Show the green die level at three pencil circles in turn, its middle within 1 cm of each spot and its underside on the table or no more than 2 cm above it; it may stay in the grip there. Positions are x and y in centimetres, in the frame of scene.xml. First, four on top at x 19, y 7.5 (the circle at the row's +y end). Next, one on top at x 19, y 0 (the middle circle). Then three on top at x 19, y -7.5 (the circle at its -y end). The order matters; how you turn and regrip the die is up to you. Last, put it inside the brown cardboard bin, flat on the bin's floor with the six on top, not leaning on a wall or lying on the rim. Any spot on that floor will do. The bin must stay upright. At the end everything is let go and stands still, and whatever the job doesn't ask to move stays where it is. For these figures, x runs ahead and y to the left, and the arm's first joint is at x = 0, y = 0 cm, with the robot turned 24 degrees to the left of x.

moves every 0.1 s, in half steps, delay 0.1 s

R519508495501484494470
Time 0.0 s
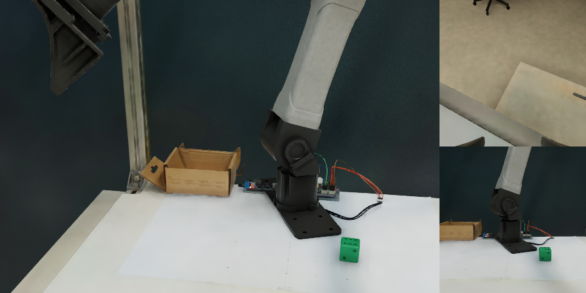C520 R444540431429568482475499597074

R539518488504468489470
R556526485506454485483
R570536485509448480505
R579546485510444476500
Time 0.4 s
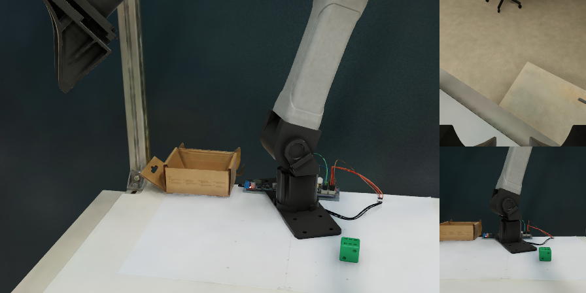C520 R447540429432569474462498593044

R583556485514442473500
R587560484516442471500
R589560486516442473500
R591556485516442475500
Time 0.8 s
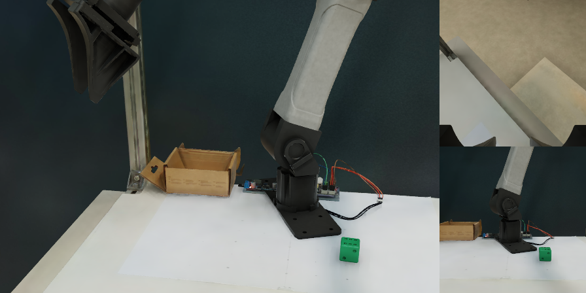C520 R455544426446575462440497580044

R591556485516440475500
R593554485519440477500
R591554487519440479500
R591552489521440478500
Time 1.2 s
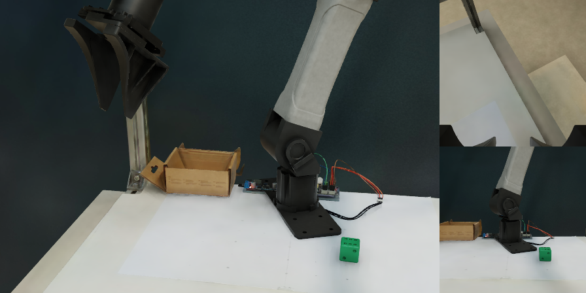C520 R465549423463581455420497560044

R590550492521442480500
R588548494521442482500
R588550496522444484500
R589548500522444486500
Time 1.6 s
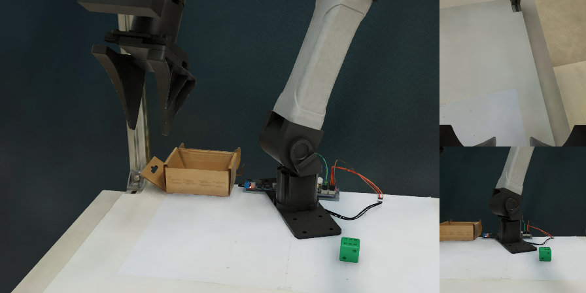C520 R476554420481587455406497535044

R585546502524446488500
R582546505525446490500
R578546508527448492500
R577546512528448496500
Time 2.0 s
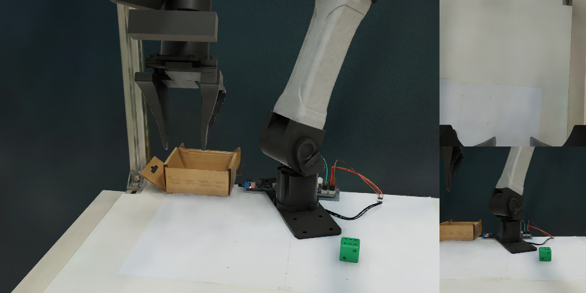C520 R487559417496591459400498506044

R575546512528450498500
R573544515528450499500
R569544515529452501500
R567544515527452504500
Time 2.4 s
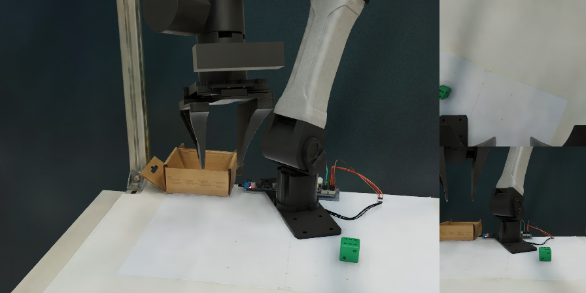C520 R499564415506595469403498477044

R563544516527452506500
R561542516526454508500
R559542515526456510500
R557542513522458513500
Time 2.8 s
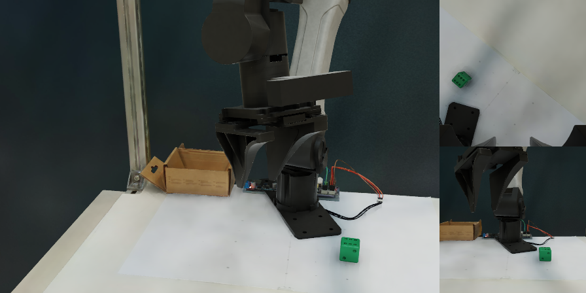C520 R510569414511598481414499449044

R554542509520458513500
R552542508519460515500
R552542506519460517500
R552544506519462519500
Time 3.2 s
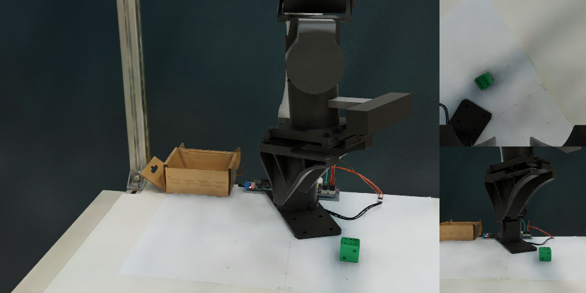C520 R521574413509599491433500426044

R550544506517462519500
R545542505513466520500
R537538504511470518500
R527534506509476517500
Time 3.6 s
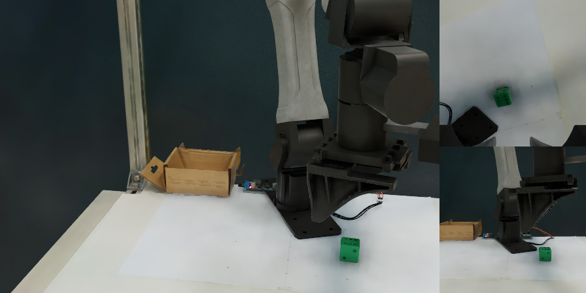C520 R532579413503600499454501411044

R511526506506486513500
R506524509506490513500
R506522509506490513500
R508522511508488513500
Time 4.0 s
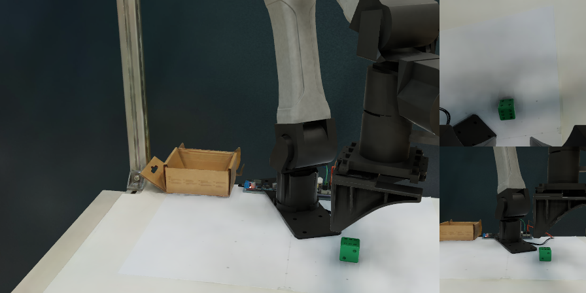C520 R536581412499600500463500407044

R506522511508488511500
R504520510506490511500
R504520510506490511500
R504520512506490511500
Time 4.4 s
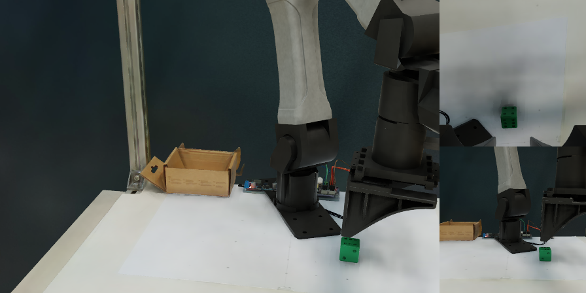C520 R539583411496600501471500404044

R500516510506494511500
R494514511506498509500
R490512512506500509500
R490510512505500507500
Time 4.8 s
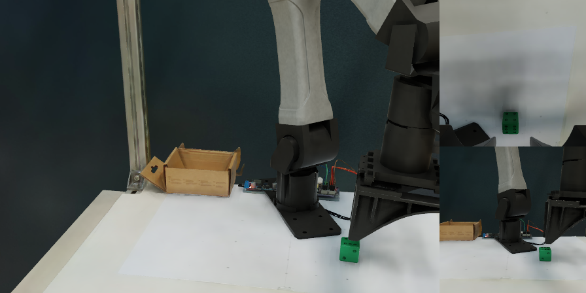C520 R541584411494600501475500403044

R490510512505500507500
R490510512505500507500
R490510512505500507500
R491508509505500505500
R495504507
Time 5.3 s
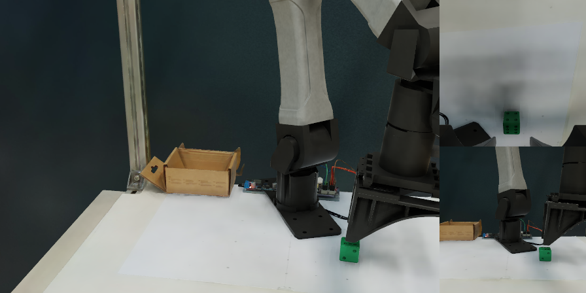C520 R540585412491600503475500403044

hold
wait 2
R500510500505500515500
R504520499509500531500
R504526497510500539500
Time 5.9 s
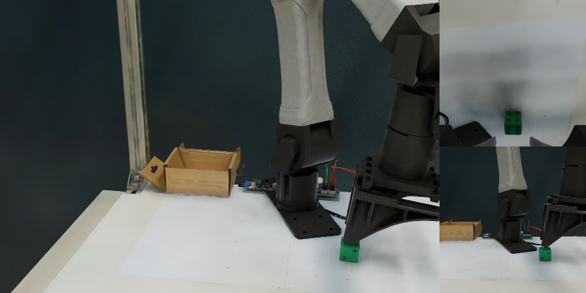C520 R540587413486599505475502403044

R506520489503502534500
R507510481496504525500
R509504478493504517500
R507504481495504517500
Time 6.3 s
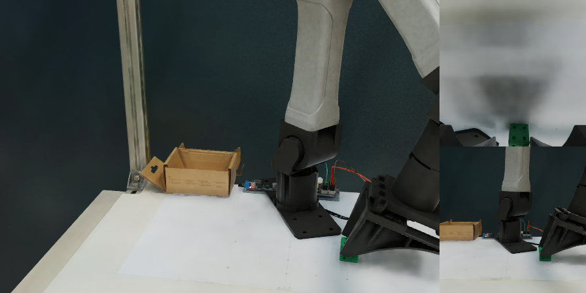C520 R539592414467594512476504403044

R507508483497502517500
R508504485496502513500
R508504487495502507500
R508504487494502501500
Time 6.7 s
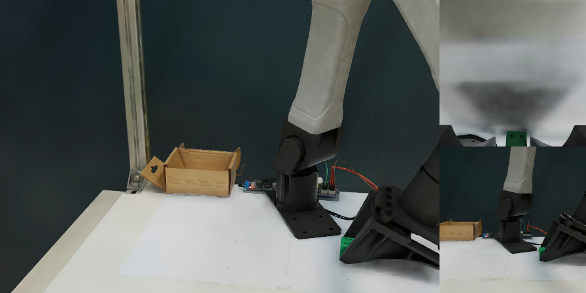C520 R539594414458590513475503403044

R510502486493502497500
R510502486495500497500
R510502486495500497500
R510502486495500497500
R510502486495500497500
R510502486
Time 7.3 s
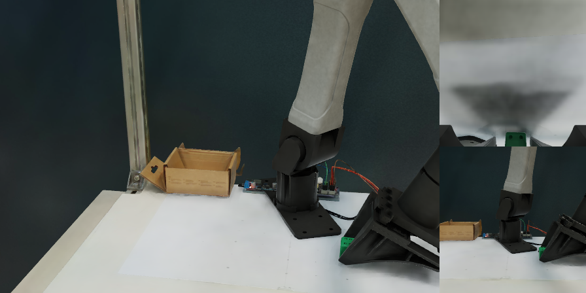C520 R539594414457589513475502403044

R510500488
R509500491
R505500493
hold
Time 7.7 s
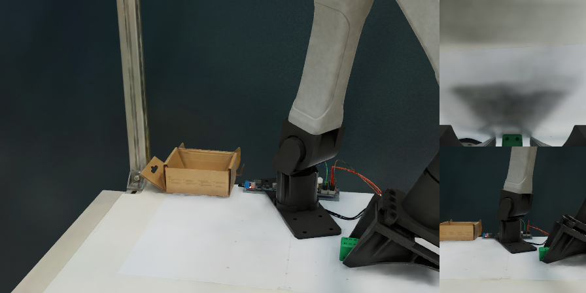C520 R540594412458590511475500403044

hold
hold
hold
R498498500500500500467
R500498500500500500467
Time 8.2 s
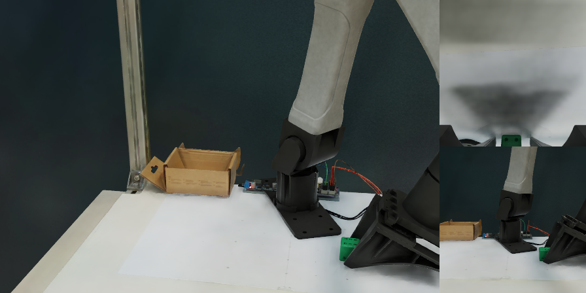C520 R540594412458590511475500403038

R500498502500500500480
R500500502500500500490
R498500502500500500491
R498500502500500500491
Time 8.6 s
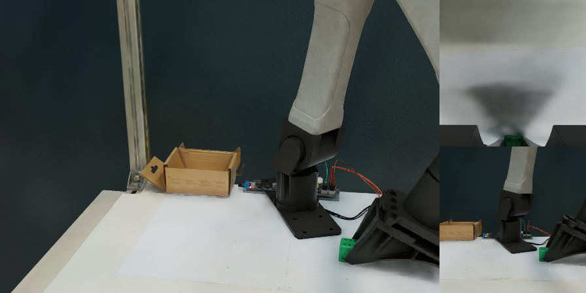C520 R540594412458590511475500403022

R500494502498514490490
R500488502495526479490
R504486499489536469490
R506484499486540464490
R509488503486540464490
R507494507488542465490
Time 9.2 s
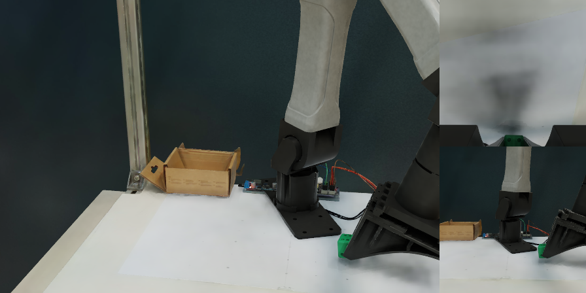C520 R540591410472596510459497409022

R505496507489542467490
R507496505487542468490
R509496503482540466490
R508496501481540469490
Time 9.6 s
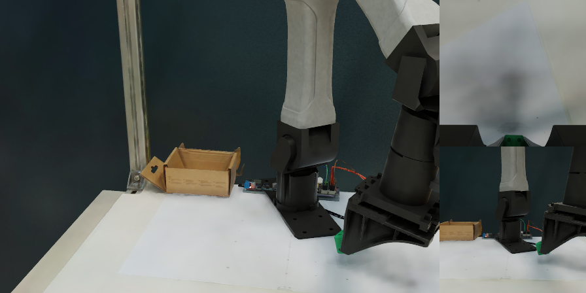C520 R539589409488599506440498420022

R510498498479542469490
R509498494477542469490
R509500492475542472490
R509500491474542474490
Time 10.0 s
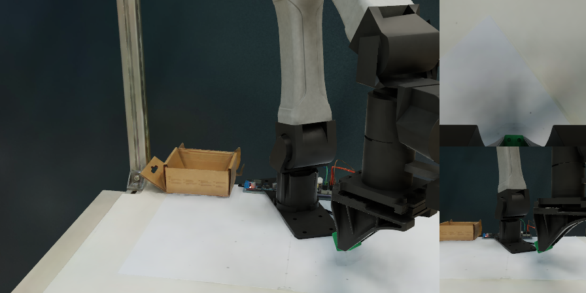C520 R538588408501600494424497435022

R508500489474542474490
R508498487472542476490
R506498485470542478490
R505498483468542479490
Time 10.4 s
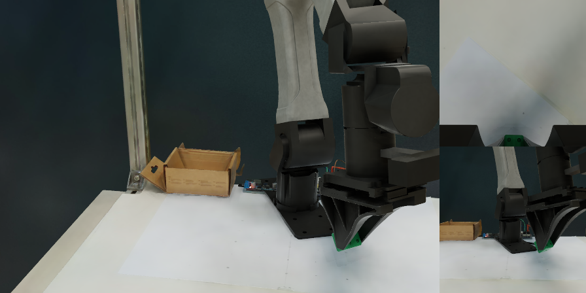C520 R538587407508597478412497453022

R503498483469542481490
R501498482467544483490
R501500480468544487490
R497500480466546489490
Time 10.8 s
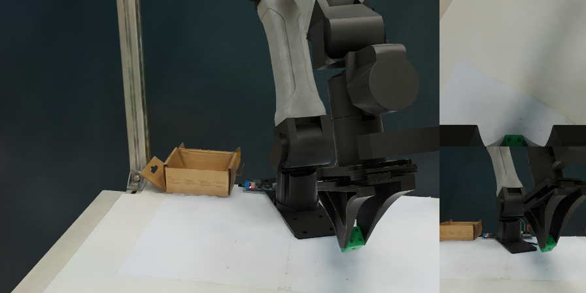C520 R538585405511591459404499472022

R495502481466546493490
R495502481465546494490
R493502481463548496490
R491502481463550498490
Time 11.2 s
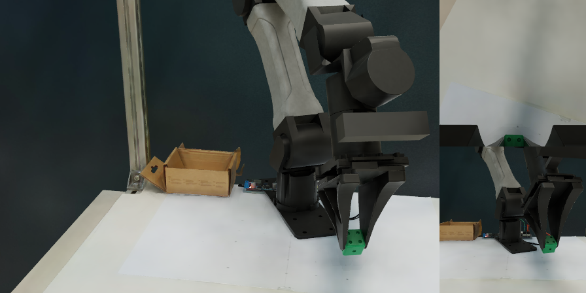C520 R538585403503582443400498492022

R489500482462550500490
R485498480462552502490
R481498483460554504490
R479498485461556506490
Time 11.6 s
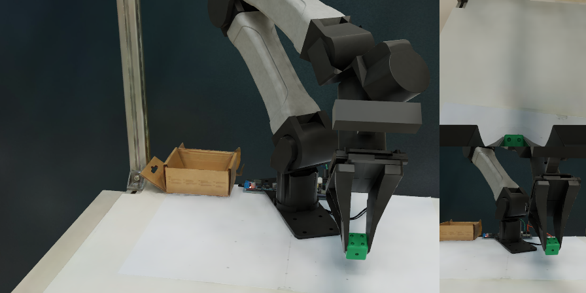C520 R539585401490571430401497512021

R478500487459556509490
R474502488459556511490
R472510492461552510490
R473514494463548508490
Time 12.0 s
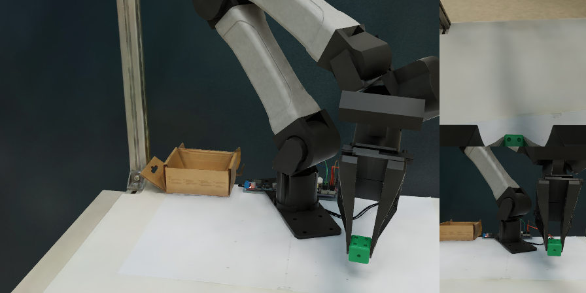C520 R539585400471557424406495533021

R475514496470538505490
R477512498474528502490
R483506497480518499490
R488508500486510500490
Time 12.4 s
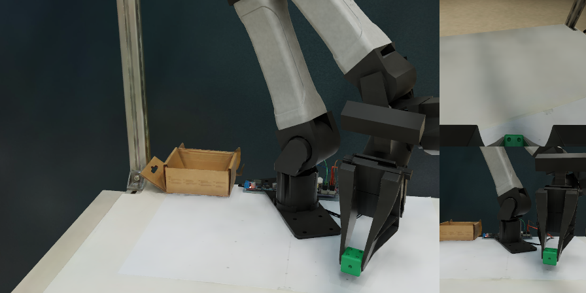C520 R537588399455547424413495549021

R488514502492506499490
R490518504
R492518503
R494514503
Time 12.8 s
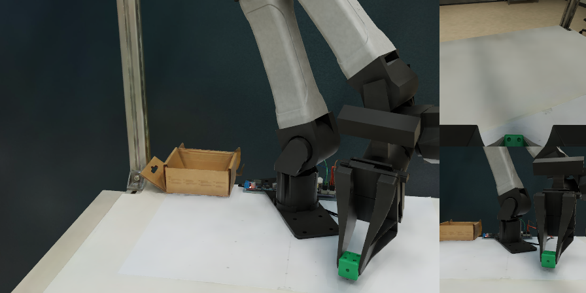C520 R536590399453544424414498552021

R494510503
R494506503
R492506503
R492506503
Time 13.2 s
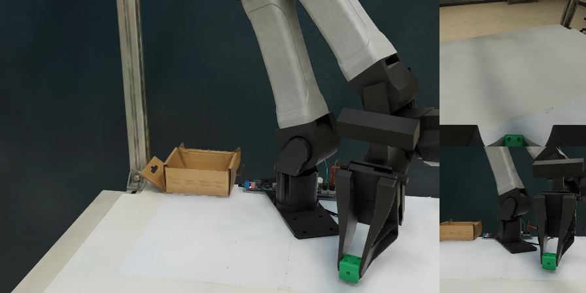C520 R536590399453544423415499552021

R492506503
R496502503
hold
hold
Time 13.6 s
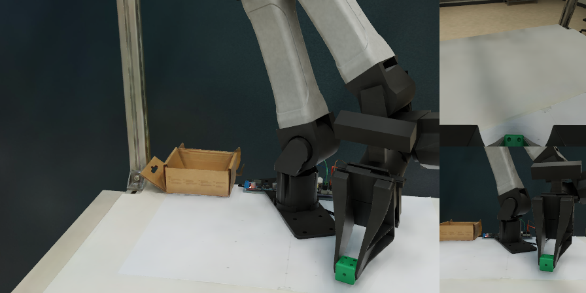C520 R535591399453544423415498552021

hold
R500500500511500494526
R500502502522500488526
R502502502535500480520
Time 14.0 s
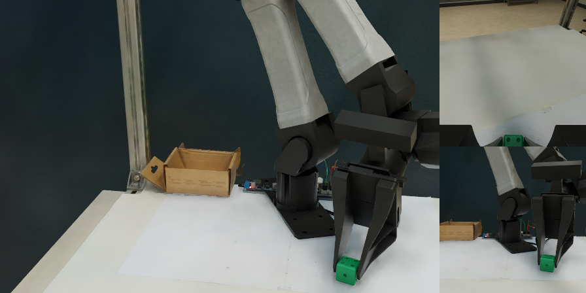C520 R535591399453544424415498552037

R509504503546496474500
R517504503552492469500
R523506506555488467500
R524508512559486466500
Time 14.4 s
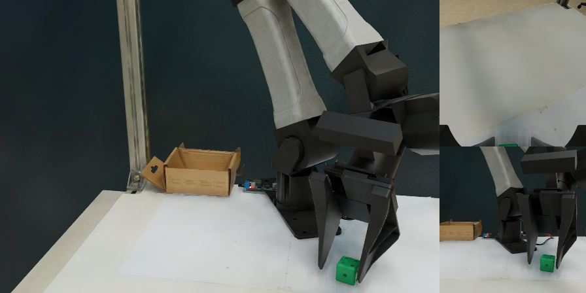C520 R533591398455562436418499557047

R525508516559484466500
R525510518559484464500
R526508520559484462500
R526506520559484462500
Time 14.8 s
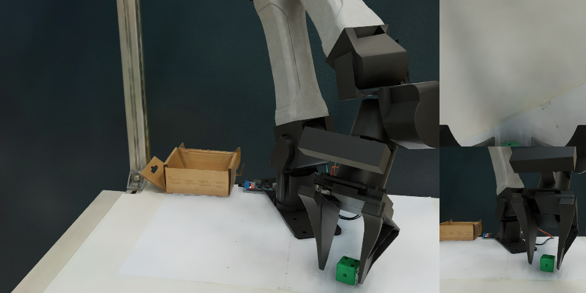C520 R533591398464580451418498557047

R525502518556486461500
R525500518554486461500
R523498519552488459500
R523494519552488459500
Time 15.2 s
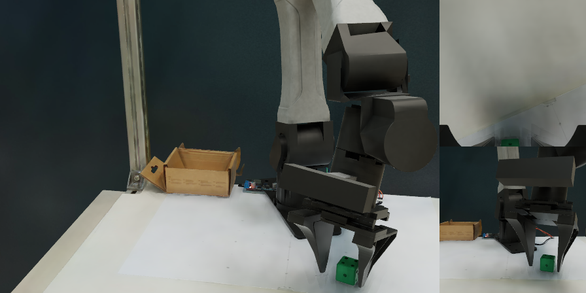C520 R534593399478594475417496556047

R523488517552490459500
R523484517552492459500
R521482517550494459500
R517480519550494459500
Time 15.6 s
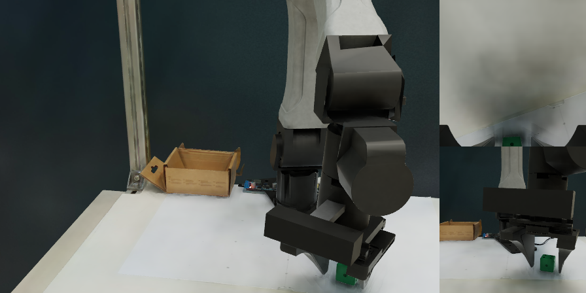C520 R535593399496600503416495553047

R517480519550496459500
R515482516545496462500
R515484516541498465500
R514486514530498471500
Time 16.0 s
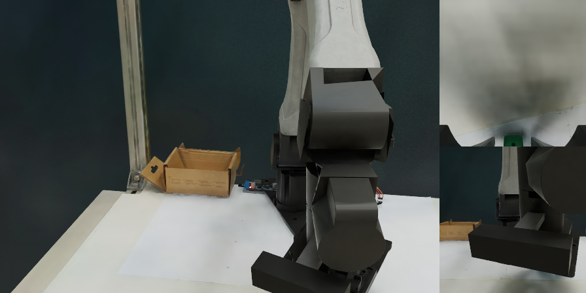C520 R535594399510596526415495552047

R514490510522500476500
R511492506514500484500
R508496501506500487500
R508498497502502489500
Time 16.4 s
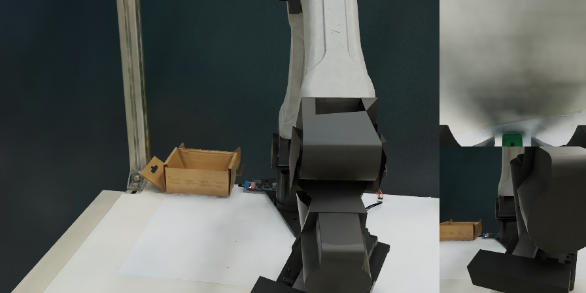C520 R536594401517591537414496550047

R505500495500502490500
R505500495501502492500
R505500495501502492500
R505500493501502492500
R505500493501502492500
R505500493501502492500
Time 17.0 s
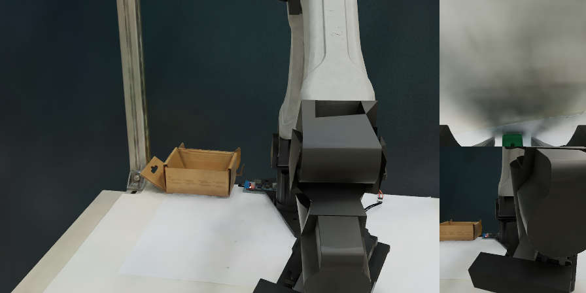C520 R536594401518591538413496550047

R505500493501502494500
R505500493
R505500493
R503500493
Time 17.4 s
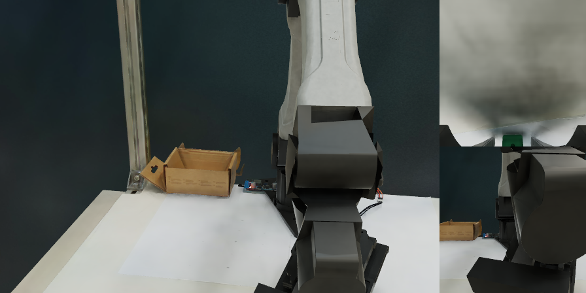C520 R537594401520590539414498550047

R501500496
hold
hold
hold
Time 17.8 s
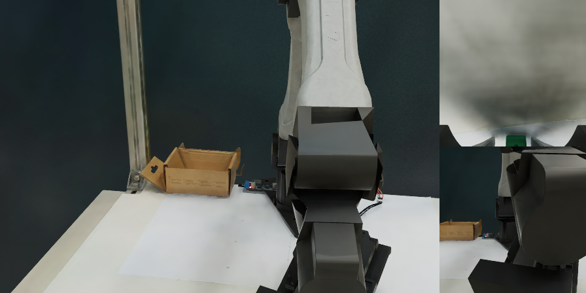C520 R537594401522590538414499551047

R498498500500500502464
R498498500500500502464
R498498500500500502478
R498498502500500502490
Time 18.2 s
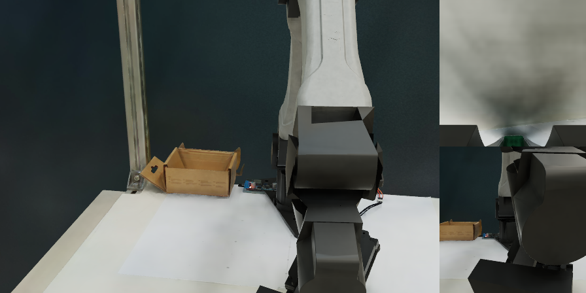C520 R537594401522590538414499551022

R498500502500500502491
R498500502500500502491
R496492501487504508490
R494486501474508516490
R490480500463510524490
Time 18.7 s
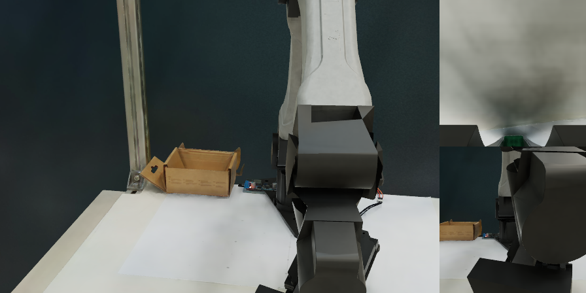C520 R537594401520591536414499552022

R486478498458512527490
R483486495458512529490
R479492497460514531490
R474496500460514531490
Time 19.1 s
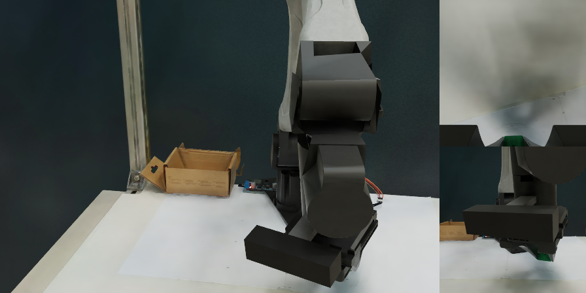C520 R536590401512598517417501556022

R470494501461514533490
R467496499461514533490
R465496498461514535490
R463498498461514535490
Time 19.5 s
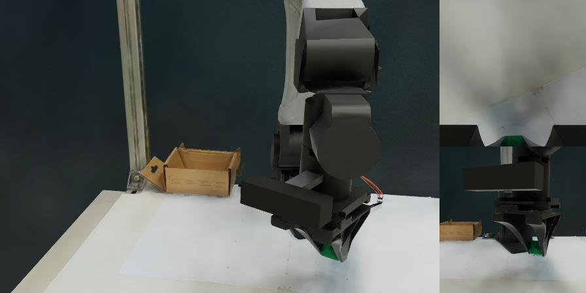C520 R532588402497600497421500561022

R459496498463516534490
R457496499463516534490
R457496499463516536490
R460496500464516538490
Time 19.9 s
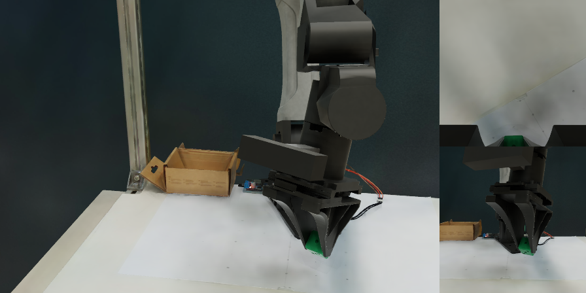C520 R526586403478595476425499566021

R460496500464516538490
R460498500464516538490
R460498500464518538490
R464500500464518540490
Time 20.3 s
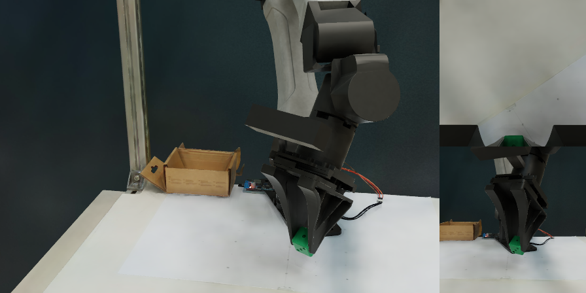C520 R523585403463585463428499569021

R465500498462520541490
R467502497462520541490
R469502497460522541490
R475504496462520539490
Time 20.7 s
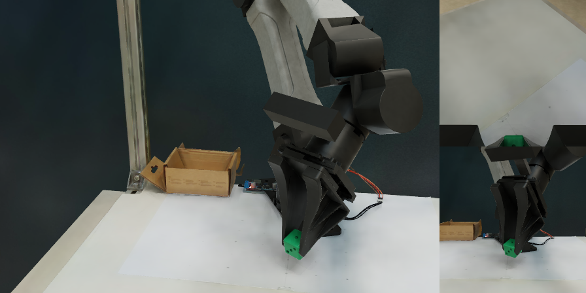C520 R520586404446569452431496572021

R477506496463520534490
R479508497468518525490
R481508497472514517490
R486506498480510511490
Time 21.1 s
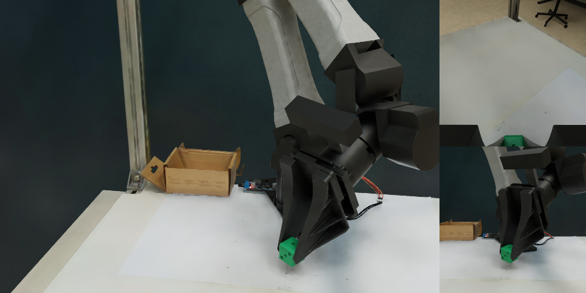C520 R518588404431550448437494577021

R489510498485506506490
R494514499490504504490
R494514501492502503490
R496514503
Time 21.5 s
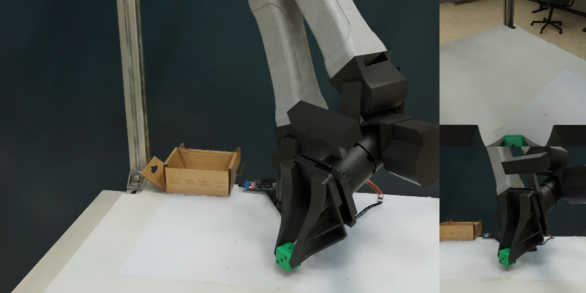C520 R517589403428545447440497580021

R496514503
R495512505
R495508505
R495506505
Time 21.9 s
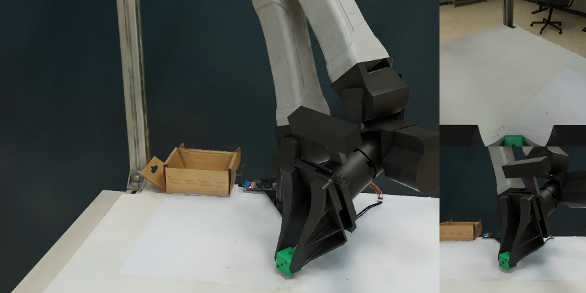C520 R517591403428544447440498580021

R495504505
R495504505
R495504507
R495504505
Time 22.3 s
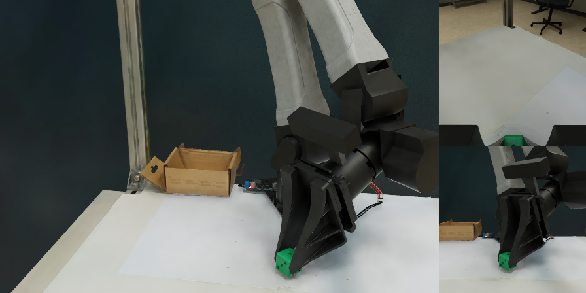C520 R517591403428544447440499580021

R496502503
hold
hold
hold
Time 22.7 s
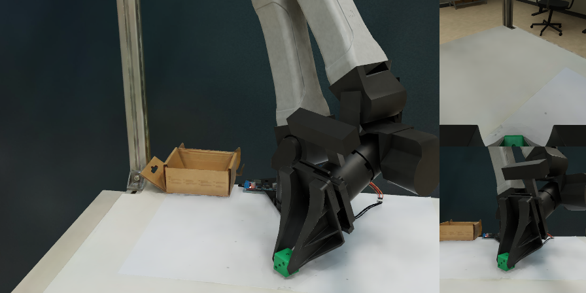C520 R517591403427543446440498580021

hold
hold
R500502502509500491526
R500502502515500481526
R502504502525498468520
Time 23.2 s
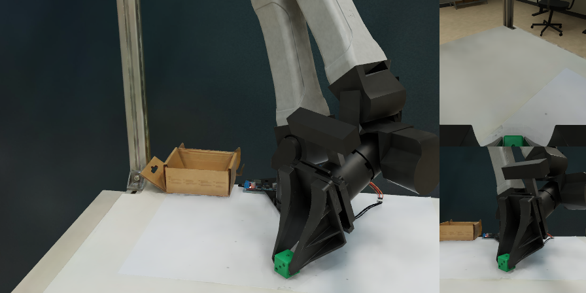C520 R516591403427544447440498580037

R509508503534496458500
R518510501539490453500
R528508496540486449500
R533504493540484445500
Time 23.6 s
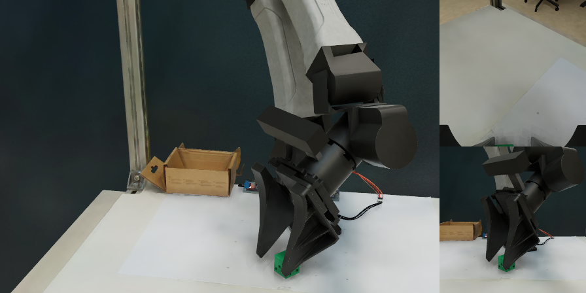C520 R513591405434562458445498584047

R534504497540484445500
R535506501539482443500
R535508504539482443500
R534506507537484443500
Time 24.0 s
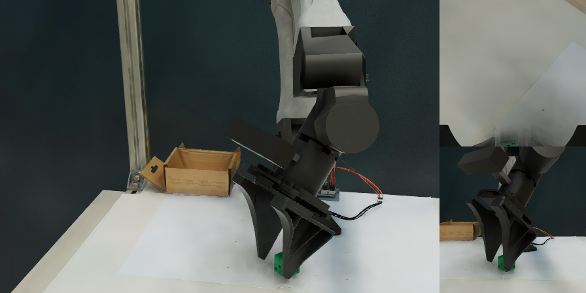C520 R514592403448580469445497584047

R533502505537484443500
R533498505535486442500
R531496505533488442500
R531492505531490442500
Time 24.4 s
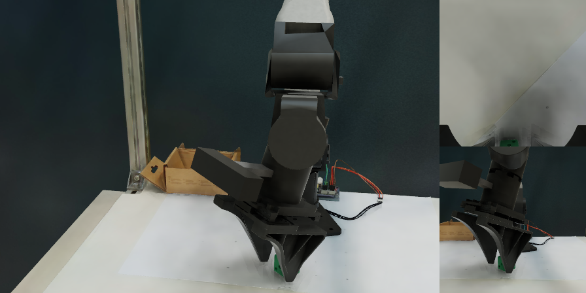C520 R515593404474596488443495582047

R530488507531490442500
R527484506532492444500
R525482506532492444500
R525480506532494444500
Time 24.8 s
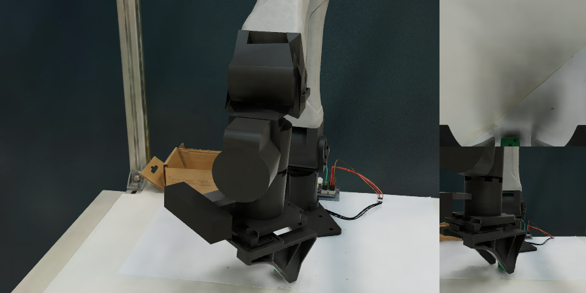C520 R515594404497600505441495581047

R526480508532496444500
R524482508528498449500
R522482509525498453500
R519486507518498463500
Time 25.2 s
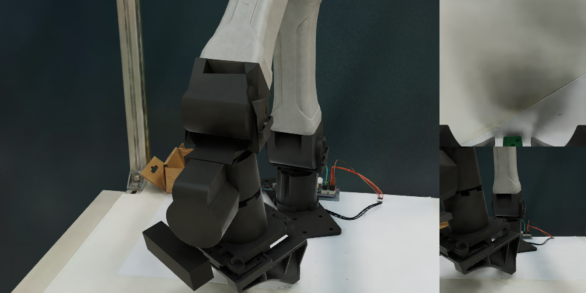C520 R516594404519596521439495579047

R516490501512500472500
R514494500505500481500
R512496496502502486500
R507498493498502490500
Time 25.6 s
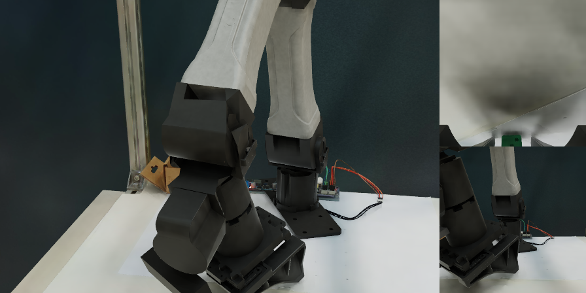C520 R518594405529592528438496578047

R507500493498502490500
R507500493499502492500
R505500493499504492500
R505500493499504492500
R507500493499504492500
R505500493499502492500
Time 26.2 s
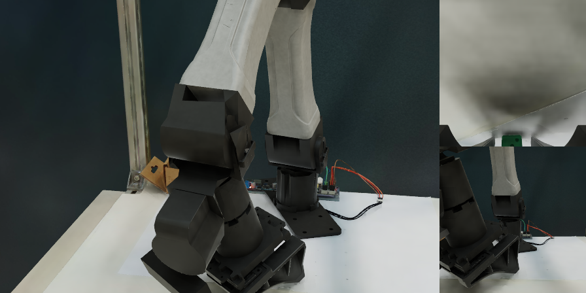C520 R518594405530591528438497578047

R505500493499502494500
R505500493
R505500493
R505500493
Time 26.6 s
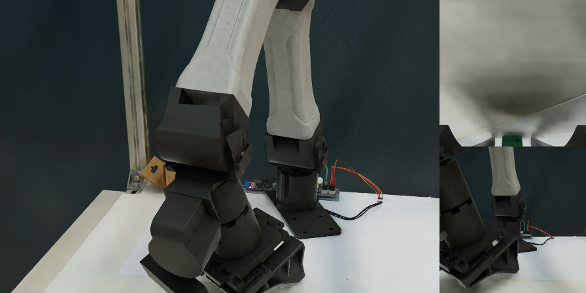C520 R518594405532590528438498579047

R501498494
R498498498
hold
R496498501
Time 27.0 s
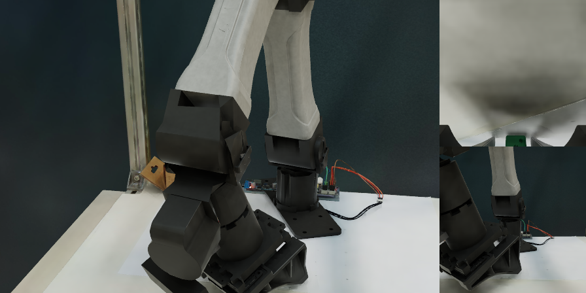C520 R519594404534590527439500579046

hold
hold
R496498501
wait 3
R498498498500500500465
R498498498500500500465
R500498500500500500478
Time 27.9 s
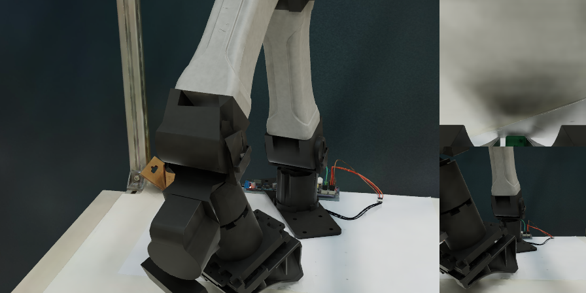C520 R519594404534590527439499579033

R502500502502500500490
R503500504502500500490
R503500504502500500490
R498492502492504511490
R498486502483508523490
R492482503475510534490
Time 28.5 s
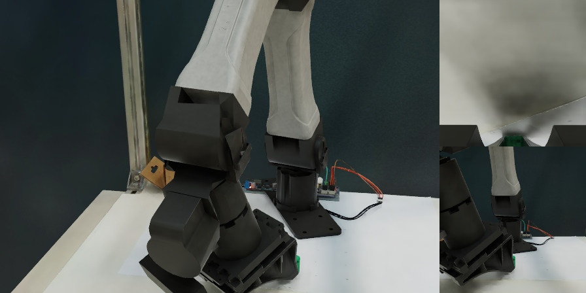C520 R518594404531592525440499580022

R490484500472512539490
R481492497474512541490
R477496498474514541490
R471498499476514542490
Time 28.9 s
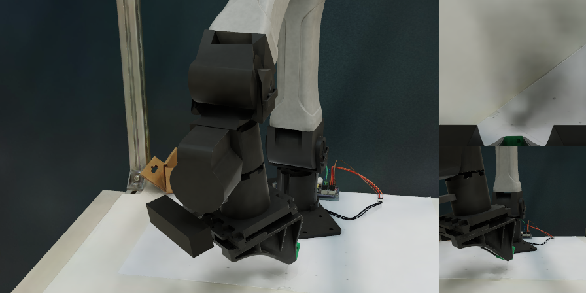C520 R517589405514599510444500583022

R468498501476514542490
R464500500477514544490
R462502500477514544490
R460502500477514546490
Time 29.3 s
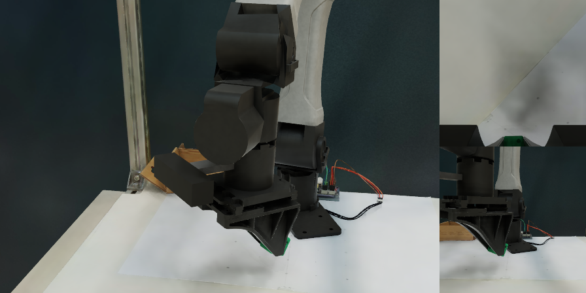C520 R513587406493600496449500586022

R458500501477514546490
R456498501479514546490
R456498501479514546490
R456498501479516548490
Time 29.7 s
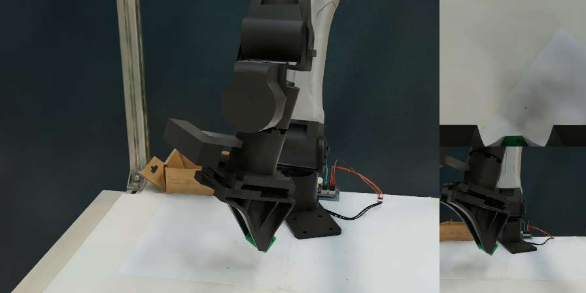C520 R508586407471594485454499589022

R458498501479516548490
R460498500480516550490
R460498500480518550490
R462500502480518550490
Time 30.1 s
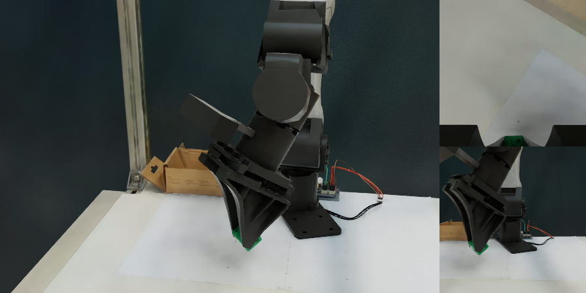C520 R504585407449583478459499591022

R464500502480520550490
R468500501480520552490
R471502499480520552490
R476504500480520550490
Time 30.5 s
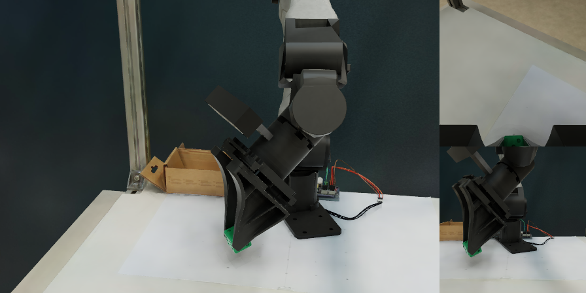C520 R501586408430567475464497593022

R478508502481518546490
R480512501483516535490
R482512501484514527490
R486510500487510518490
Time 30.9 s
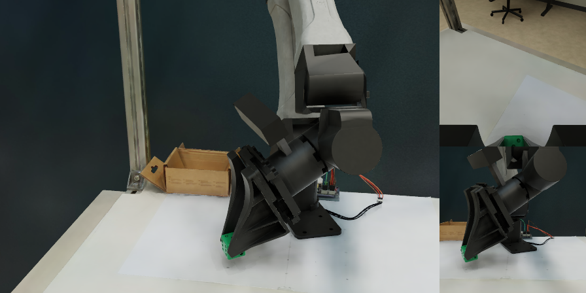C520 R499588408418551476469494595022

R492512499490506512490
R496514499493504507490
R496514501495502505490
R498516502
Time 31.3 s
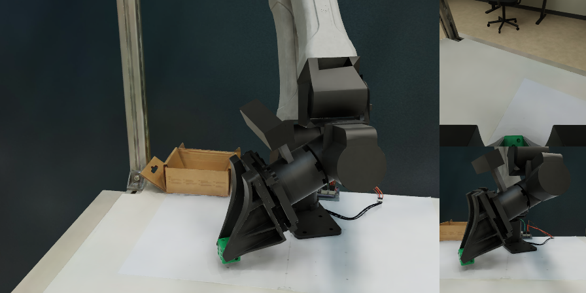C520 R498589407414545477473497596022

R499518504
R499516504
R499512504
R499508504
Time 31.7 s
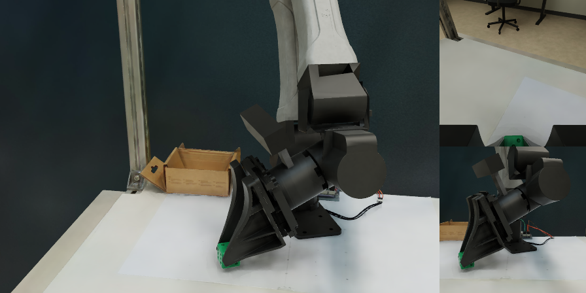C520 R498591407413544477474499596022

R499508504
R499508504
R499508506
R499506506
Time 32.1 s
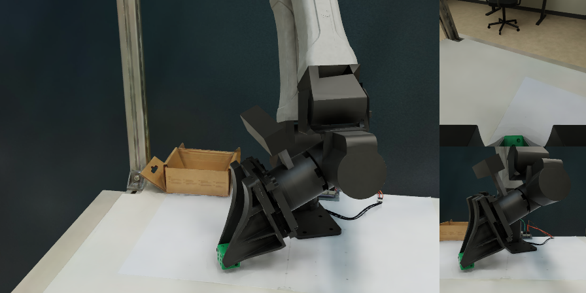C520 R498591407413544477473499596022

R499502504
hold
hold
hold
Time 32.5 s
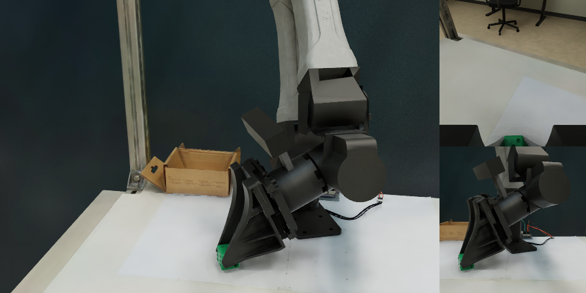C520 R498591408413543477473498596021

R500502500504500487526
R500504502508500476526
R504504499512498462519
R509504494514496451500
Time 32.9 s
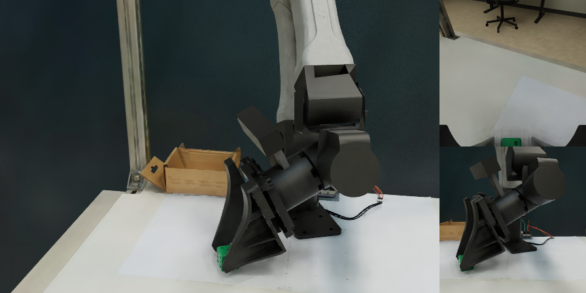C520 R497591409414547479475498597047

R516502489517492443500
R520502487516488439500
R525504490518486438500
R527506494518484436500
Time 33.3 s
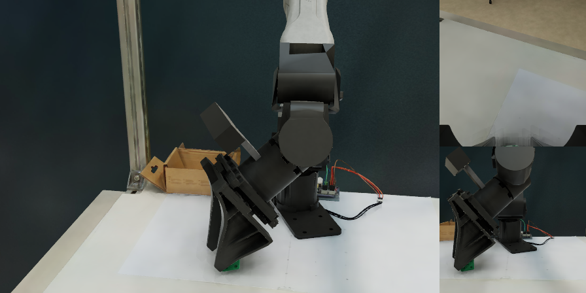C520 R495591408425564485479499598046

R530506495518484436500
R530506497518484434500
R532504497516484435500
R532502497514484435500
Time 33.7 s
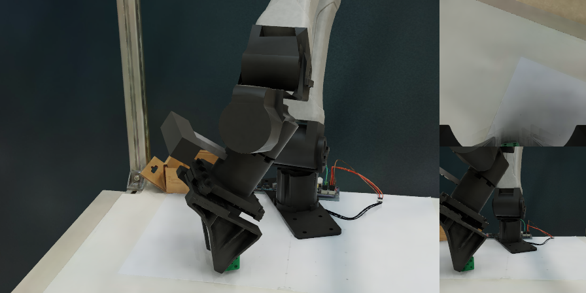C520 R495592408448585492479497598046

R532498497512486437500
R530496497510488438500
R528492498510490438500
R526488498510490438500
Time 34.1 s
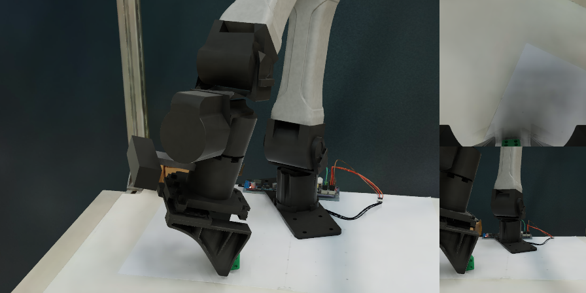C520 R497594408471596498477495597046

R526484498510492438500
R526480498508492438500
R524480500508494438500
R525478502508494438500
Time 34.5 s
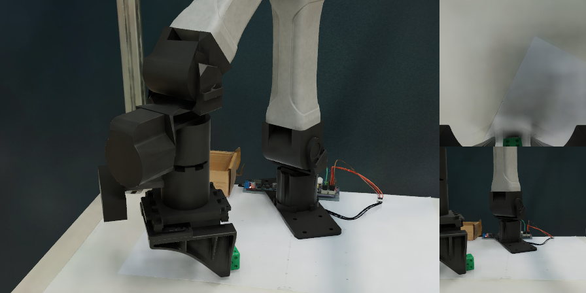C520 R497594408502600506475495597046

R525478502508496438500
R522476500508496438500
R522478500507498444500
R520478501504498449500
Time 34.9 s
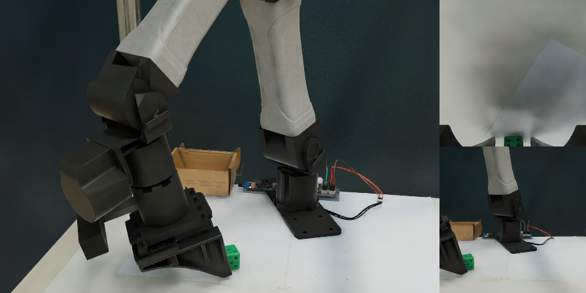C520 R498594408528595513473495596046

R518482501502500461500
R514486498499500468500
R510492496496502478500
R505496493496502486500
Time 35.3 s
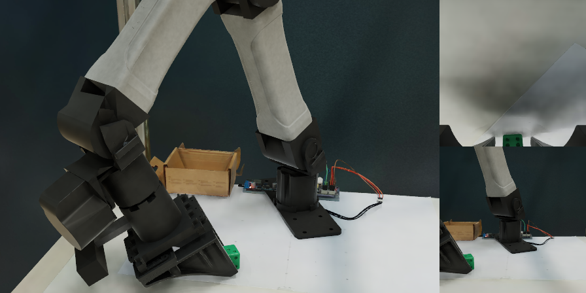C520 R500594408544588517471495596046

R501498492494502491500
R501500494495502493500
R501500492495502493500
R501500494495502493500
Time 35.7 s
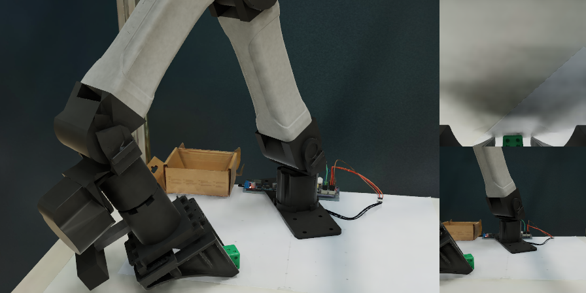C520 R500594408545587517471496596046

R501500494497502492500
R501500494497502492500
R501500492497502492500
R501500494495502493500
R501500494495502495500
R501500494
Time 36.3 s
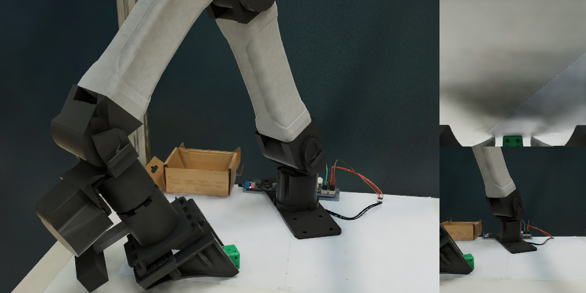C520 R500594408548586517471497596046

R501500494
R499500494
R499500496
hold
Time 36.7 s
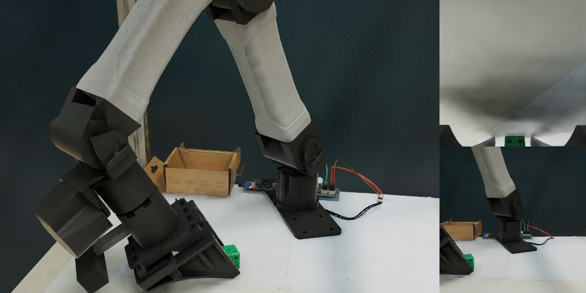C520 R500594408549586515472499596046

hold
hold
R498500500500500502465
R498500500500500502465
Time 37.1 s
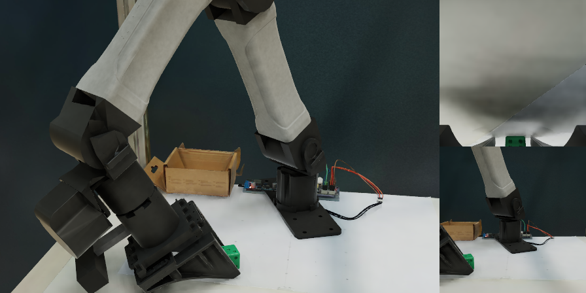C520 R500594408549586515472500596039

R496500501500500502479
R496500503502500502490
R496500503502500502491
R498500502500500502491
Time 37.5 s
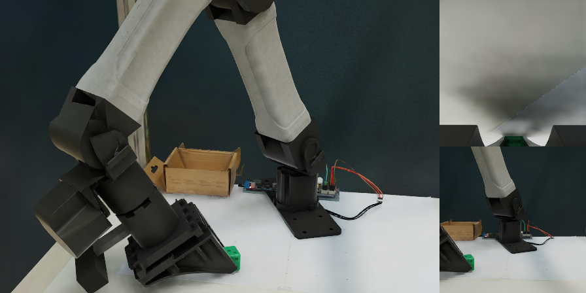C520 R500594407550586514472500596021

R495482509497498519490
R494462515491500534490
R493446534488500549490
R493436548486502553490
R492446566490502550490
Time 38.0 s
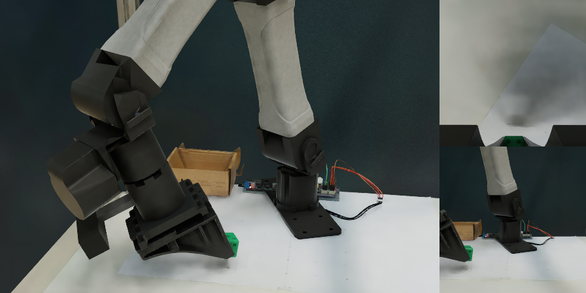C520 R499589410534594509472501596021

R493458580491502546490
R493476568497502533490
R492480574497500531490
R492482578497498531490
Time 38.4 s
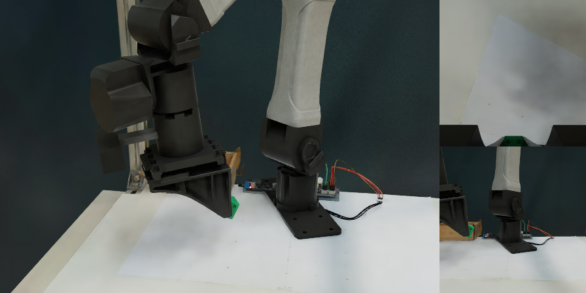C520 R498581419510599501474501596021

R497484580497498529490
R495482584497496531490
R494486588497492531490
R498490587498492527490
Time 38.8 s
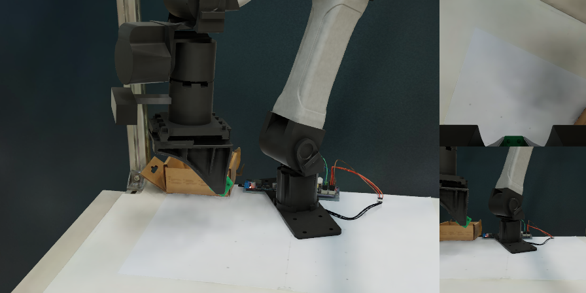C520 R496577430492600496476502597021

R496492588499492529490
R496494588499490529490
R500500575498490525490
R497500569496496527490
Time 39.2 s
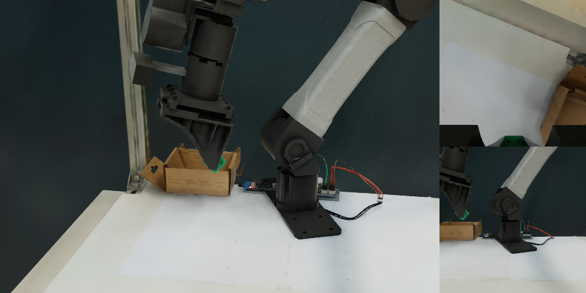C520 R494574446473596496482499598021

R492502566493500530490
R487506569493508534490
R484506563494508537490
R485506533494496527490
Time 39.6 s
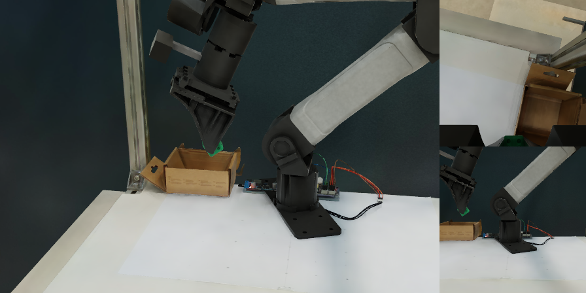C520 R493574459457590499495499600021

R481506523497496529490
R479506520497496529490
R481510523497504529490
R486506512497500521490
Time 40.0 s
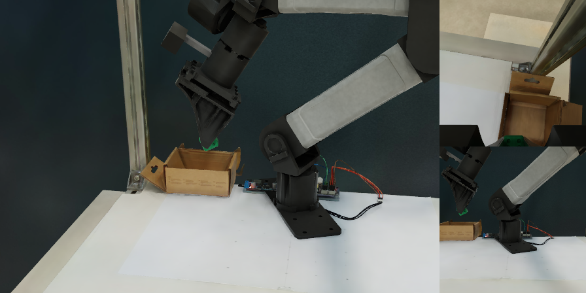C520 R491574466445583502502499600021

R483506507498500514490
R485508506497502509490
R489512508497508505490
R492514511496512503490
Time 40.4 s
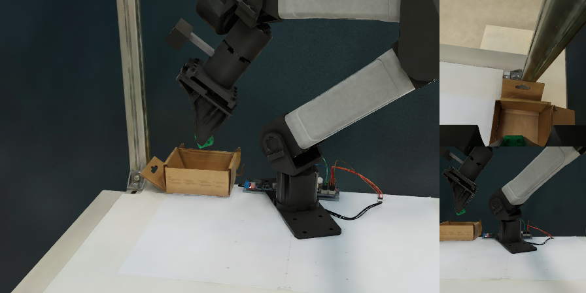C520 R489574469439579505505498600021

R494516511496514501490
R496518513496516499490
R500518512498516498490
R502514510498514498490
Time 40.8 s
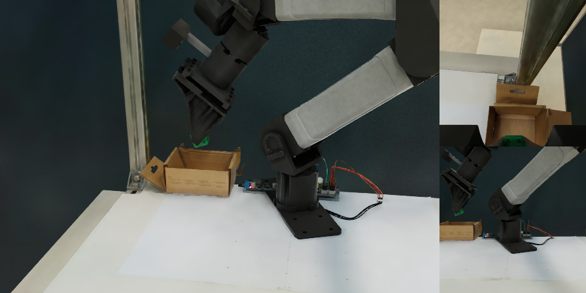C520 R487575471438578507510499599021

R505512503498510498490
R506512501496506499490
R506512497
R508512497
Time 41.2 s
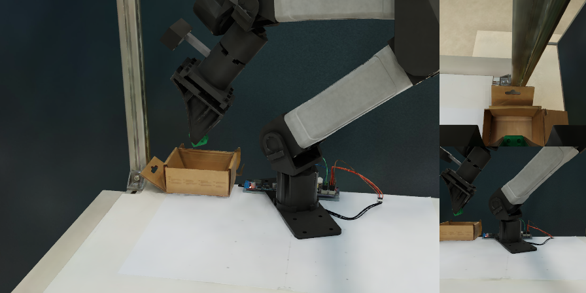C520 R487575473438578510514498599021

R505512493
R505510493
R503506495
R502502498
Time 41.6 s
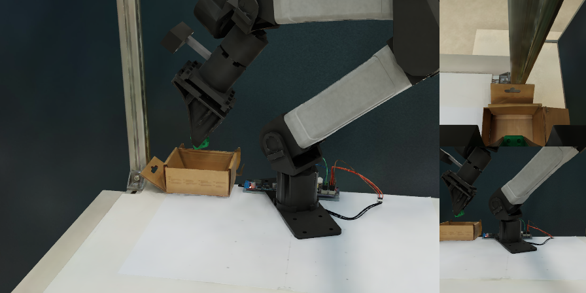C520 R487576472439578510515499599021

hold
hold
R499502496
hold
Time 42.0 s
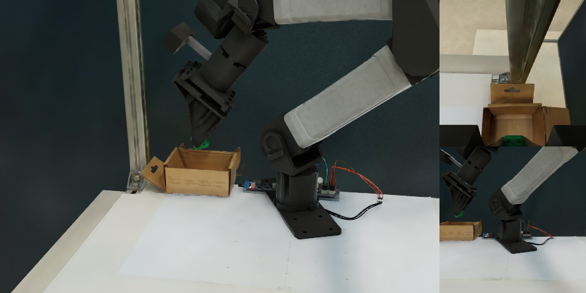C520 R487576473439578510515500599021

hold
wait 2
R500522498
R500542500
R500546500
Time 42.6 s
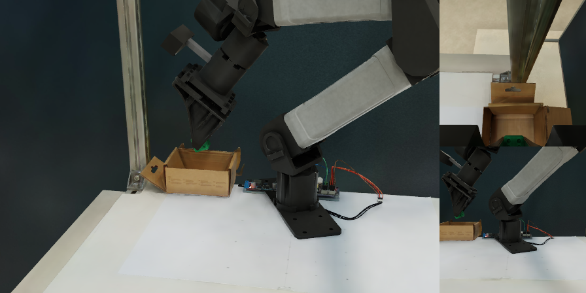C520 R488579472439579509515501599021

R497538505
R489524510507500505490
R486520512507500507490
R487516510507500505490
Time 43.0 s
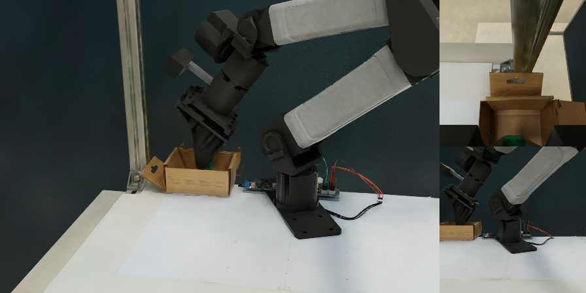C520 R489587471441580507515503599021

R490512512507500505490
R490510512505500505490
R491508509505500503490
R493508507
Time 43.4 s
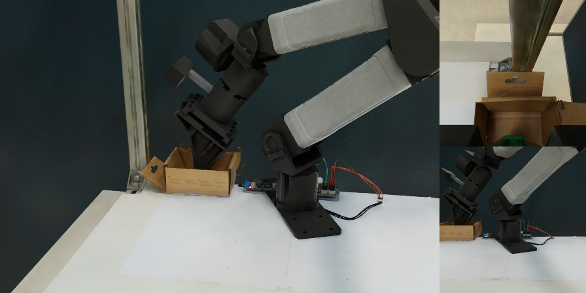C520 R489590471440580508515502599021

R493510507505500503490
R493508507
R495502507
R493496507
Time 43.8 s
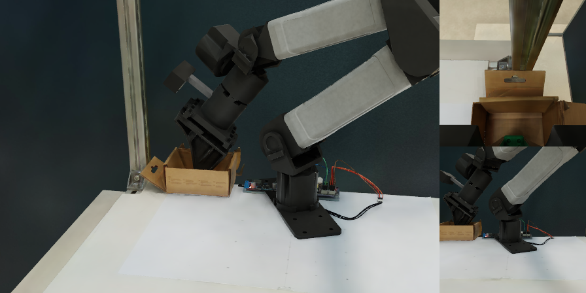C520 R488592471440579508515502599021

R493496509
R495496507
R495496507
R497498505
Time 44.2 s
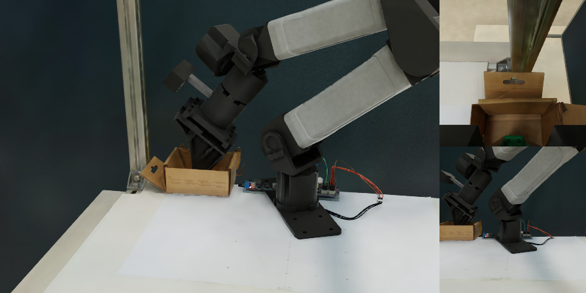C520 R488591472439579509516501599021

R499498504
hold
hold
hold
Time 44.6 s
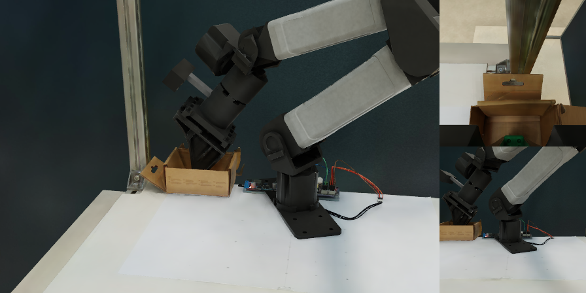C520 R487591472438578509516501599021

R500500502502500500514
R500500500502500500514
R500500500500500500511
hold
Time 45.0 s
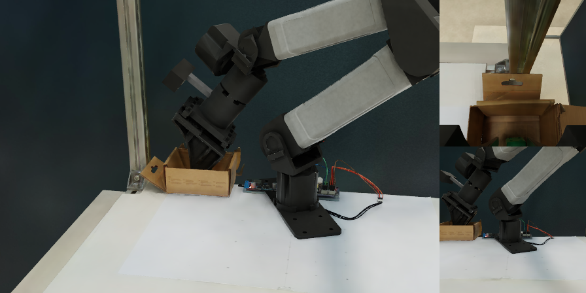C520 R488591472439578510516500599035

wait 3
R504482499
R506464499
R512428496
R512396498
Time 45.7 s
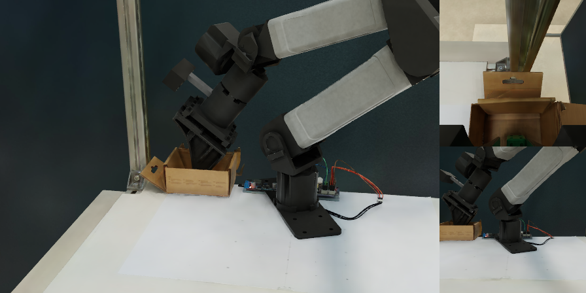C520 R488590472440579510516501599033

R515384495500496502517
R520396487498494498517
R525442478493494493508
R522480474491494491500
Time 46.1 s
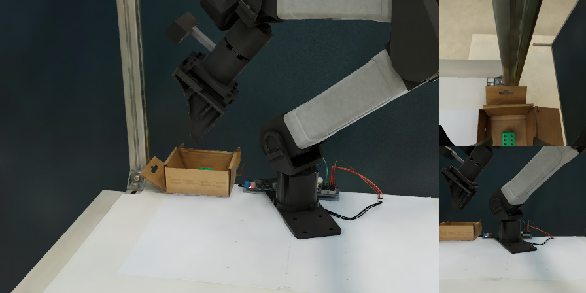C520 R488571475437576514518497598052

R519500477491496493500
R514500484493496495500
R508498489
R505496491
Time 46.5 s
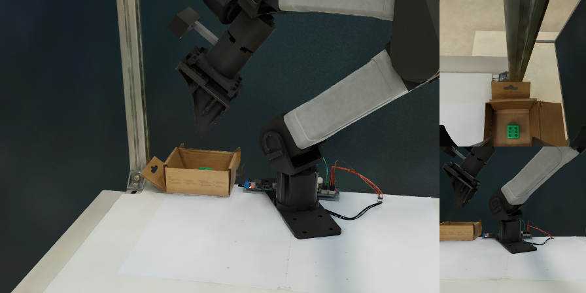C520 R490571472439578511517499599051

R501494494
R500492498
R498492500
R498492502
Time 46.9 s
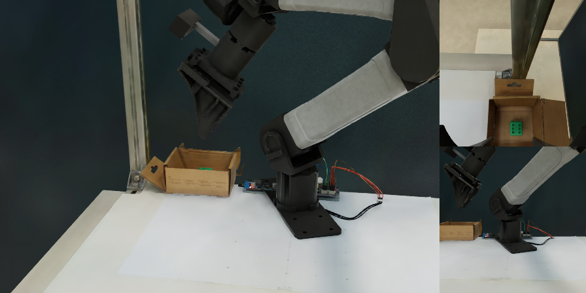C520 R491571471439579509515501599051

R498496502
hold
hold
hold
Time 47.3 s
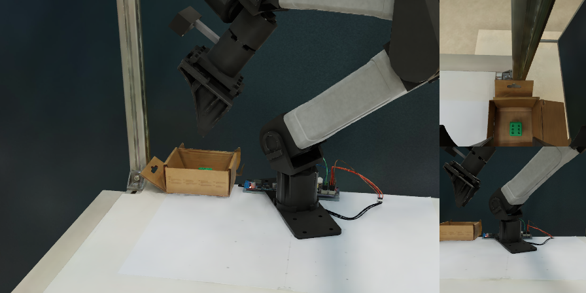C520 R491570471439579509515500599051

hold
hold
hold
hold
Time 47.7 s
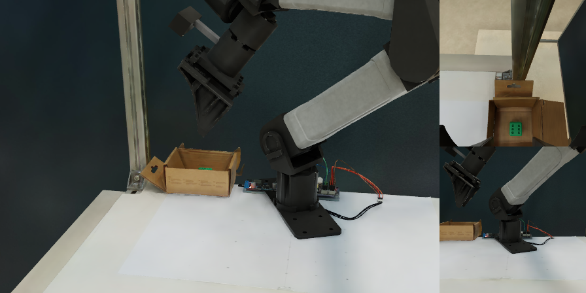C520 R491570471439579509515500599051

hold
hold
hold
hold
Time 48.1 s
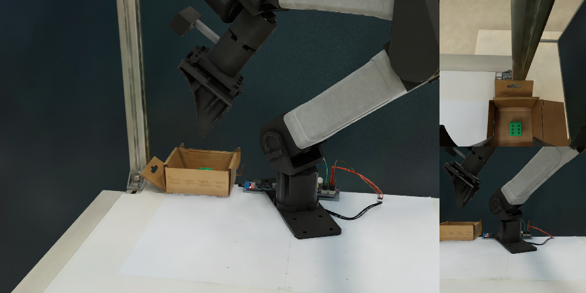C520 R491570471439579509515500599051

hold
hold
hold
hold
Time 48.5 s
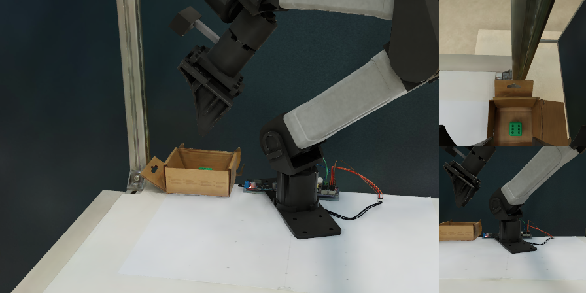C520 R491570471439579509515500599051

done
